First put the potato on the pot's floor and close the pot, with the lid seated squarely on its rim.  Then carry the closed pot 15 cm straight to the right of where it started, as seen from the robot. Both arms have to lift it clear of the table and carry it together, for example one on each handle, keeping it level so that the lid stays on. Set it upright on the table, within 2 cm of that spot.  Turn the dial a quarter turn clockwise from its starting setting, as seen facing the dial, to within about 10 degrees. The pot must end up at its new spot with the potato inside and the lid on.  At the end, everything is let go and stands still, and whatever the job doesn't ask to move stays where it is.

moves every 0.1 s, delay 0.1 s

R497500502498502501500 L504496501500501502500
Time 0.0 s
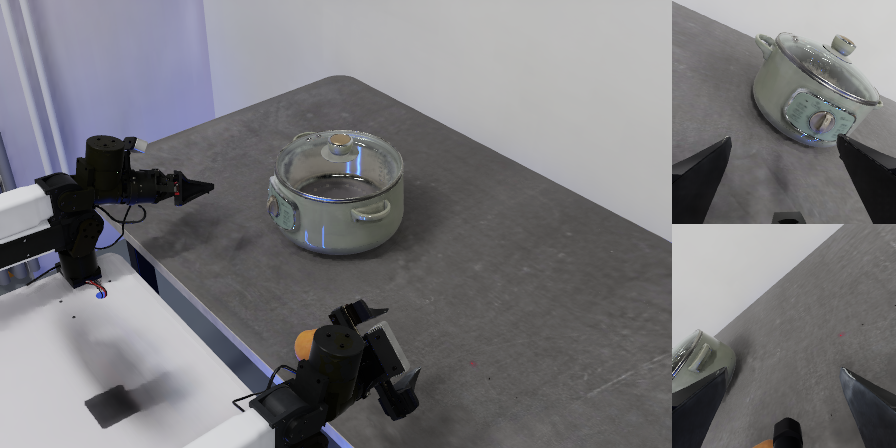C537 R525699449558525577549565442089 L441699545587525543550454427088

R493499503496504502500 L507493501501502503500
R489497504491509504500 L515482502503504505500
R486493505488512505500 L521475504504505508500
R486494504487516506500 L527471506505505510500
R487495503488517506500 L529472506505506511500
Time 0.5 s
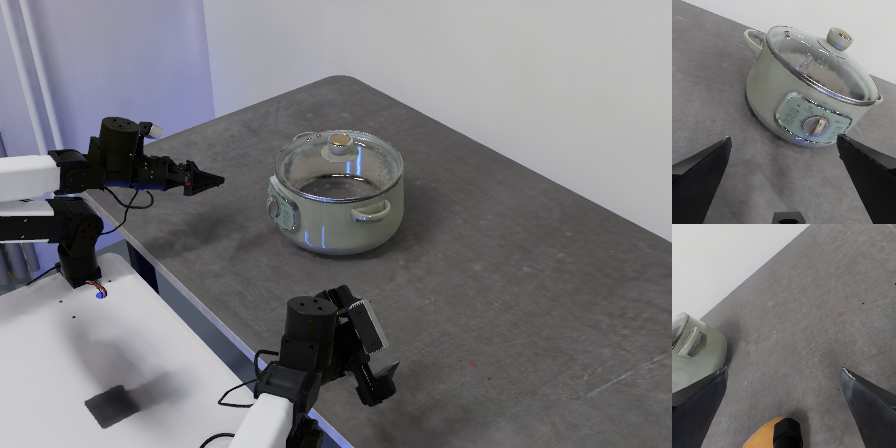C537 R516700454560542567540557428089 L449692546585536538551461423088

R493495501493514503500 L519482504504504507500
R492496501494513504500 L519485503503504508500
R487498504490513505500 L524484504503505512500
R490498503493510504500 L519486503503504509500
R490500502492511504500 L519489503502505510500
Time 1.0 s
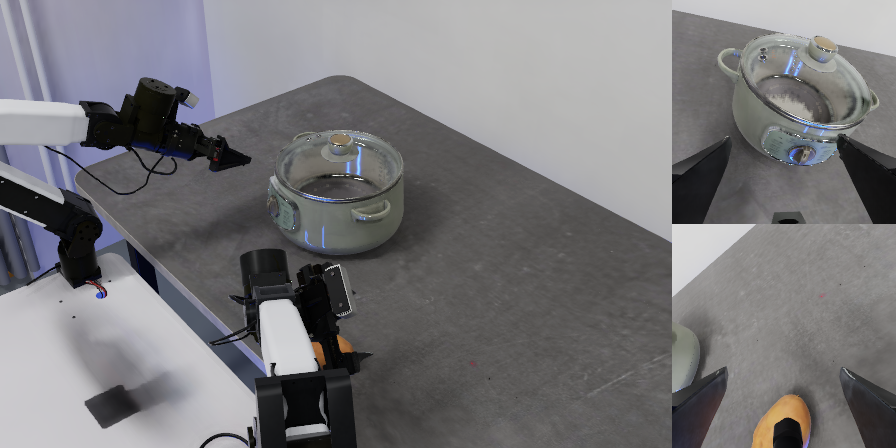C537 R509700456567558547521545413089 L461683548581548533549473417088

R485499505490512505500 L525488504502506512500
R489499503492510503500 L520489502502505509500
R489501501491510504500 L520491502502505510500
R484502504488511505500 L526490504502506512500
R487502502491508504500 L520492503502504509500
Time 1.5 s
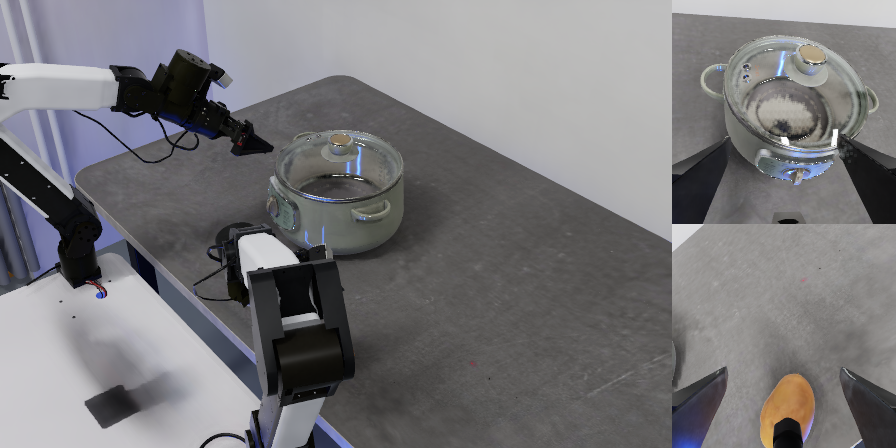C537 R502700460567569526504532405089 L473676550576559528546483413088

R488503500490509504500 L520494502502504510500
R484503503488510505500 L526493504503505512500
R487503503490508504500 L521494503502505509500
R489503500490507503500 L518498502502504509500
R488502501490507503500 L519498502501504510500
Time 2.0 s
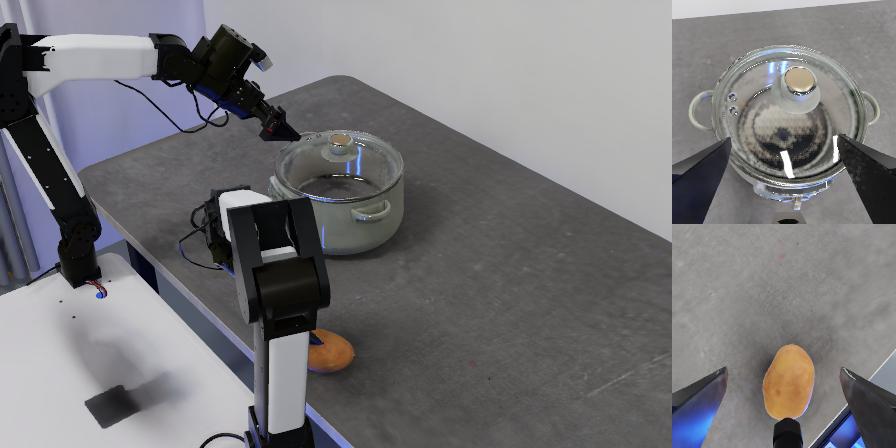C537 R495703463564577507490517402089 L483673552568568525542492409088

R488503501490507503500 L520498502501504509500
R493501499492505502500 L511500501501503507500
R494501498493505501500 L509501500501503506500
R494501499493505501500 L510501501501503505500
R494502499493504501500 L510501501501502504500
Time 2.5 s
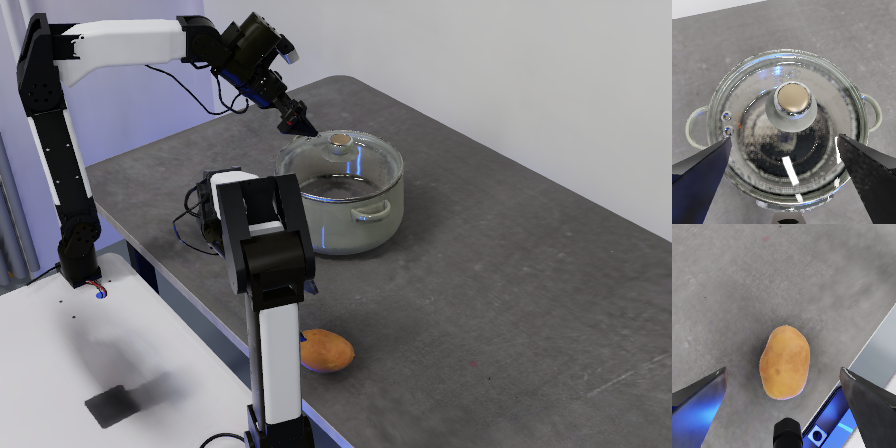C537 R491704465560580496482508402089 L489671553564573523538496408088

R496501498494503501500 L508501500500502504500
R497500498494503501500 L507501500500502504500
R499499498495503500500 L505502499500501503500
R498499498495502499500 L505503499500501503500
R498499498495502499500 L506502500500501503500
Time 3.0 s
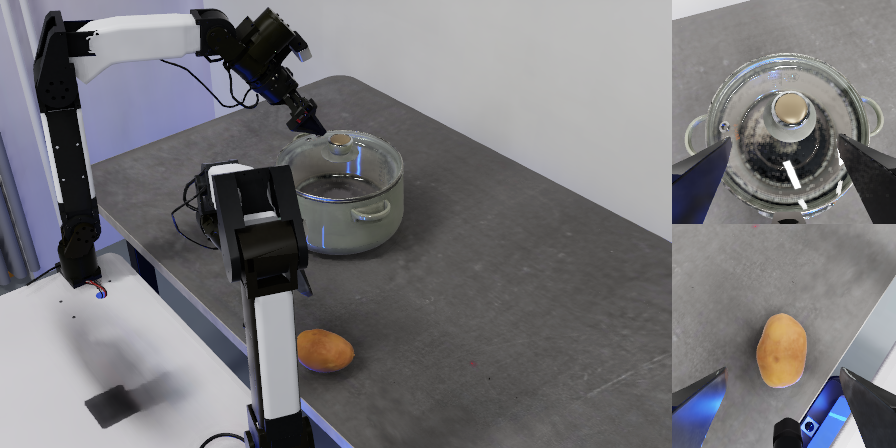C537 R489705466557581489478502403089 L492671554561576523537498407088

R498499497495502500500 L506502500500501503500
R499499497496502499500 L503502499
R501498496497501499500 L501502499
R502498496497500498500 L501503499
R502497496 L501503499
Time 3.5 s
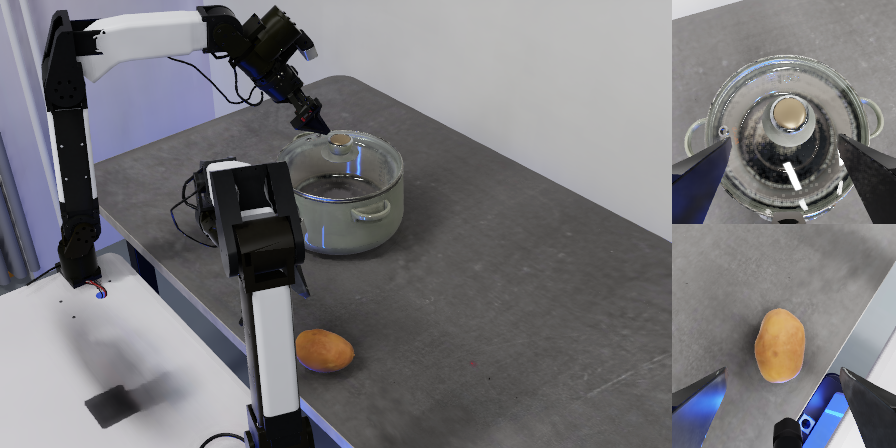C537 R487706466556582486476500403089 L494670554560577522536499407088

R502497496 L501503499
R502498498 L501502500
hold
hold
hold
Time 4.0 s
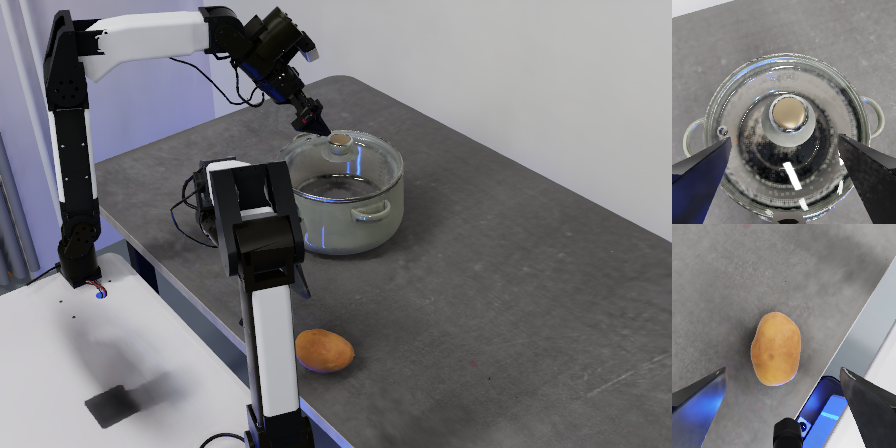C537 R488705465557581484476498403089 L494671554559577522536499407088

hold
hold
R503506500 L504504501
R506512500500501500500 L508509502
R513523500500502501500 L515517504
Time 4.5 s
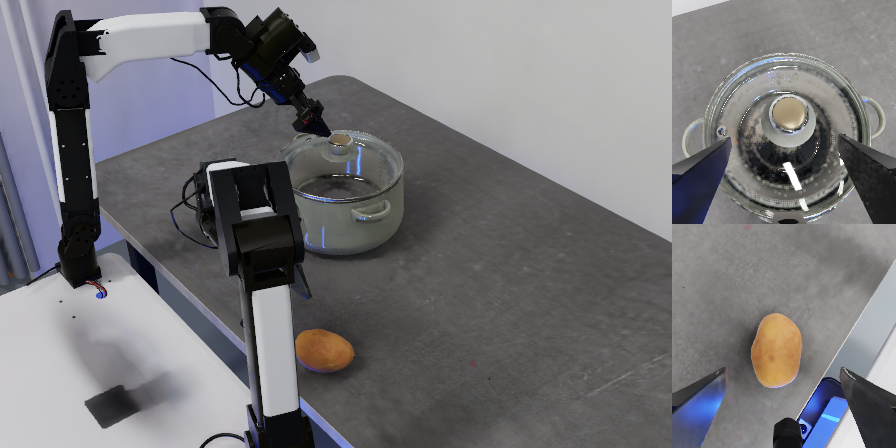C537 R489707465557580484475498403089 L495673554559578522536499407088

R517531500501502501500 L521523505501501499500
R512523501 L515517503
R510520503501500500500 L514514503
R513523502500501500500 L517515504
R512522500 L515516504
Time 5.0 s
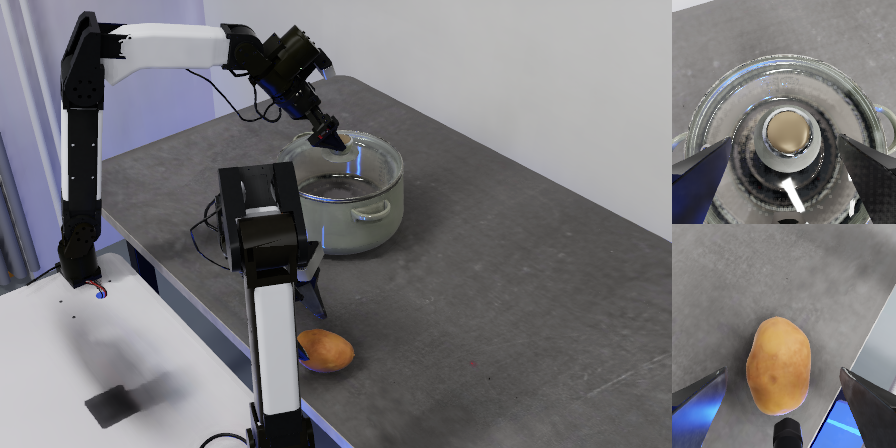C537 R495718464557580481472498404089 L502682556559578522535500406088

R508515501 L511510503
R504507502501499501460 L506503502500500499460
R502504501501500500460 L503501501500500500460
R501502501500500500460 L502499500500500500460
R501501500500500500460 L501500500500500500460
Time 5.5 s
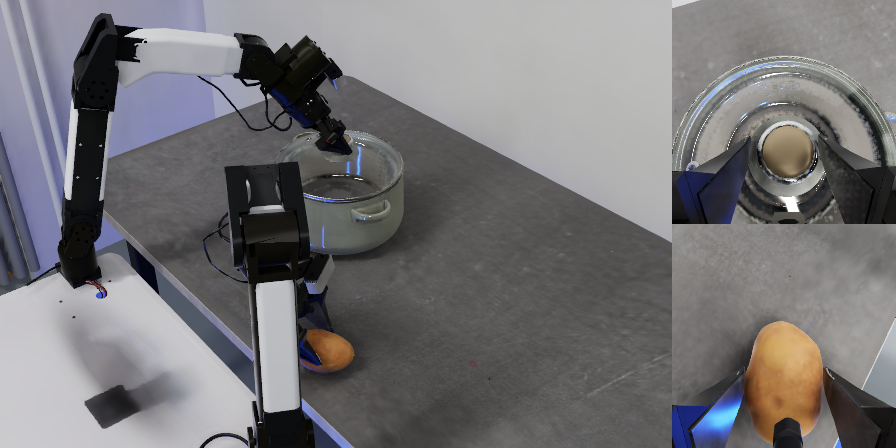C537 R498722465556580482471498404060 L505684556559578521534499406045

R501501500500500500460 L500500501500500500460
R500501500500500500460 L500500501500500500460
L500500501500500500460
R500493501500499500490 L500497501
R500484501 L500493501
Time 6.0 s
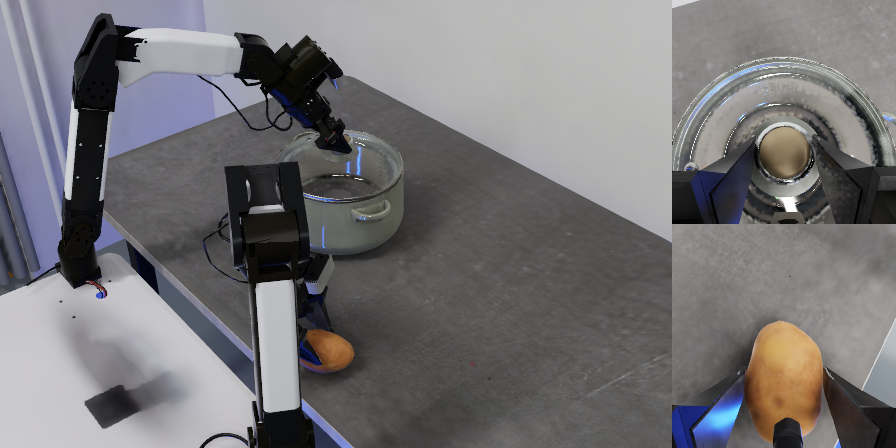C537 R498721465556581482471498404059 L505684556559578521534500406045

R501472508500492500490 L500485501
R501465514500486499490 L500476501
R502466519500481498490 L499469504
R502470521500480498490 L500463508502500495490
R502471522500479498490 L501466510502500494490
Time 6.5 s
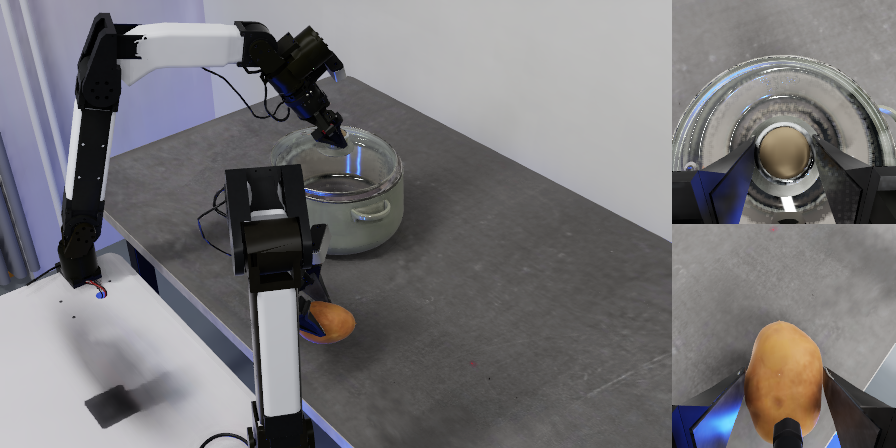C537 R498709471559580494490500400059 L503679558555581521535500406045

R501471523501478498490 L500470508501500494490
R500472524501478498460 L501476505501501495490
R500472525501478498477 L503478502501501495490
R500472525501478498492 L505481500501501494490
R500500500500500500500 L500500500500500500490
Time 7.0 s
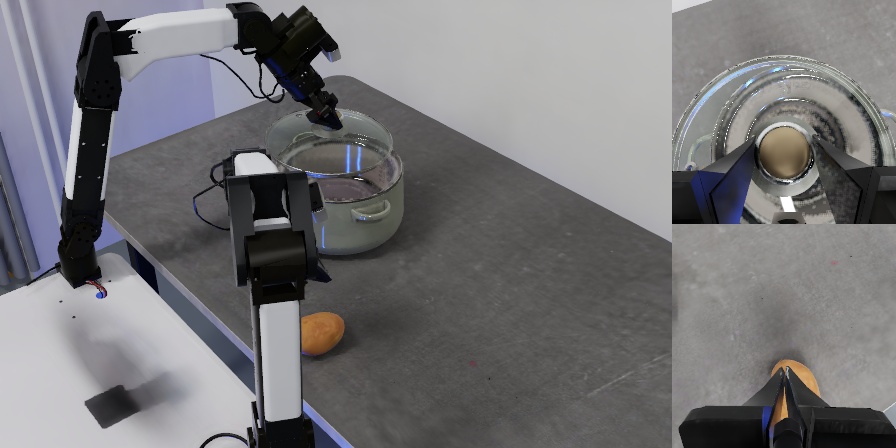C537 R498697482560579515523501403000 L501674560554581521536501407045

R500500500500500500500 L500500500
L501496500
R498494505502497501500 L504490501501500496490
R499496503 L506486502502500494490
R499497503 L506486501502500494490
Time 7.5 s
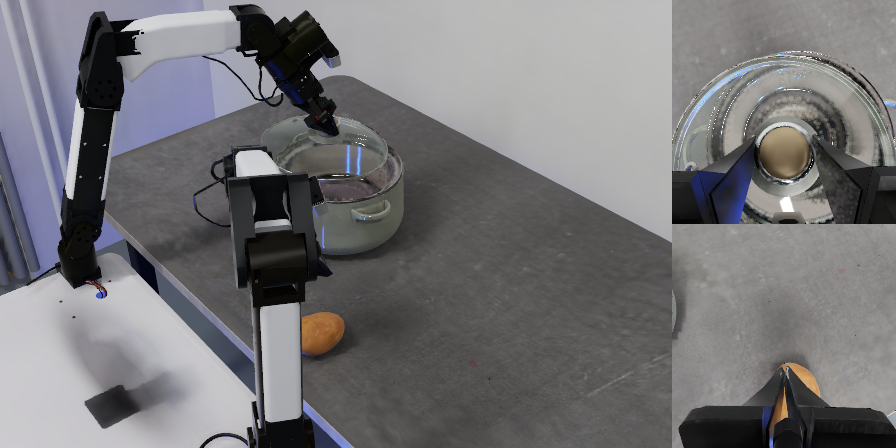C537 R499697481560579514524499403000 L499677560550584520536501407045

R499498503 L507487501502500494490
R499498502 L505488501502500495490
R499499502 L503491500501500497490
R499499501 L502495499
L501497499
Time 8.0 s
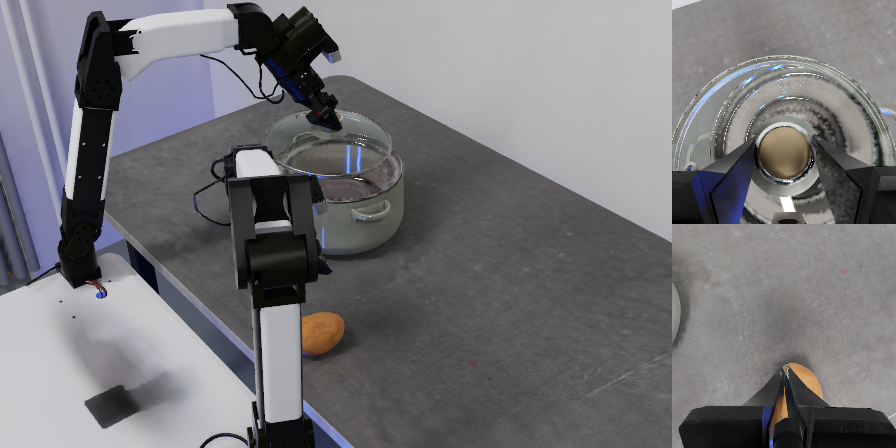C537 R499697482559579515524500403000 L501675560554582521536501407045

L501498500
hold
hold
hold
hold
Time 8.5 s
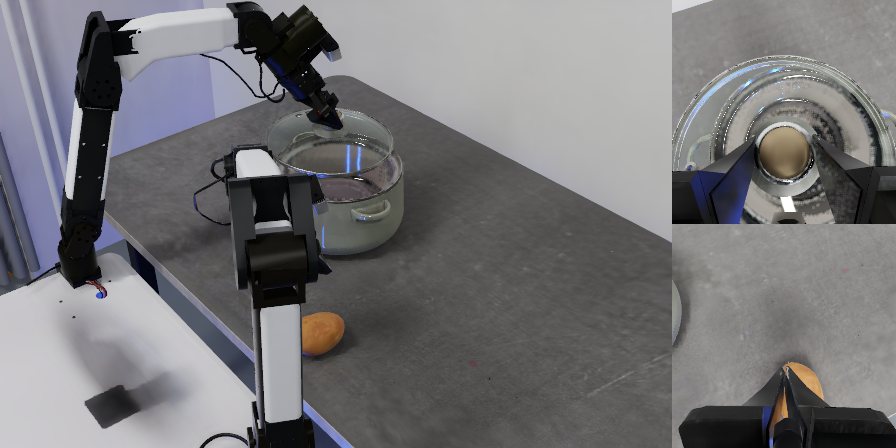C537 R498697481559579515524501403005 L501674560554581521536501407045

R494498496499498500540
R489496492499496500540
R480502484499492501540
R477509480498490501540
R478511483499491501540
R484513489500493501531
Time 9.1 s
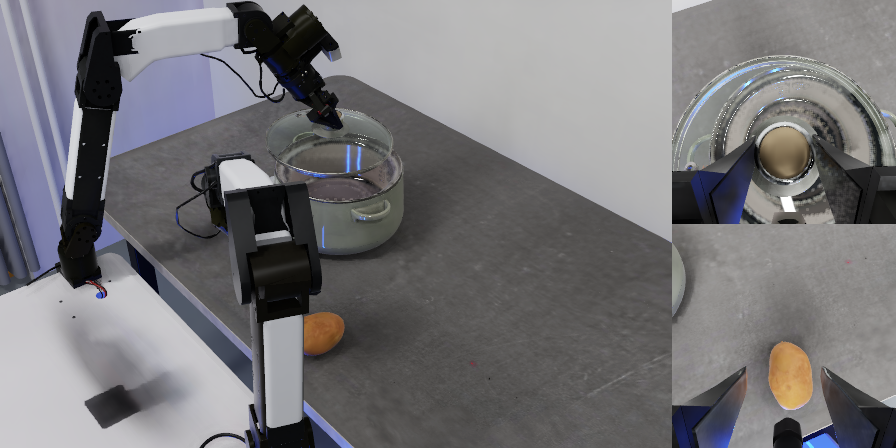C537 R489698475556580522537499407079 L501674560554581521536501407045

R489514492500495501514
R491513494500496501500
R493510495500496500500
R494508496500497500500
R496507497499497500500
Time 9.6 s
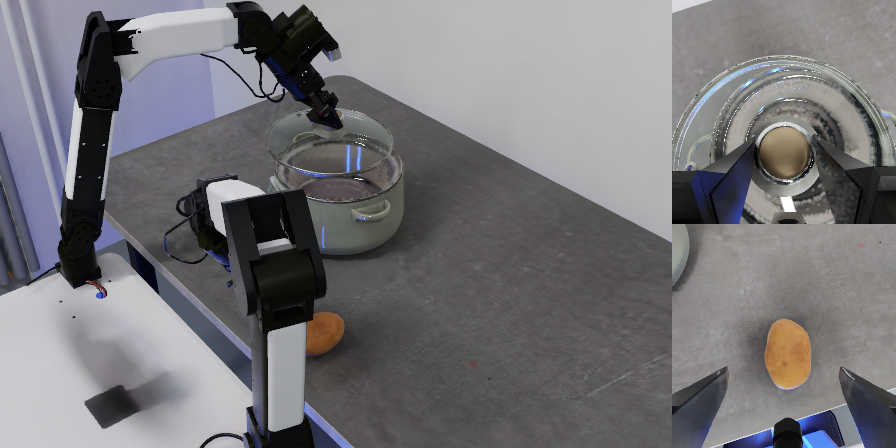C537 R486703472553581525543500410087 L501674560554581521536501407045

R496506497
R496507497500498500500
R496508496500498500500
R497506497
R498504498
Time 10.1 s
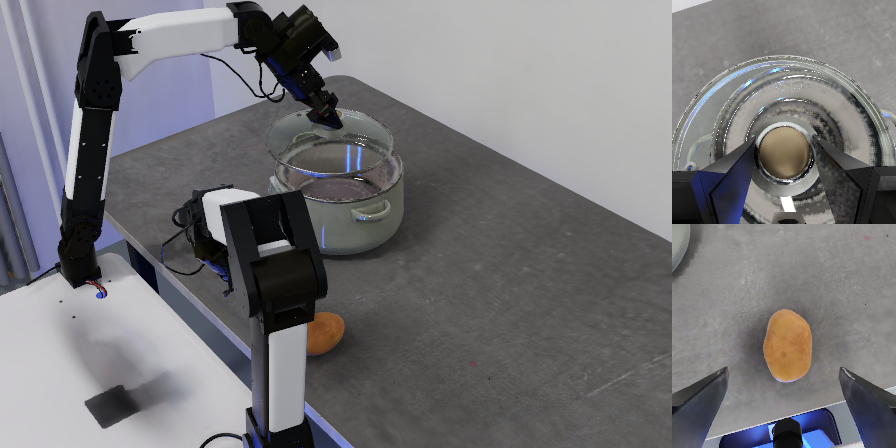C537 R484705471552581527545500411087 L501674560554581521536501407045

R499502499
hold
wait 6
R503505501499499500500
R506509502
R510518504
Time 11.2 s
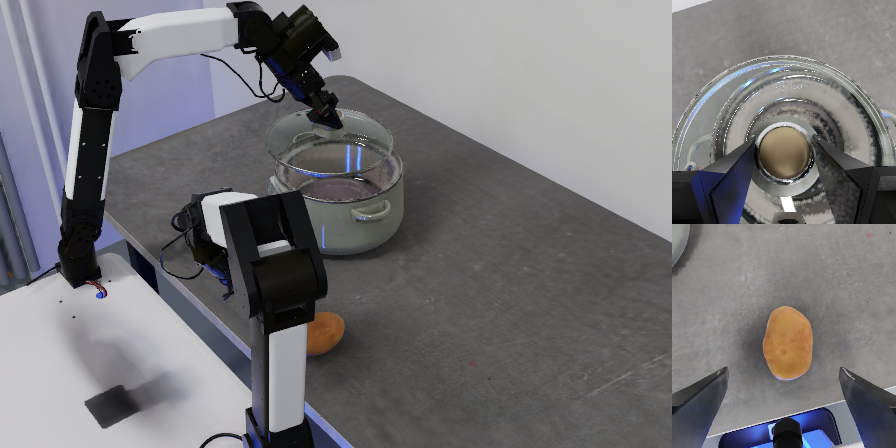C537 R486708471552581526545500411087 L501674560554581521536501407045

R514525506499498500500
R514526507499497500500
R512522508500497500500
R510518508501497500500
R506512506
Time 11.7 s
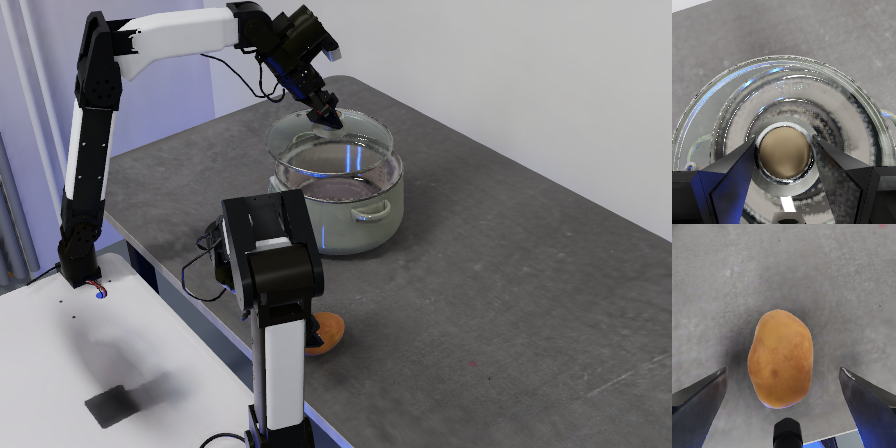C537 R492719473552581526547498412087 L501674560554581521536501407045

R505510505
R505509504500498501500
R505509503
R504507504
R504507503
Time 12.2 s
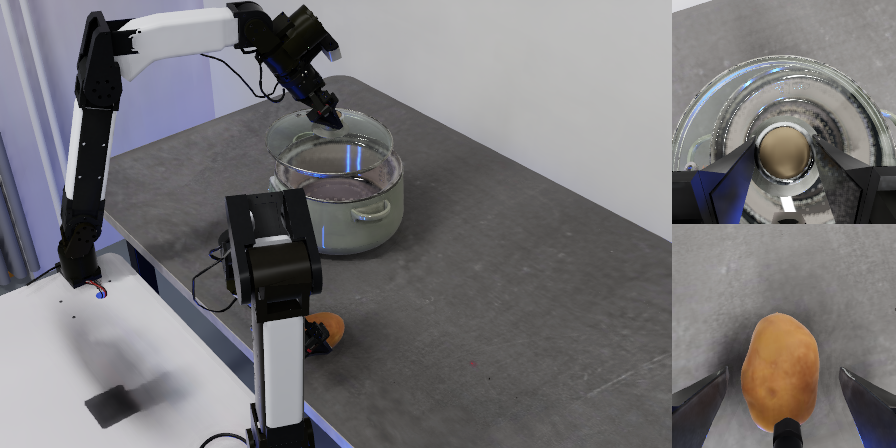C537 R494723474551582527548499412087 L501674560554581521536501407045

R504507503
R504507503499499500500
R503505503
R501502502500499500460
R501501501500499500460
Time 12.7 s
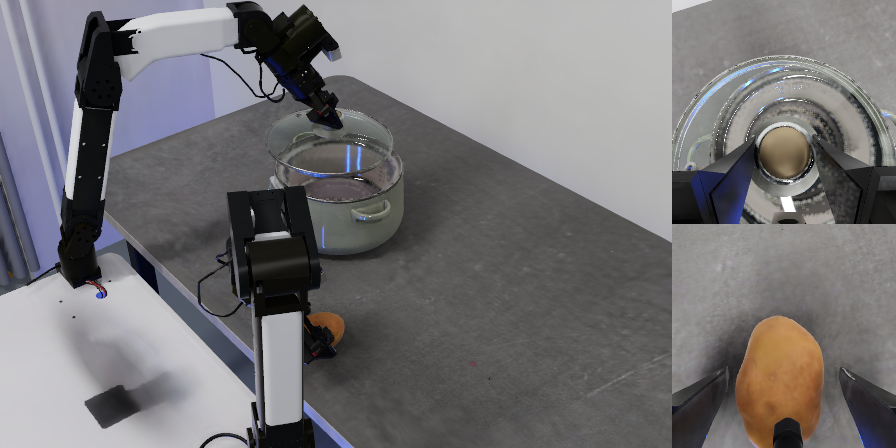C537 R495725474551582527549498413075 L501674560554581521536501407045

R500501500500499500460
R500500500500500500460
R501500501500500500460
R501500500500499499460
hold
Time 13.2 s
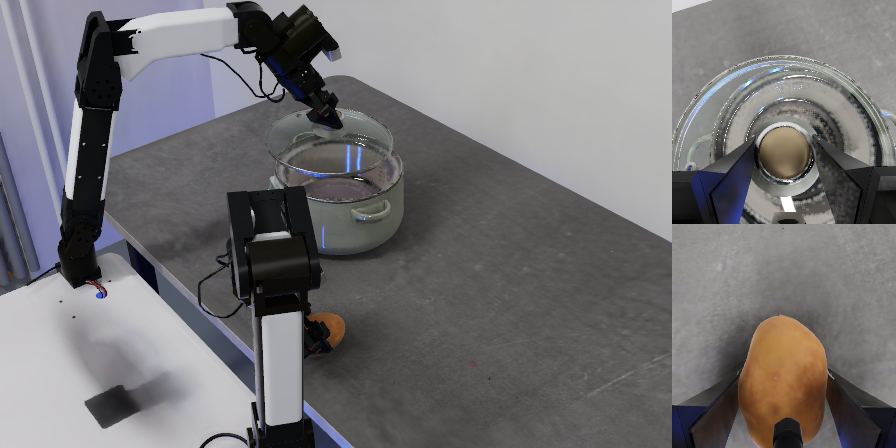C537 R495726474551582527549498413060 L501674560554581521536501407045

hold
hold
hold
R500491501
R500483502
R501471509501493499490
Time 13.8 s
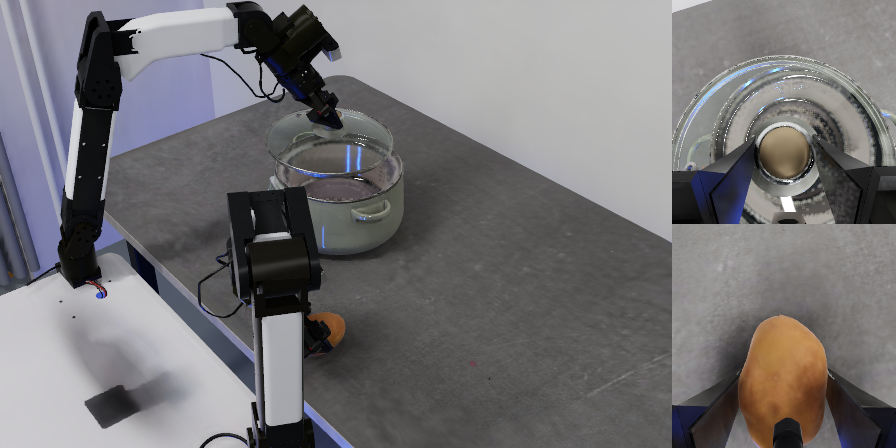C537 R495723475551582527550498413060 L501674560554581521536501407045

R502465515502487499490
R502466521502482499490
R501470523501480499490
R500471524501479498490
R499470525503478498490
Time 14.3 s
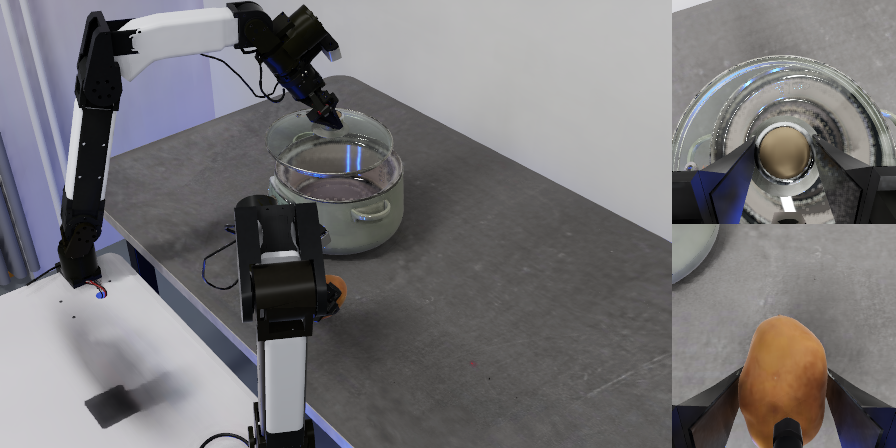C537 R497709483544580541569499428060 L501674560554581521536501407045

R499470526503478499490
R499470527503478499490
R499469527503478499490
R498469526504478499490
R498468526504478499490
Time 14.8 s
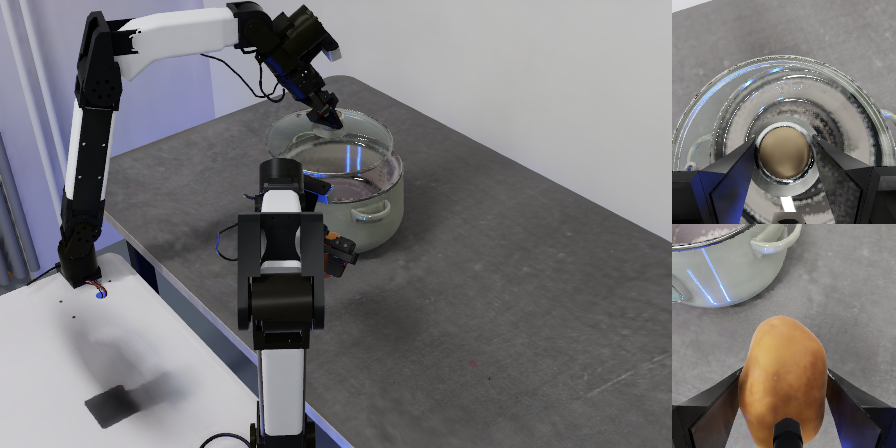C537 R498695495528577557590500457060 L501674560554581521536501407045

R498468526504478499490
R498472523504480499490
R497477519503482499490
R497483514502486500490
R497487511502490500490
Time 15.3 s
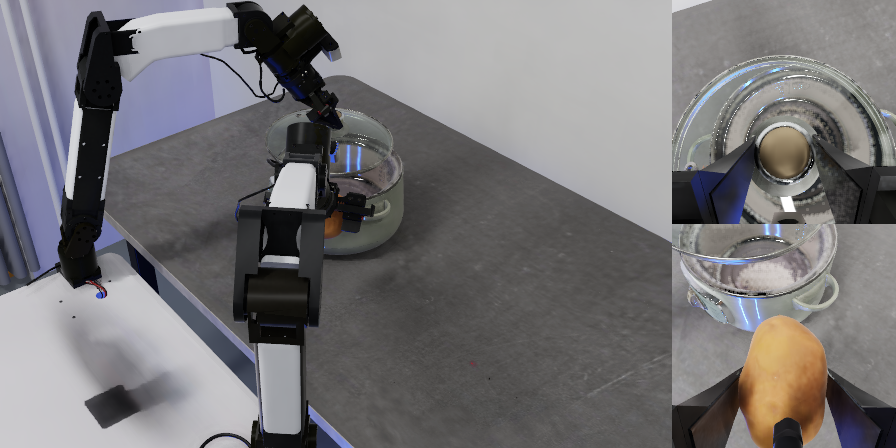C537 R498684503514575565598499480060 L501674560554581521536501407045

R497493507501494501490
R497495505501497501490
R497496504
R497496504
R497496504
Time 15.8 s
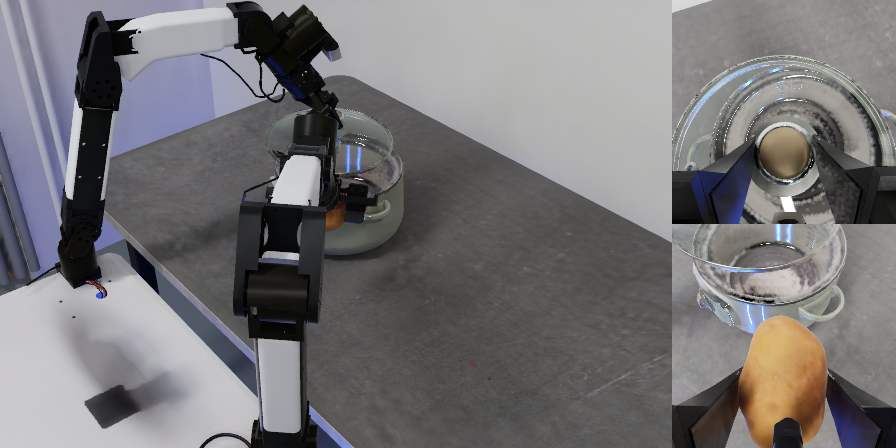C537 R498684504512575565599499483060 L501674560554581521536501407045

R497496504
R498497503
R498498502
R499498502
hold
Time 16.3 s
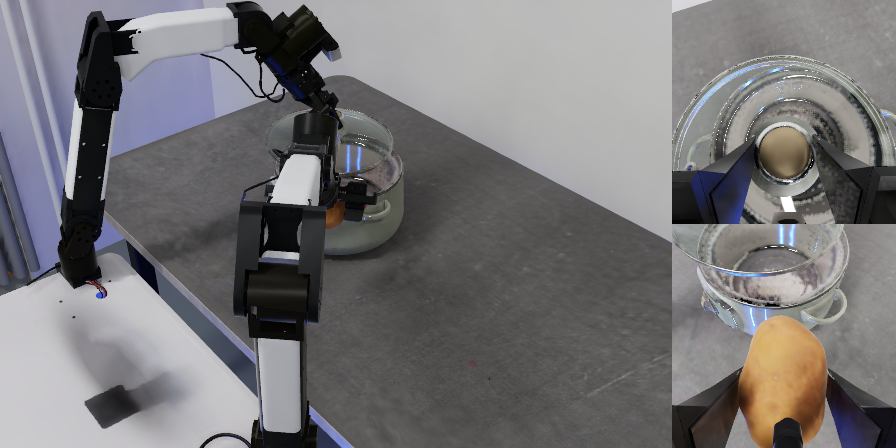C537 R498683504511574566599500484060 L501674560554581521536501407045

hold
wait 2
L495499507
L490499514500498499490
R501500506 L482498523501496499490
R501500512 L478496529501495499490
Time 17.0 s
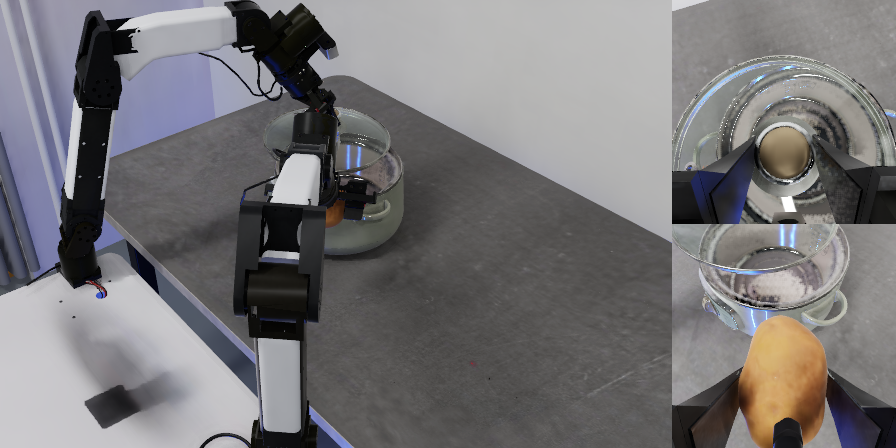C537 R498683506511574566599500484060 L496675567553581524540500408045

R501500513 L479494528501496498490
R502499521500499500490 L480494526501496497490
R503498530 L480495525500497498490
R504499534499498500490 L479495528501496498490
R503500519 L487496517
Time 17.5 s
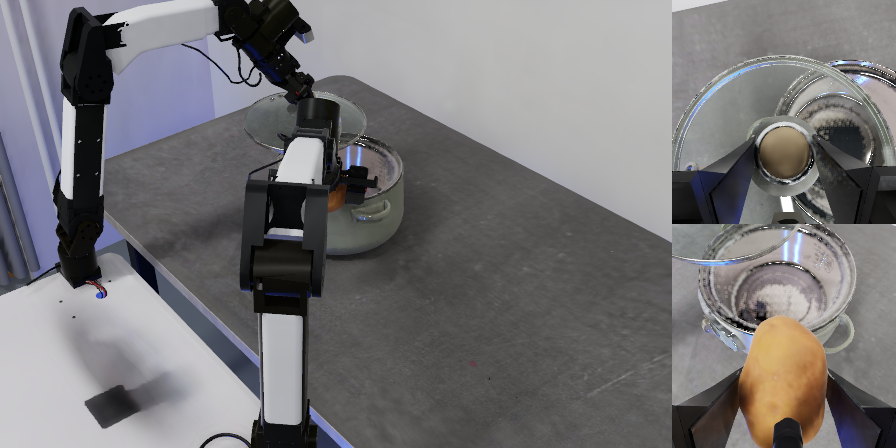C537 R499682519509574567599500486060 L486673581552580530549501413045

R503501519 L487495515501498498490
R504500528498499500490 L486495518500498497490
R504501536 L480495526500497497490
R503503523 L484496521501497498490
R503503523498499500490 L488495516501498498490
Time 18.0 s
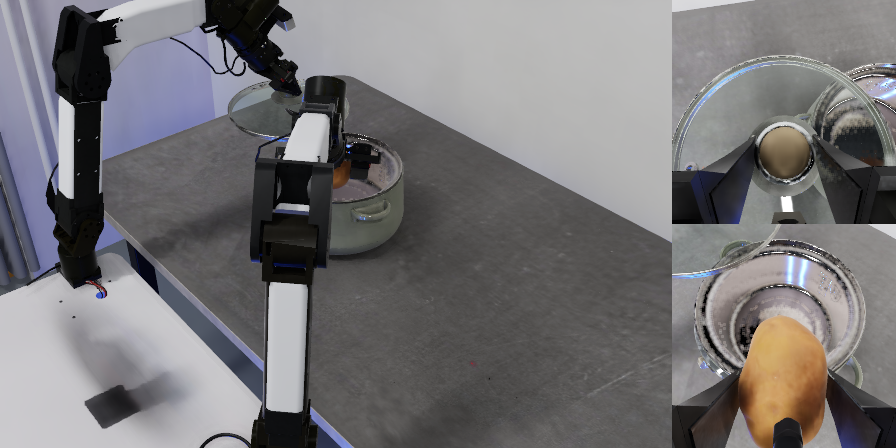C537 R500681532509574566599500487060 L478672592551579534555500417045

R504502529498498500490 L491495513501499498490
R504503535 L488495518501498498490
R503506522497499500490 L491495514
R503512521497499500490 L495496509
R504515527497499500490 L498498505500501498490
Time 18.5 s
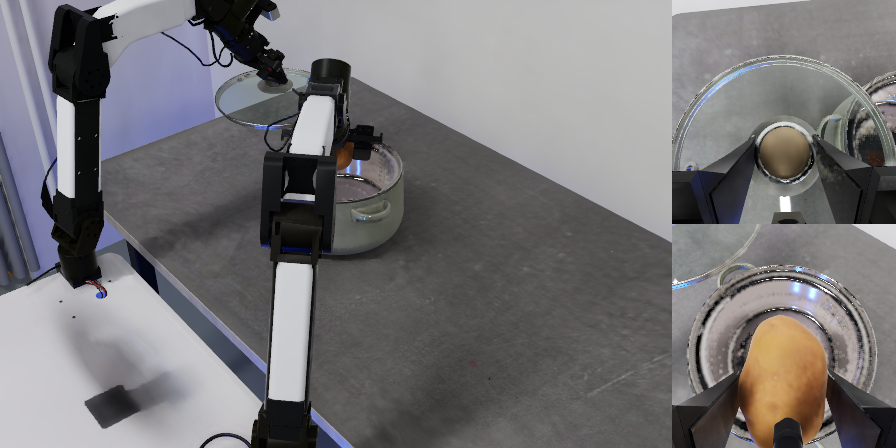C537 R501681545507575566599500489060 L473671598550578537558501419045

R504520532497499500490 L498499505
R503518519496499501490 L499499504
R502523513497500501490 L501499501
R503529514 L503498499
R503537519498500500490 L503498499
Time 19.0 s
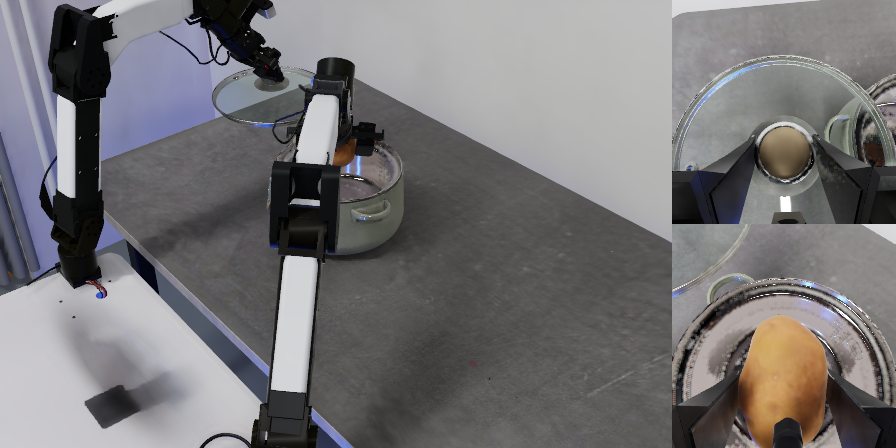C537 R502690557506576565600500490060 L472671600550578537559500419045

R502527513 L503498499
R502526509 L503498499
R502530510499500500490 L503499499
R502526508 L502499500
R502530504497500500490
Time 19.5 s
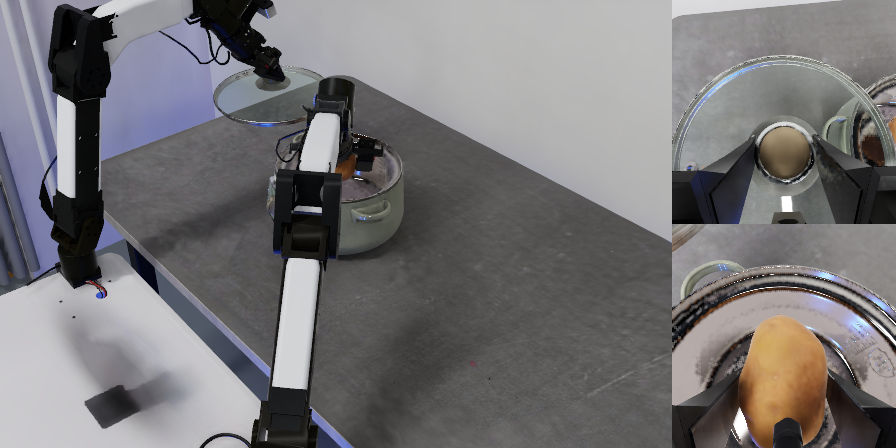C537 R503704562506577563600500490060 L472671600552578536558499418045

R502527504
R502528503498500500490
R502527501
R502516500498500501514
R501508500499500501510
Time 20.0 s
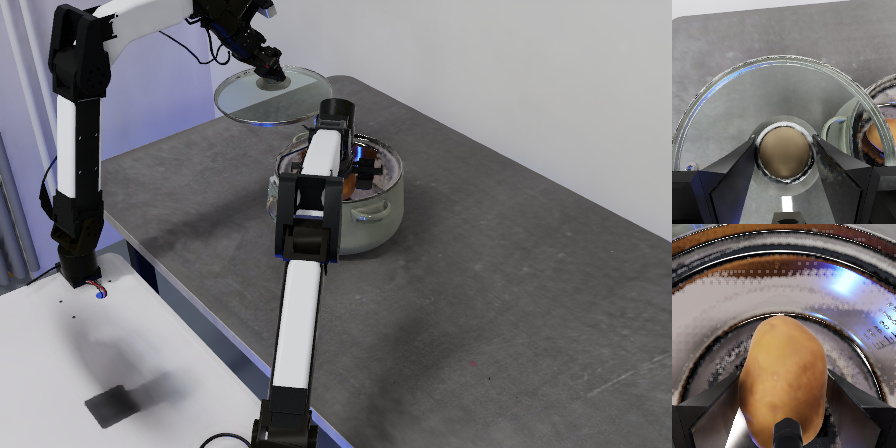C537 R503712563506578562600500491061 L472671599552578536558499418045

R501506499499500500507
R501505499
R501506499
R501506498
R501496498500501500500
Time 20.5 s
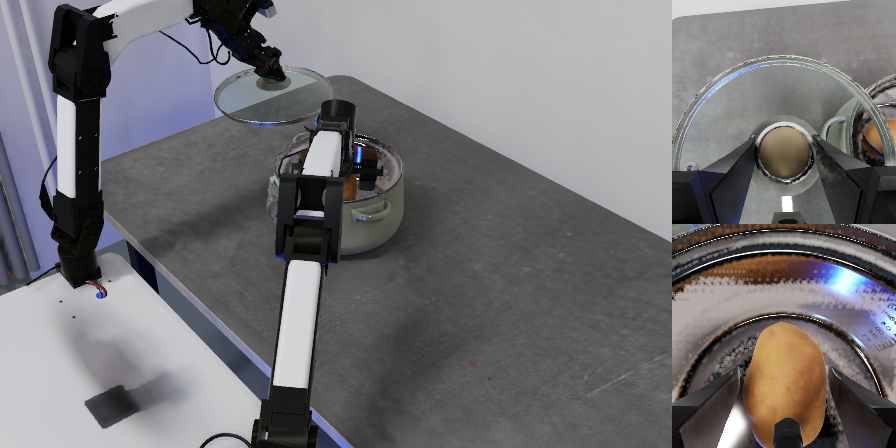C537 R503712564506578562600500491069 L472671599552578536558499418045

R501486498
R500472494502500500500
R500461491
R499459490
R499466482499501500500
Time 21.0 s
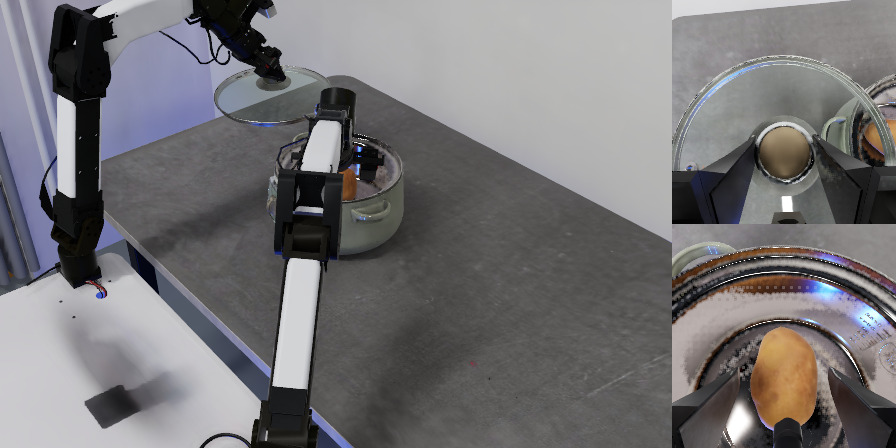C537 R503701561506577564600500491069 L472671599552578536558499418045

R499471473497502500500
R498471470496502501500
R498480480497501501500
R502487476497506502460
R506491468496511503460
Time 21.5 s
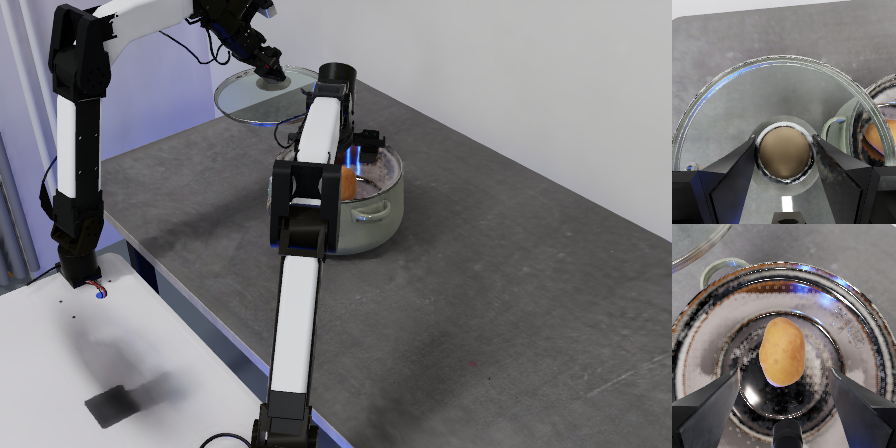C537 R503691549507581559599501487047 L472671599552578536558499418045

R509486469498513503473
R513488471500517504492
R516495469499520505500
R517498470499522506500 L505500493
R516497473500523505500 L510500486500502500490
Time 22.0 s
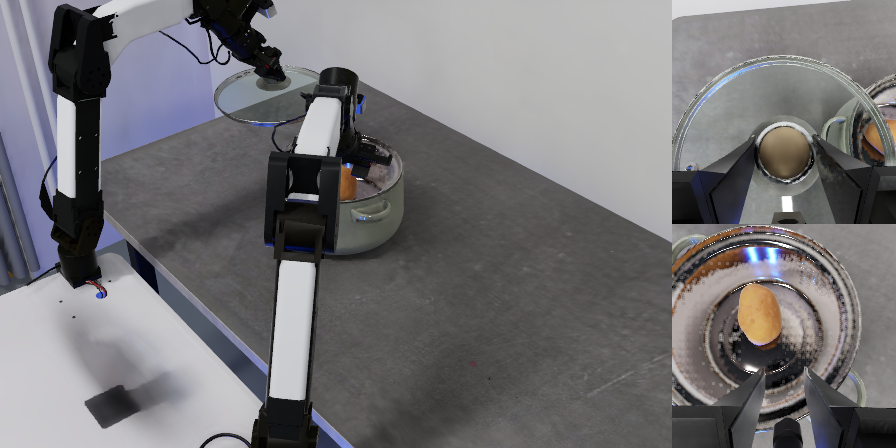C537 R508688535516583553593506464030 L473671599552578536557499418045

R514497478501521505500 L517501476500504500490
R511498482500519504500 L519501471500504500490
R509498485500516503500 L518499472500503500490
R508499486500515503500 L518499473500503500490
R508499486500515503500 L518500473501503501490
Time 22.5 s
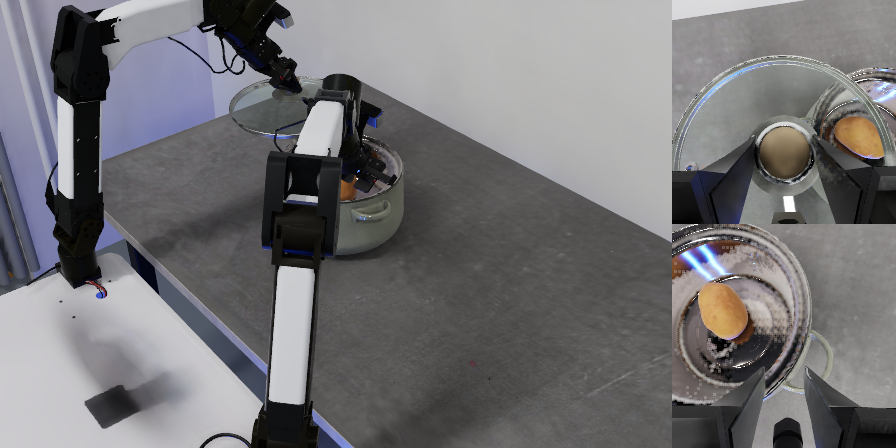C537 R512689528525585547578511439030 L484671585555578530549499413045

R508499486500516503500 L519500471501503501490
R508500486499516503500 L520500470500504500490
R507500487499516503500 L519500471500503500490
R507499487499516503500 L519500472501503500490
R507498489500515503500 L520501472501503500490
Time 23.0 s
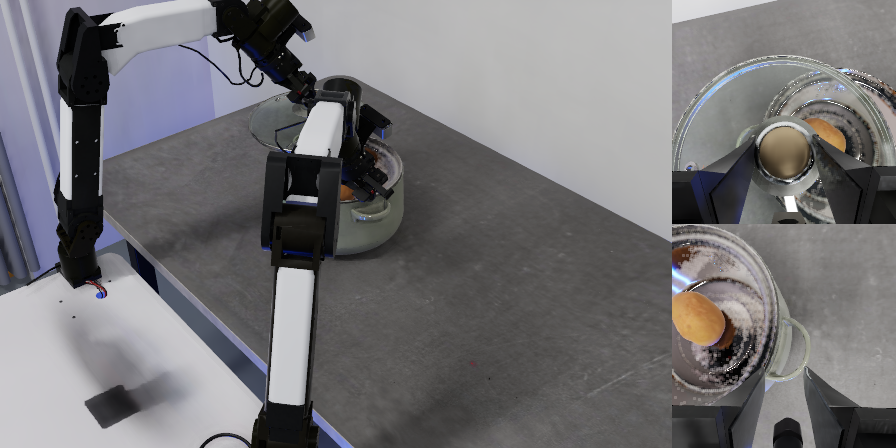C537 R514690523530587540562514423030 L494671569558578525541499409045

R506499491500513502500 L521501473501503500490
R506500492500512502500 L520501476501502501490
R505499494500509501500 L513501486501501501490
R504500495499506500500 L508506490
R504499496499505500500 L505510493501499501490
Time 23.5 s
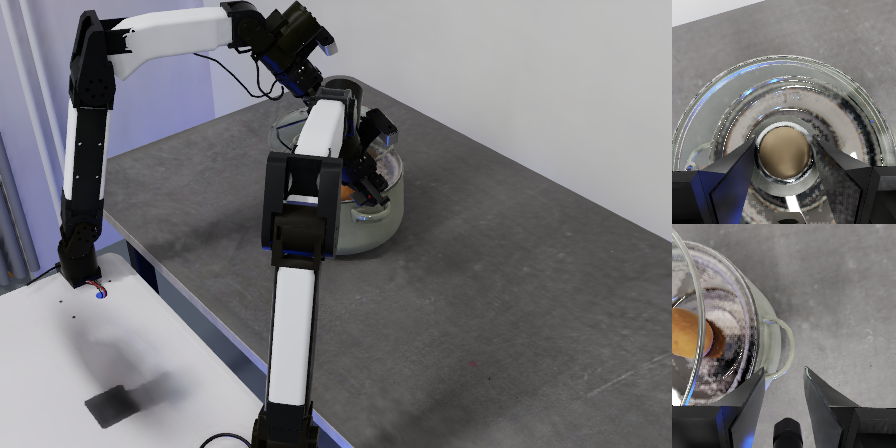C537 R515690521531588536552516416030 L502672560560578521535498406045

R503499496499504500500 L506511493
R503499496499504499500 L506510493501500501490
R503499496499503499500 L504508495
R503499497500503499500 L502507497501500500490
R502499498 L500508500
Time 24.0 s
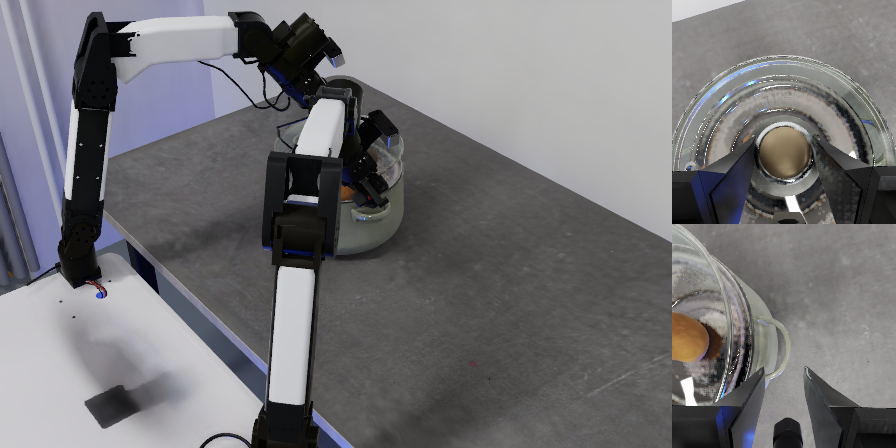C537 R515690520532588534548516414030 L505676556560578520533498406045

R503499498 L499508502
R503499498 L499507502
R502499498 L499507502
R501499498 L499504502
L499501502
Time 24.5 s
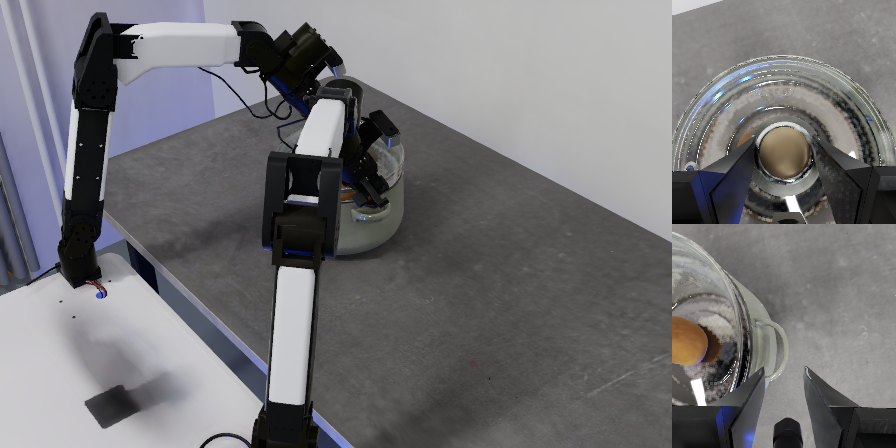C537 R516690520533588534547516413030 L505679556560578519533498406045

L499499502
L498500502
L498500502
L498500502
L498500501
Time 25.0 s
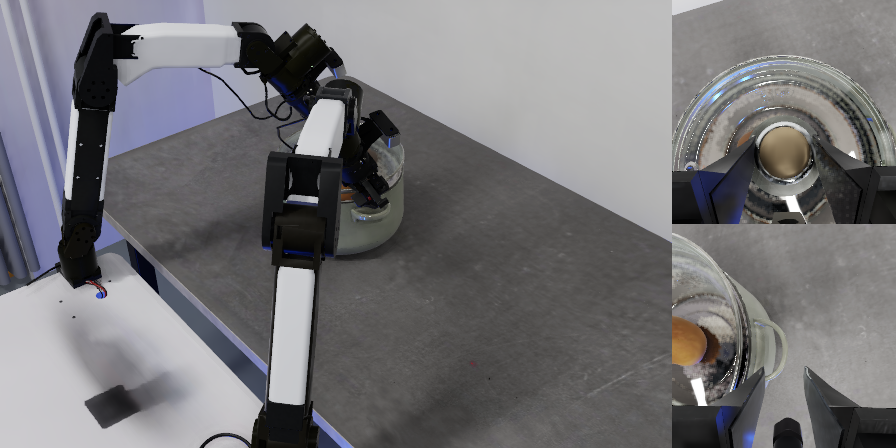C537 R516690520533588534547516413030 L505679556560578520533499406045

hold
hold
hold
hold
hold
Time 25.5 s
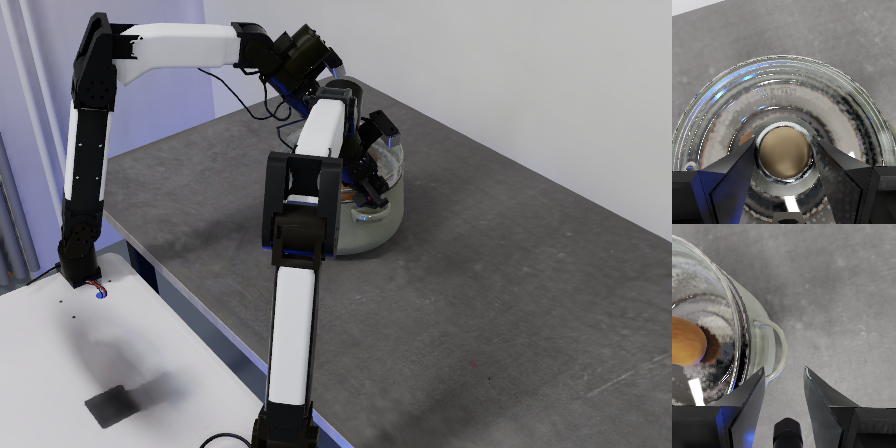C537 R516690520533588534547516413030 L505679556559578521534499406045

hold
L500504500
L500507500
L500511500
L500511500
L501509500
L501507501
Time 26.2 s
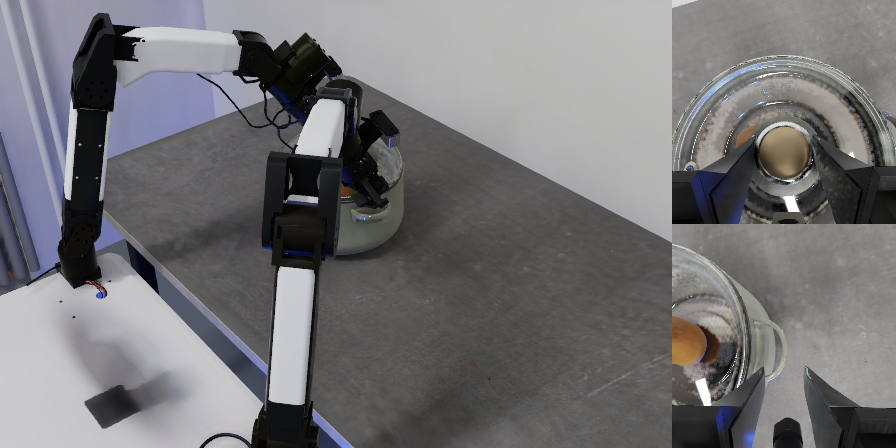C537 R516690520533588534547516413030 L505684556559578521534499406045

L501504501500500500520
L500503500500500501520
L500503500500500501516
L495512498498500505500
L493518498498500507500
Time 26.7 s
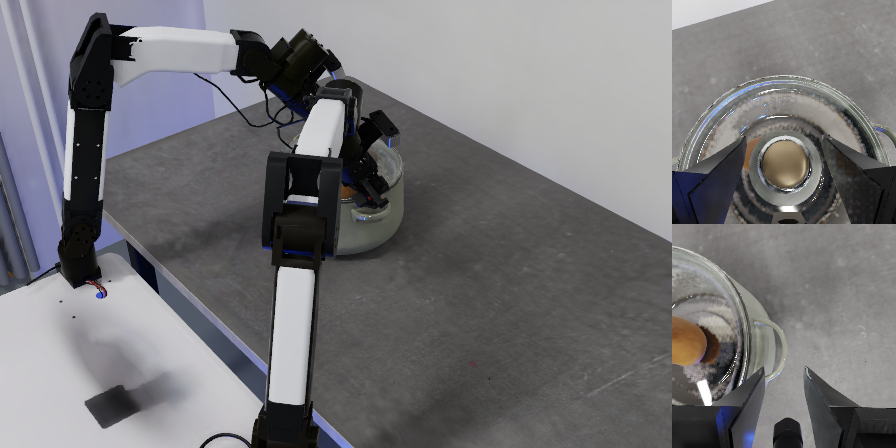C537 R516690520533588534547516413030 L507680557564573523534500406063

L492518497498500507500
L494515498498500505500
L490503496498500504500
L486491495
L476479503498499502500
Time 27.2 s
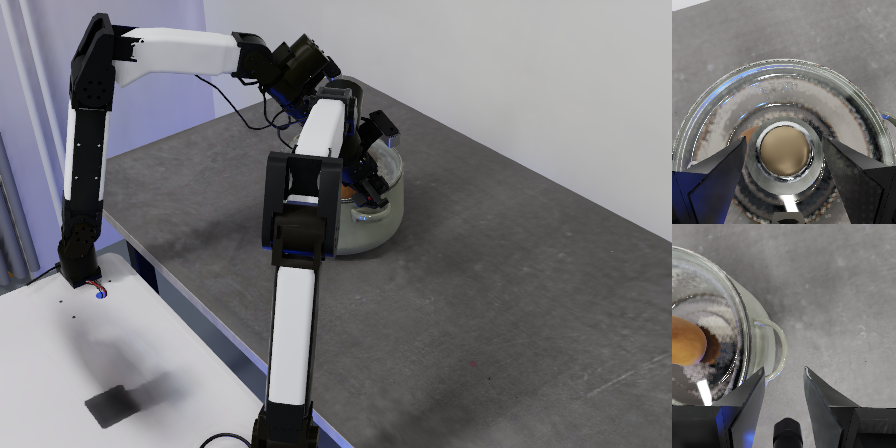C537 R516690520533588534547516413030 L503683555559578521534500406063

L468471513497498501500
L471484524495498502465
L478499529493498504465
L483508530492499504478
L488508520494500503500
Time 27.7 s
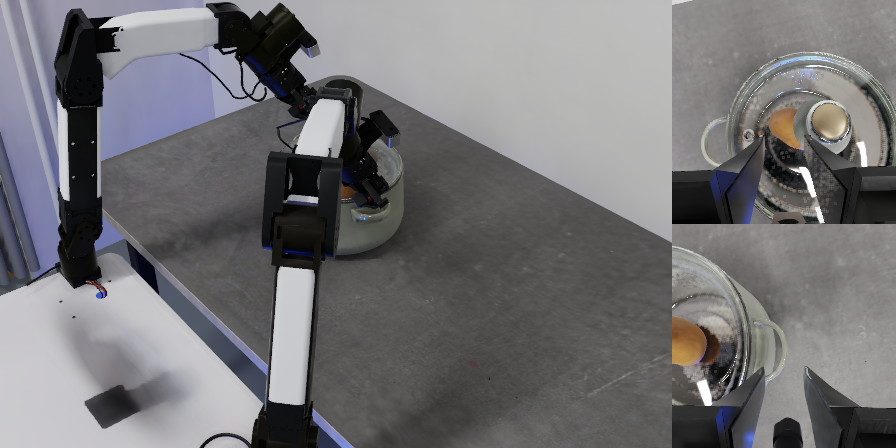C537 R516690520533588534547516413030 L491677569555581518540493409029

L489510519495500503500
L489514522494499503500
L486518527493498503500
L489513520495499502500
L493510514496500501500
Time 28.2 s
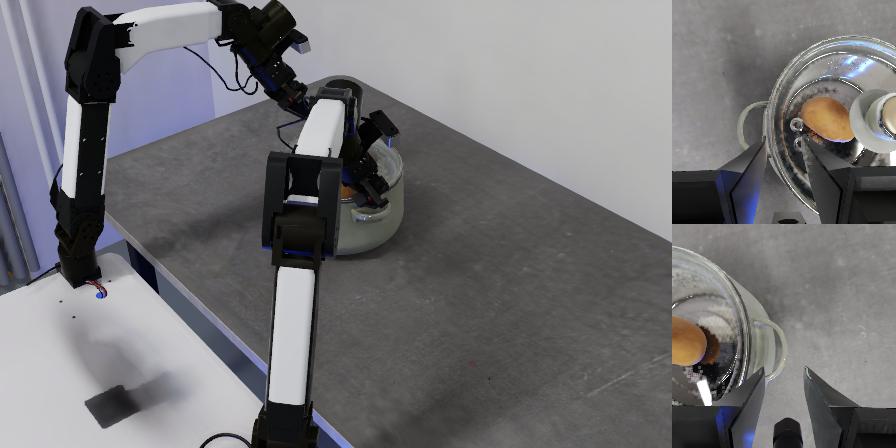C537 R516690520533588534547516413030 L486682579551585514545488411029

L495509513496501501500
L493511514496500502500
L494510511496500502500
L496507507497500501500
L497505505
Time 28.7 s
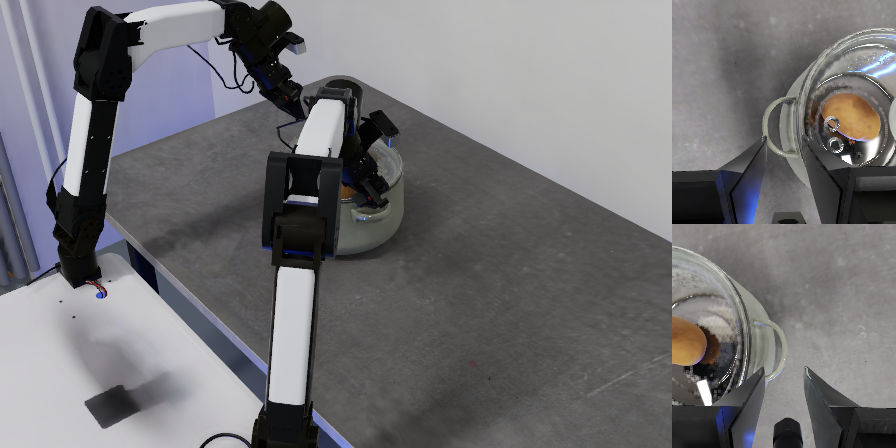C537 R516690520533588534547516413030 L483686586549587511547485413029

L497505504497501500500
L497505505
L497505505497500501500
L498504504
L498504503
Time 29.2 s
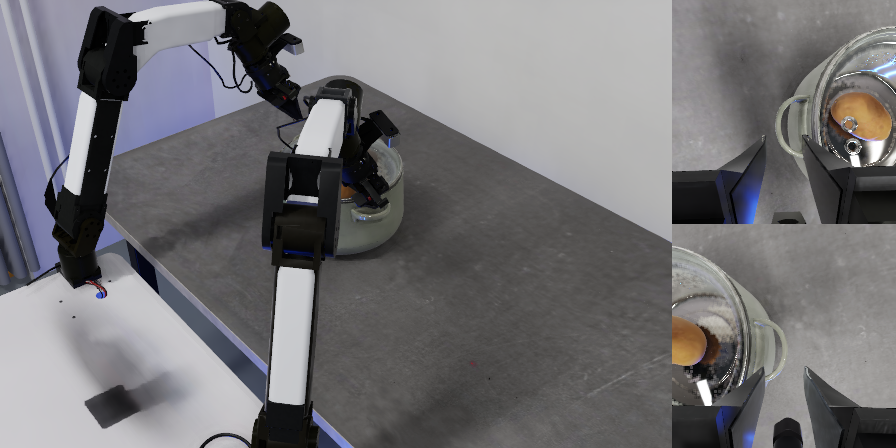C537 R516690520533588534547516413030 L482688589548587510548483414029

L498503501
hold
L500501498
L500501498
L500501498
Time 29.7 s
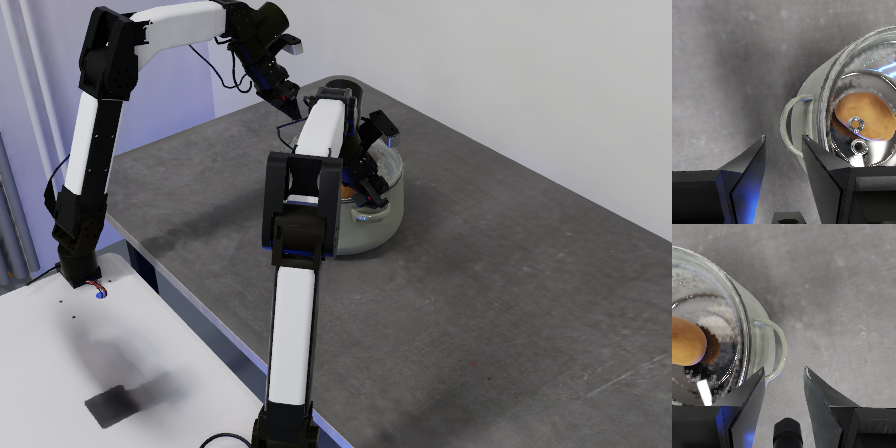C537 R516690520533588534547516413030 L481688589548587509547483414029

hold
hold
hold
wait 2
R502505502 L502504501
R503509503 L504508501
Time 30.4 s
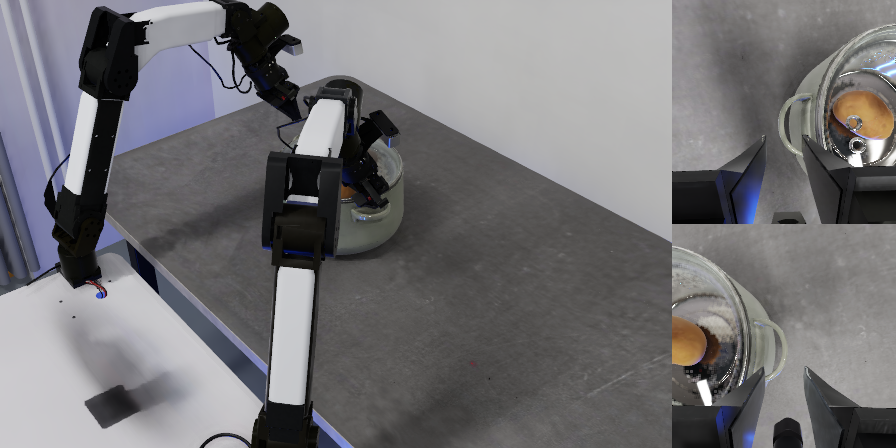C537 R516690520533588534547515413030 L481689589548587508547482414029

R506518507 L509516502
R508525510 L513520503
R508528511 L514520504
R507525511 L512518505
R504517509 L509512504
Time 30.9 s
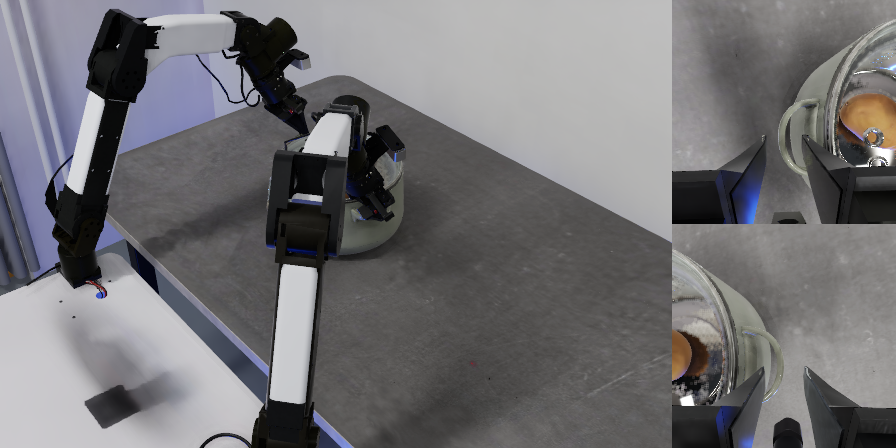C537 R520700523534588533546515413030 L486699590548588507546482413029

R502513507 L506508503
R500508505500500501471 L504504503501499500471
R499506503500500501471 L502502502501499500471
R499503502499499501485 L501500502501499500486
R500503500499499500493 L501500502501499500492
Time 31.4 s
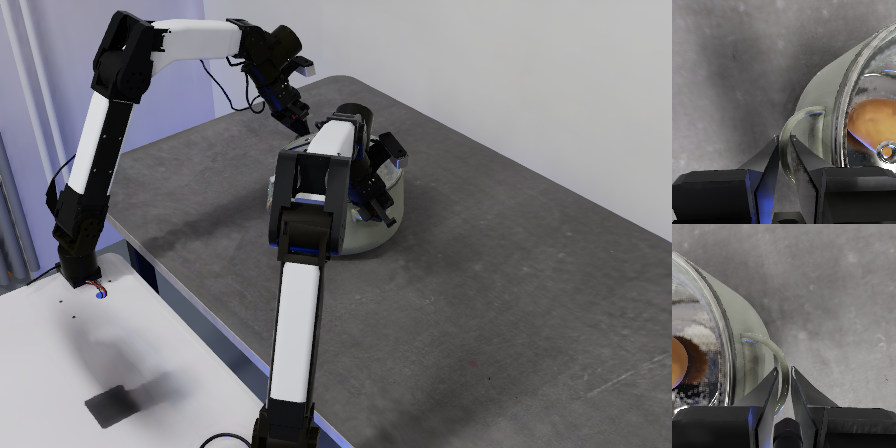C537 R520702524534588534546516413009 L487700590548588507546481413009

R500504500499499500493 L501500502501499500492
R500503500499499500493 L501500502501499500492
R500498500 L501495502
R500493500 L501490502
R500484500 L501481501
R500475500 L501471502
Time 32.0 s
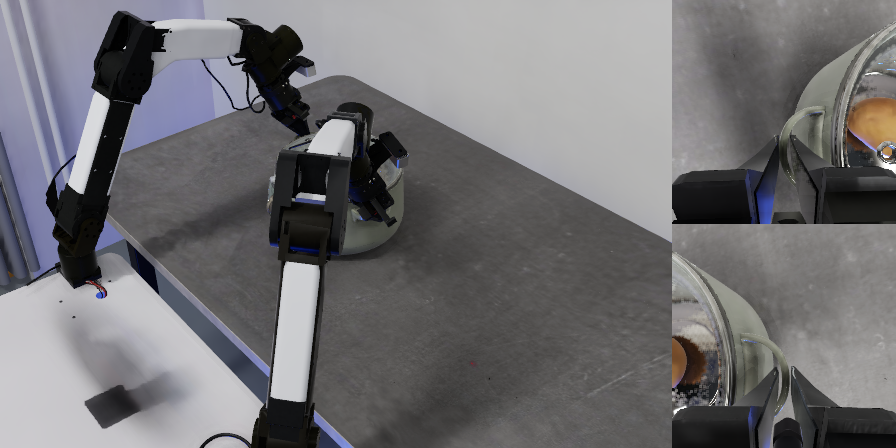C537 R520702523533589531546514412009 L486700589544590505547482413009

R500469500 L502466503
R501463503503500498493 L506460505503500494492
R503464507505500496493 L509461509504500492492
R504469507506500496493 L511464510505500491492
R503476506506500496493 L510472508504500492492
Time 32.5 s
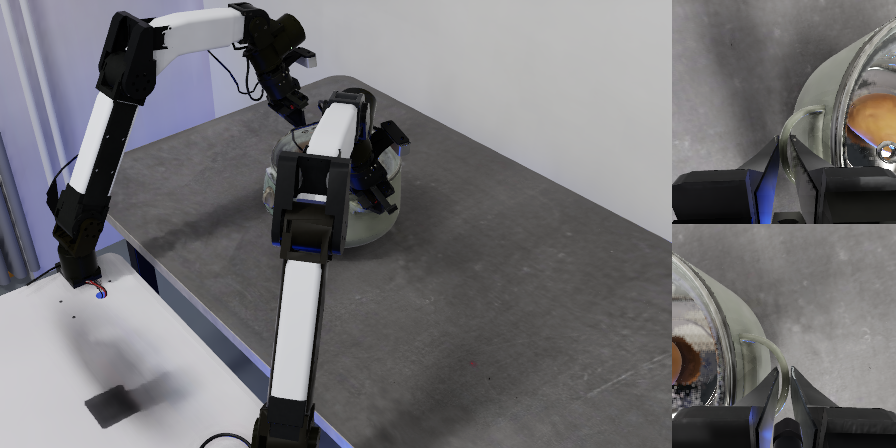C537 R520696523531591528546512412008 L485694588541591503547482414009

R503480505505500497493 L509477507504499492492
R503480506505500497493 L509478508504499492492
R503480506506500497493 L509478508504499491492
R503480506506500496493 L509477508505499491492
R503480507506500496493 L510477509505499491492
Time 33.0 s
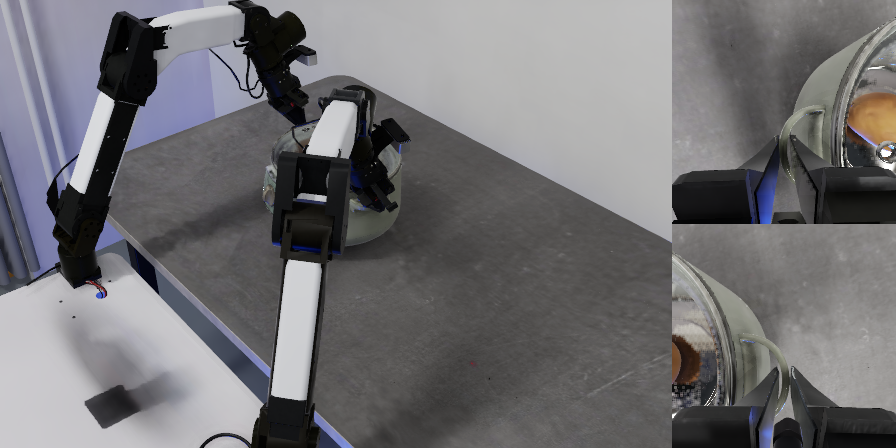C537 R520696522531591528546511412008 L485694588541591503547482414009

R503481506506500497493 L509479508504499492492
R501485504505500498493 L507482506503499493492
R499490503503500500493 L505488504502499495492
R497496502 L503494503
R497500501 L502498502
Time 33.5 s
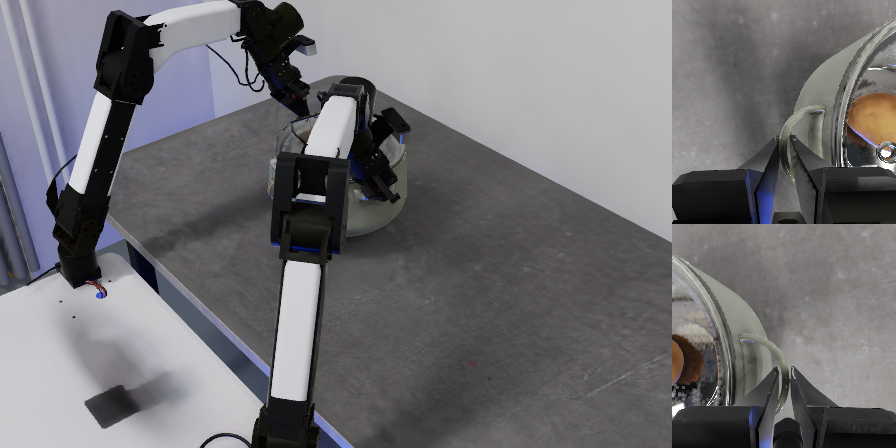C537 R521691524535588532546514412008 L487689589546588506546482413009

R497502500 L501499502
R497502500 L501499501
R497502500
R498502500
R498501500
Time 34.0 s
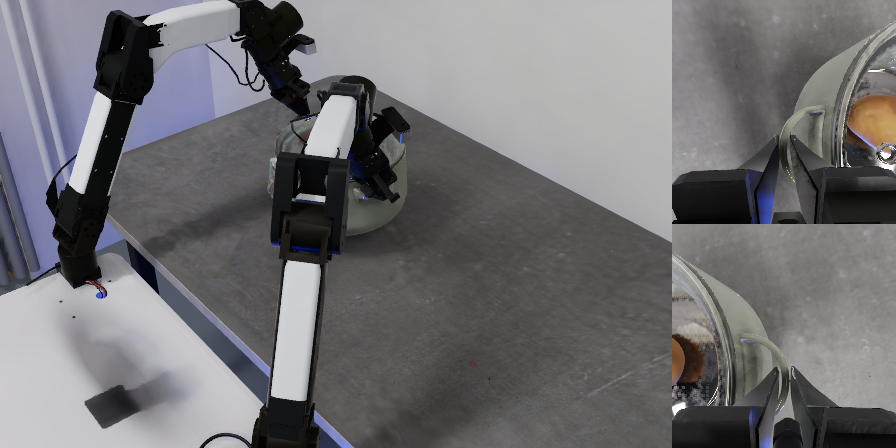C537 R521691524534588532546514412008 L487689589547588506547481414009

R498501500
R503501494 L505500495
R508501489 L510500489
R518500479 L518499479
R526498473 L524499473
R523498477 L520499477
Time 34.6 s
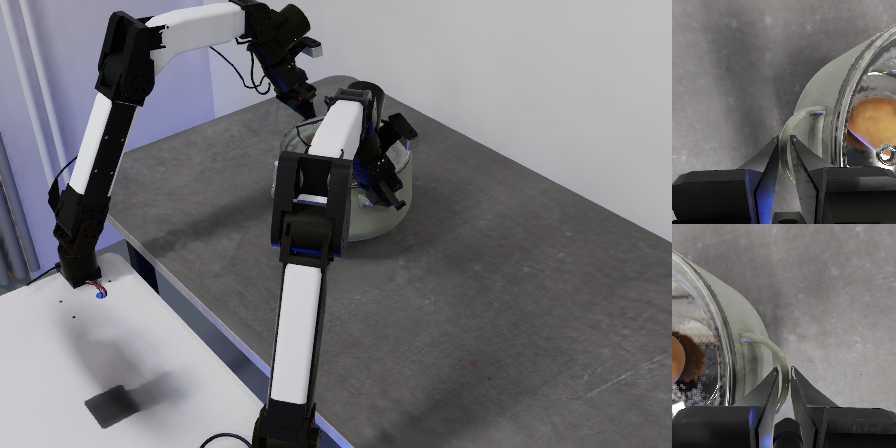C537 R527691516533589532545515412009 L494688582547588507546482413009

R522498479 L520500478
R523499478 L520501476
R523500478 L518502477
R525499476 L521501476
R526499476 L524502474
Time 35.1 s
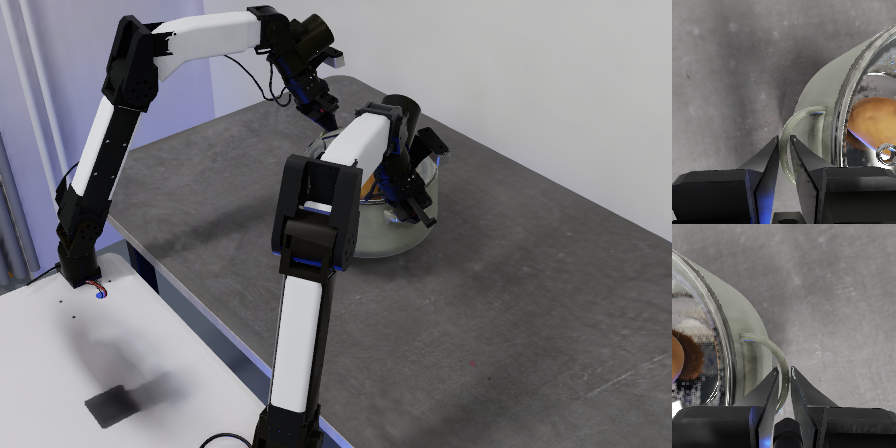C537 R536691504532589532545515412009 L504688570547588507546482413009

R524500478 L521503477
R522506479 L518511480
R521513481 L518517480
R515520490 L512525488
R508524496 L505530496
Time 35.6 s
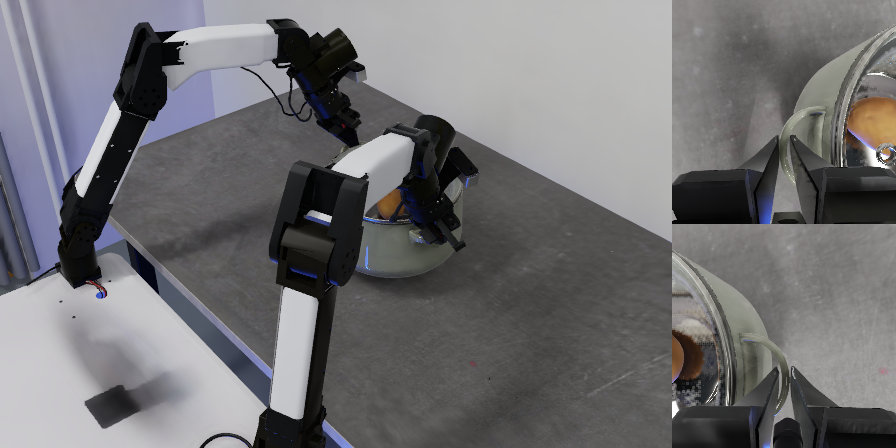C537 R544695495532589531545515412008 L512692561548588507546482413009

R503521503 L500526502
R503515504 L499519504
R504510505502499498493 L500515504
R504510506 L499514504
R503507505502499499521 L498510504502499502520
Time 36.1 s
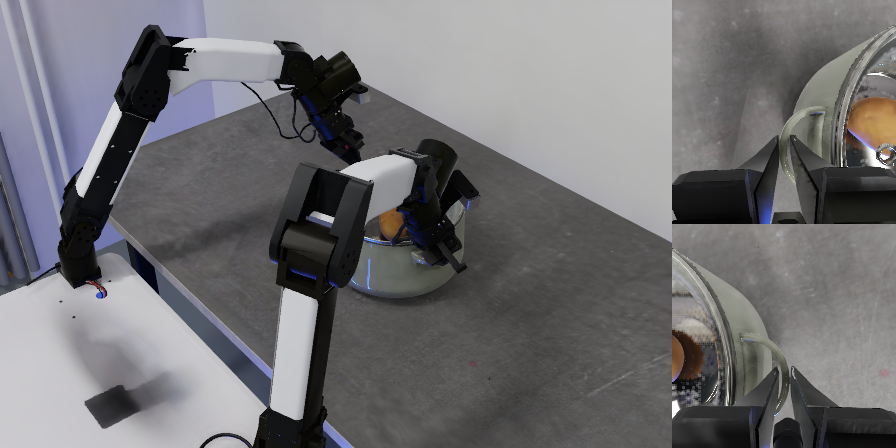C537 R544702494533589532545514412009 L512700561548587506546481413009

R502506504501499500521 L497507503502500502520
R501507501500499501515 L493510500502502505514
R501514496497501502500 L482531493499503514500
R502514495496501502500 L479539490498503517500
R502514494496502501500 L479539490498503516500
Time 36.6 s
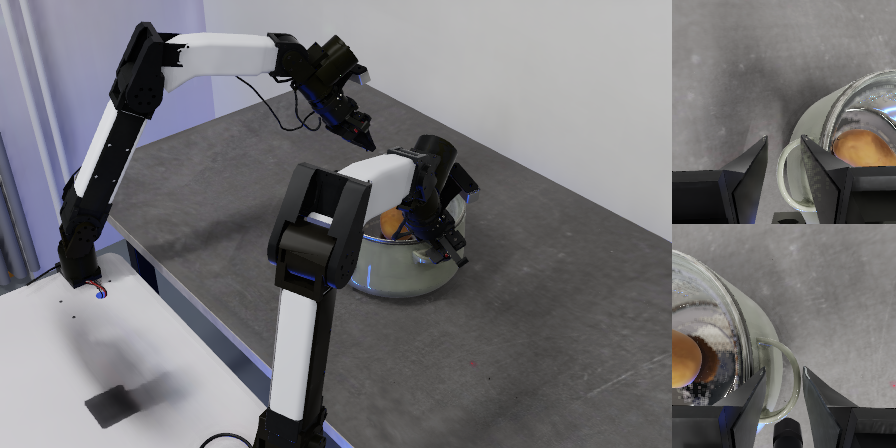C537 R545699497534587537547518414028 L516692564557581511546479414027

R501513494496501501500 L482531492498502514500
R498503492497501501500 L483511495499501509500
R496492491 L484495496500501505500
R491477481 L477482491502500500500
R489464473 L469475485504500496500
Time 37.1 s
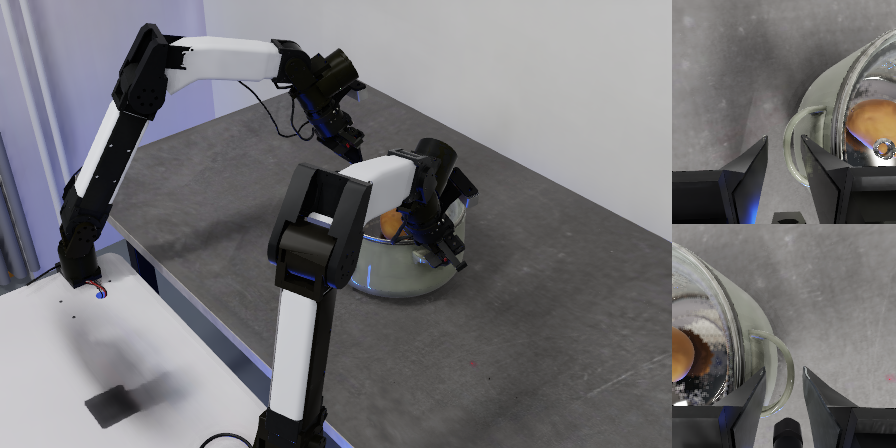C537 R542696492532588535547517413028 L507695560550586509546483413027

R490470467499501500540 L470484480506499492500
R492482463498501500540 L476495479508499490500
R493490462498500501540 L480503479508498490500
R492492464498500501528 L479501479509498488500
R492494466499500500516 L478500478510497486500
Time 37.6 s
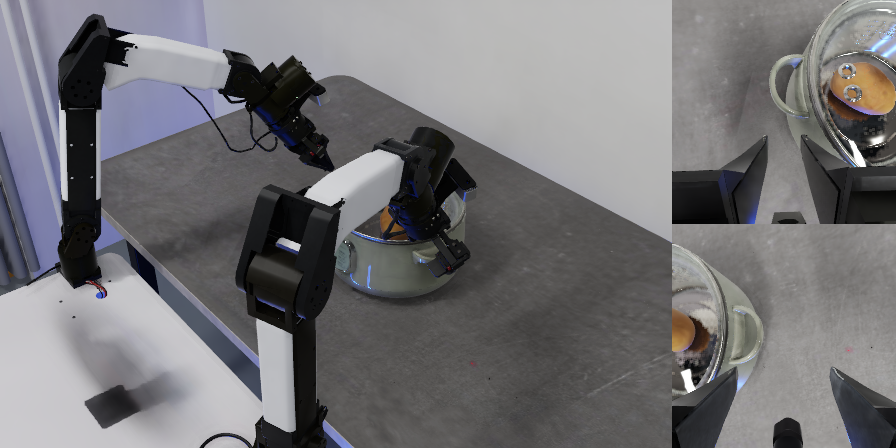C537 R539686478533588535546517413083 L495694550560577519544487411027

R493498473499499500505 L483498482508498488500
R494499481 L484499481508497488500
R495499485 L482501476509497486500
R496499489 L487501481507498489500
R498500494 L491500481508497488507
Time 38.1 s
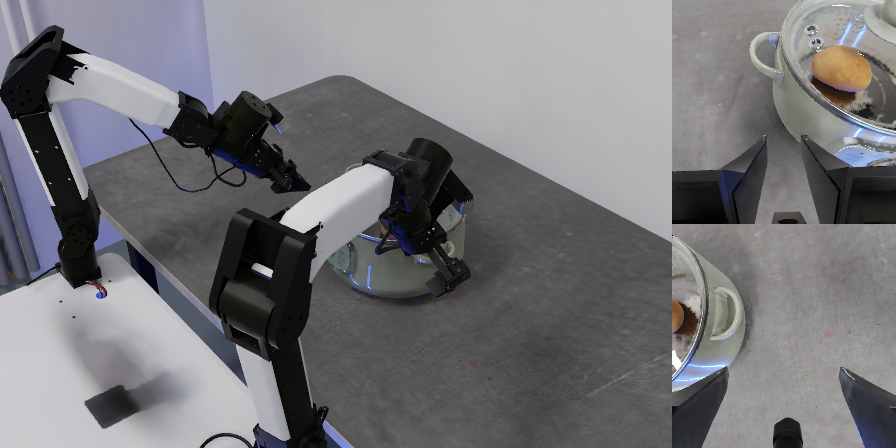C537 R537685470534587535547517413088 L487696539573562529543491410027

R499501496 L491503474510496486507
R498501497 L493502481507497489500
R498501498 L498500482507497488500
R499501497 L499502475509497486500
R499501497 L499504479507497490500
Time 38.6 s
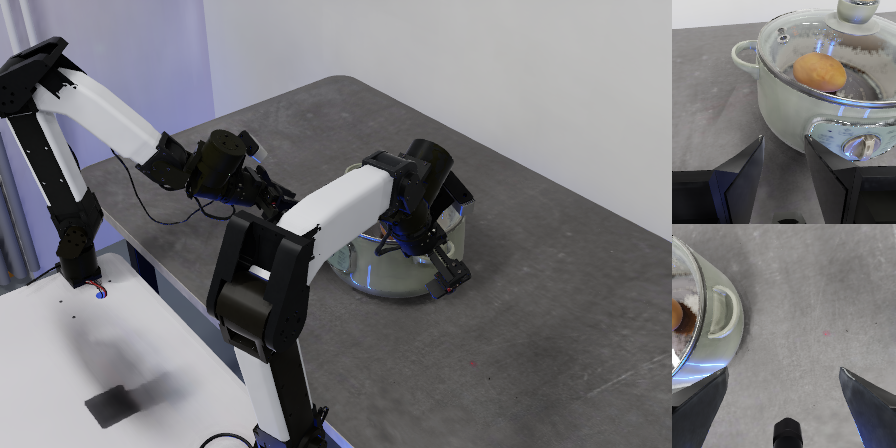C537 R537685469533588535547517413088 L485699526582543537543496410033

R499501498 L503502482507496489500
L506504480507497488500
L505506478507498489500
L502499489504498492500
L502499492504498494500
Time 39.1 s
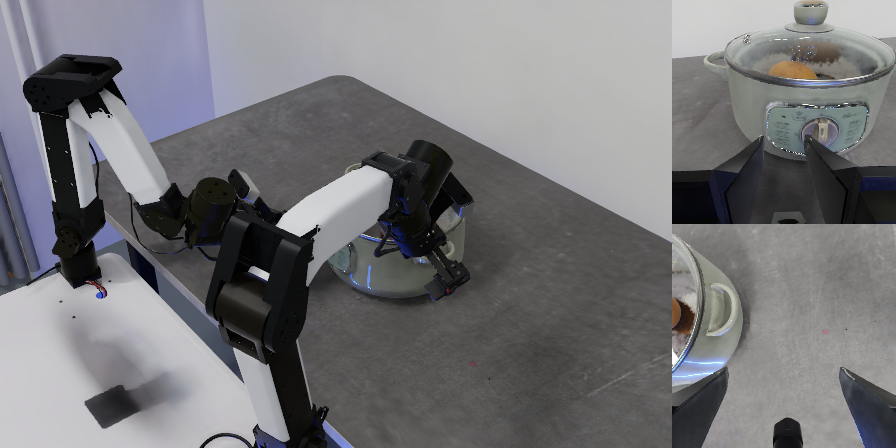C537 R537685469533588535547517413088 L488701516587524543545498411033

L502503491504498496500
L503505489504499496500
L503502492503498496500
L501501494503498497500
L500501496502499498500
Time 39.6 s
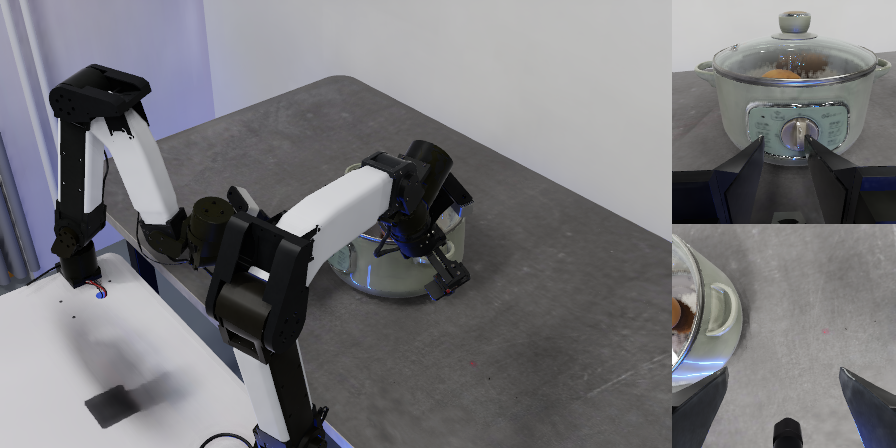C537 R537685469533588535547517413088 L490702511588516545546499411033

L500502496502499498500
L501503495503499498500
L501504494503499498500
L500503497
L499501499
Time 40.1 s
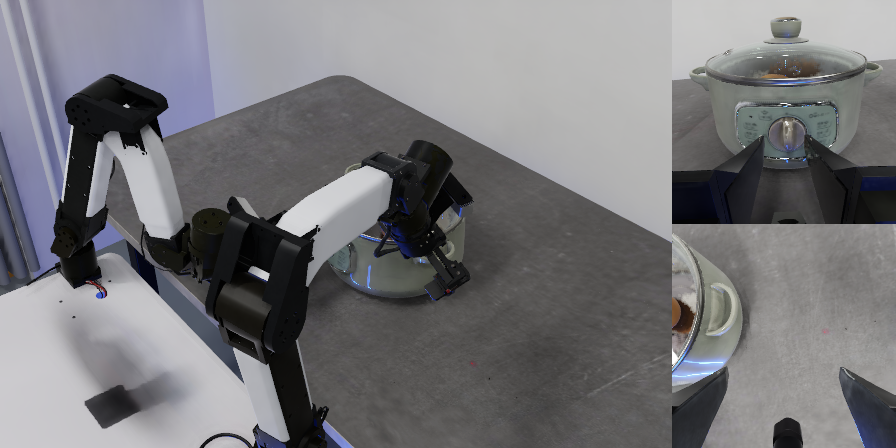C537 R537685469533588535547517413088 L491703509588512546546500411033

L498501501
L498503501
L498503501
L497503501
L498503501
L499502500
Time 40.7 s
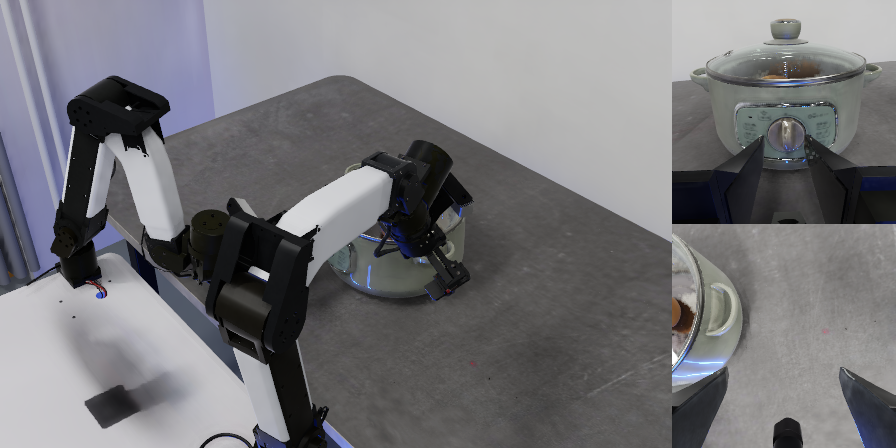C537 R537685469533588535547517413088 L491703509588512547547500412033

hold
hold
hold
hold
L503502501
L506504503500501500500
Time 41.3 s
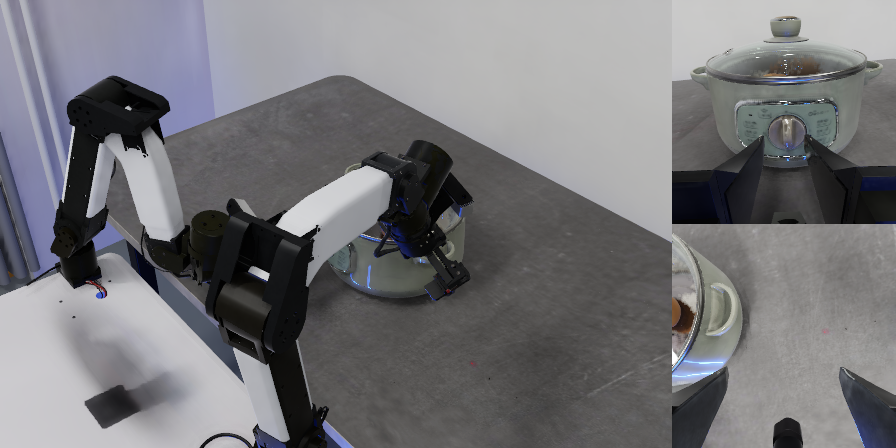C537 R537685469533588535547517413088 L491704509588512547547501412033

L511506505
L514506504500503499500
L512504502500503499500
L509502501
L505500500499501499467
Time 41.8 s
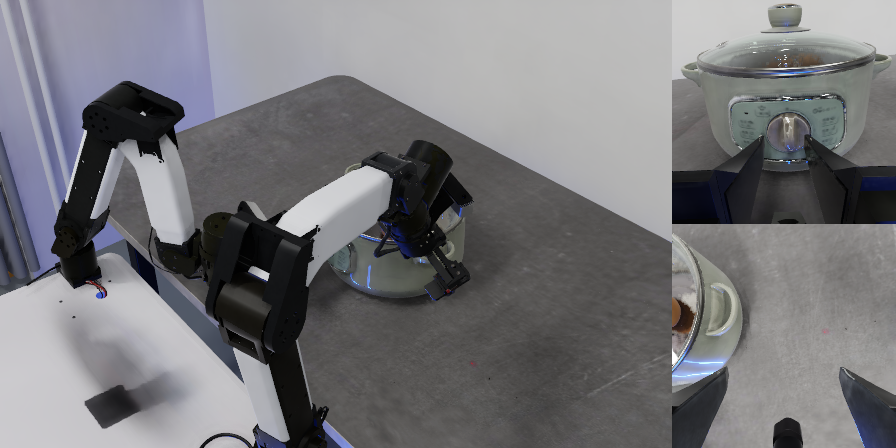C537 R537685469533588535547517413088 L495707511588512546546502411033

L502500500499501499467
L501500500499501500481
L501499501500500500489
L501500501500500500489
L501500501500500500489
L501500501512502505490
L500500501524503511490
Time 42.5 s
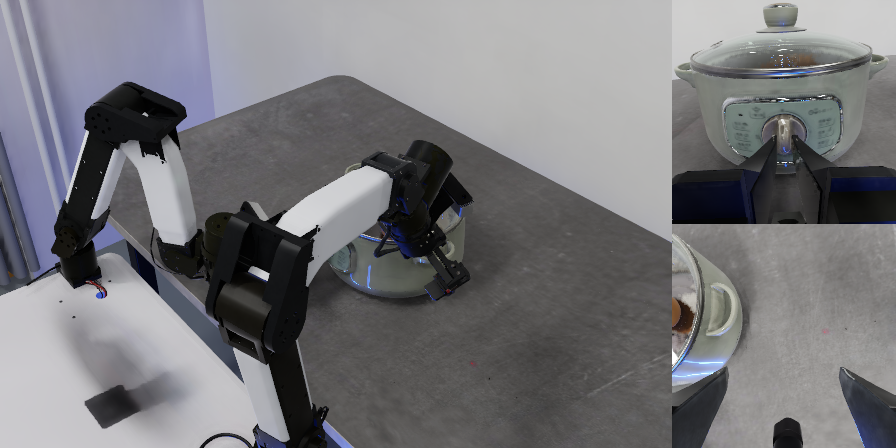C537 R537685469533588535547517413088 L495707511589512544544506410012

L500499500539505519490
L500499500549507524490
L501500501554508527490
L501500501556508528490
L500500500555507527490
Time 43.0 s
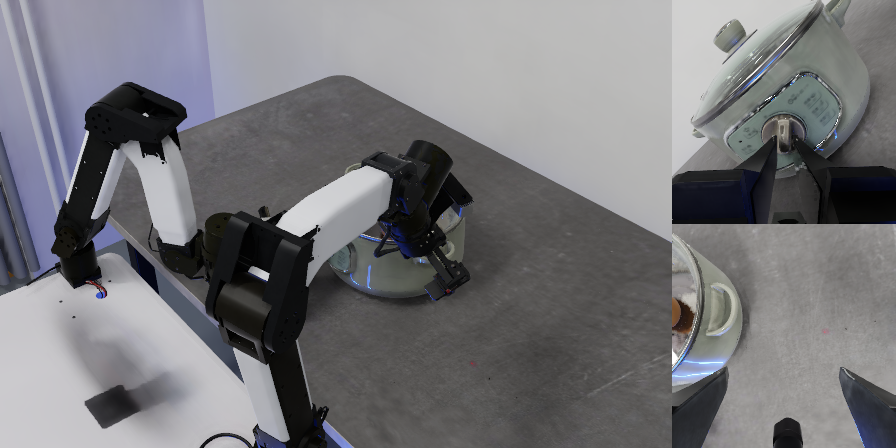C537 R537685469533588535547517413088 L495708511589513543515582444012

L500500500553507526490
L501500501543506521490
L501500501534505516490
L501499500519503509490
L501499500508501504490
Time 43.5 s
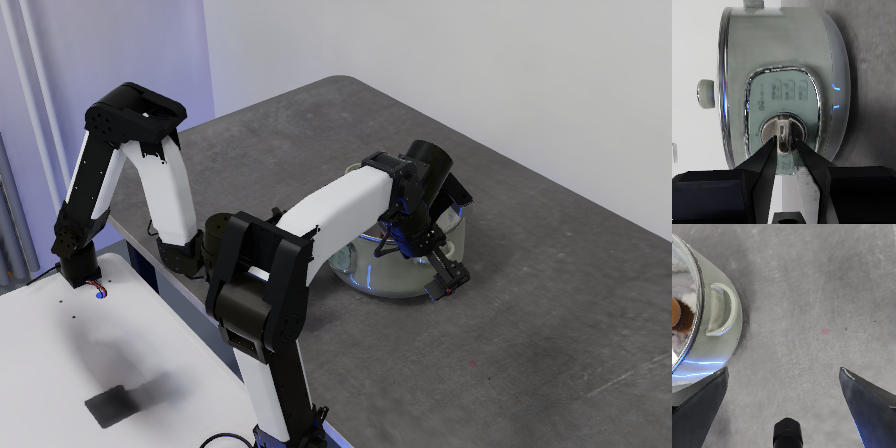C537 R537685469533588535547517413088 L495708512589514543488599494012

L501500500502500501521
L500500500501500500521
L500500500500500500516
hold
hold
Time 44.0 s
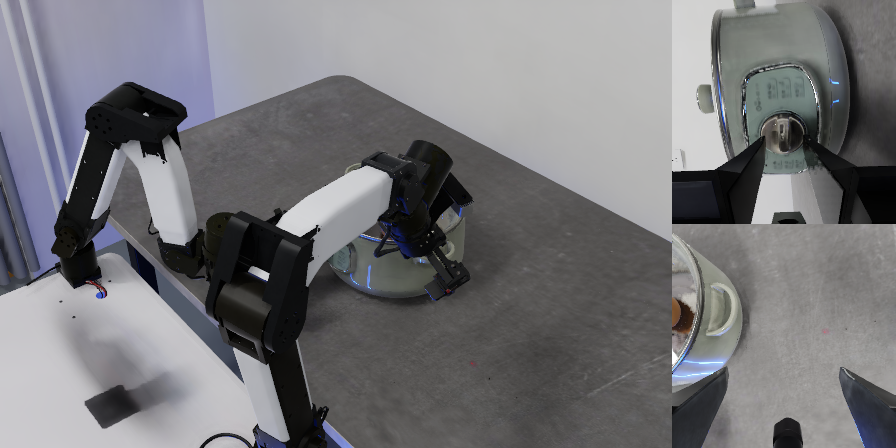C537 R537685469533588535547517413088 L495708512589514543487599495031

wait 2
L492498495
L485496492
L482480491500499499540
L483467493500499499540
L488471496500499499540
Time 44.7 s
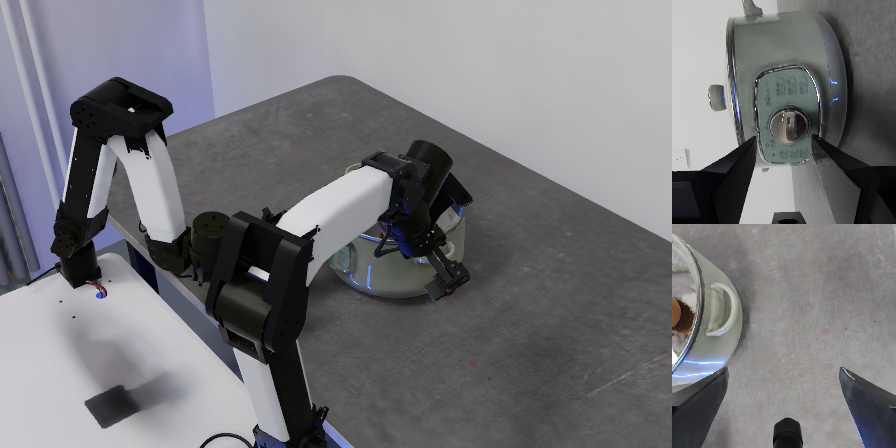C537 R537685469533588535547517413088 L489699508590513542489599495071

L492483499501499501523
L496494500501499502511
L498498500
hold
hold
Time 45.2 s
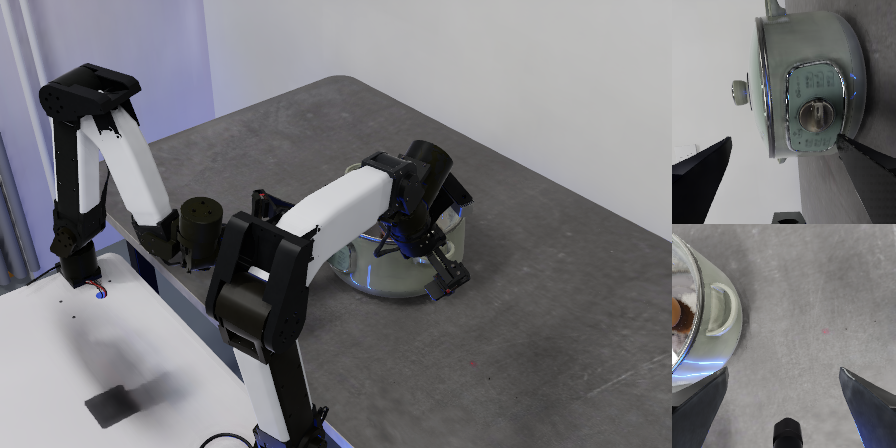C537 R537685469533588535547517413088 L487697508589514543487599496087

L500498501
L500498501
hold
hold
hold
hold
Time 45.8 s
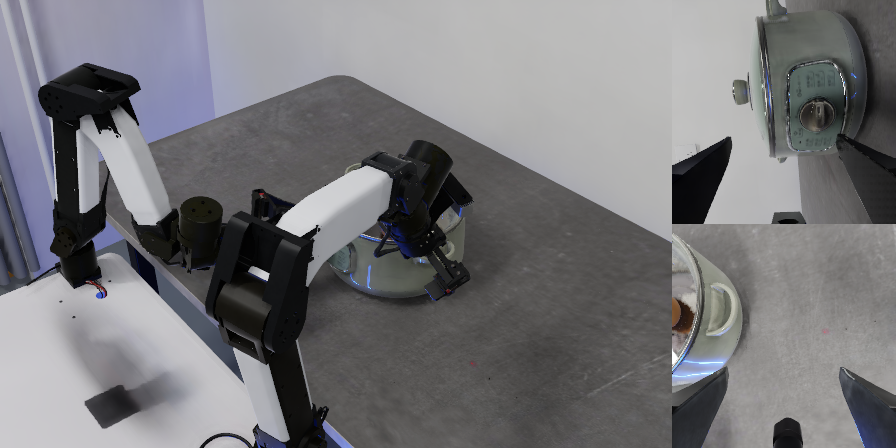C537 R537685469533588535547517413088 L487697508589514543487599495087

hold
hold
hold
hold
hold
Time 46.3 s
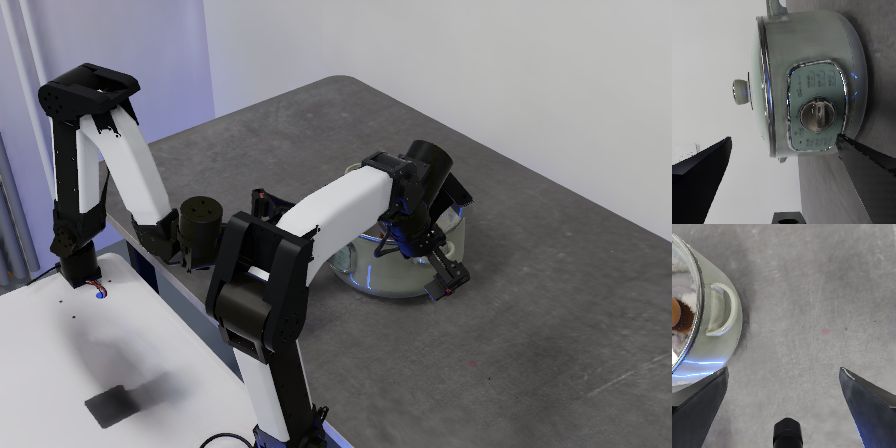C537 R537685469533588535547517413088 L487697508589514543487599495087

hold
hold
hold
hold
hold
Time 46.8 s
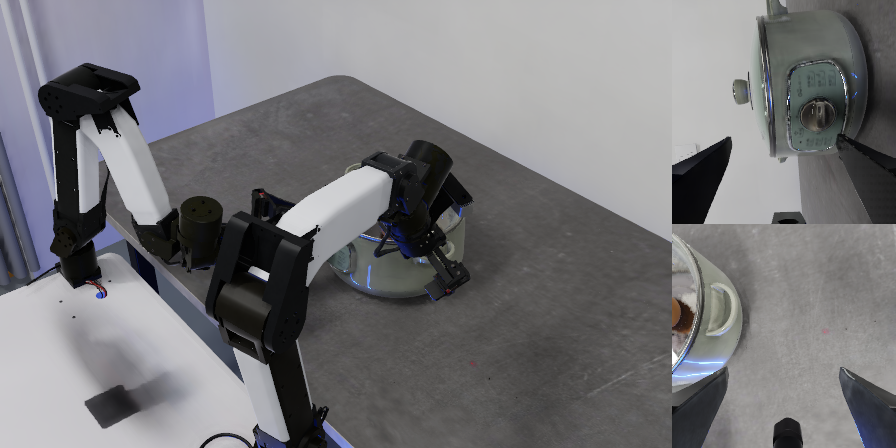C537 R537685469533588535547517413088 L487697508589514543487599495087

done
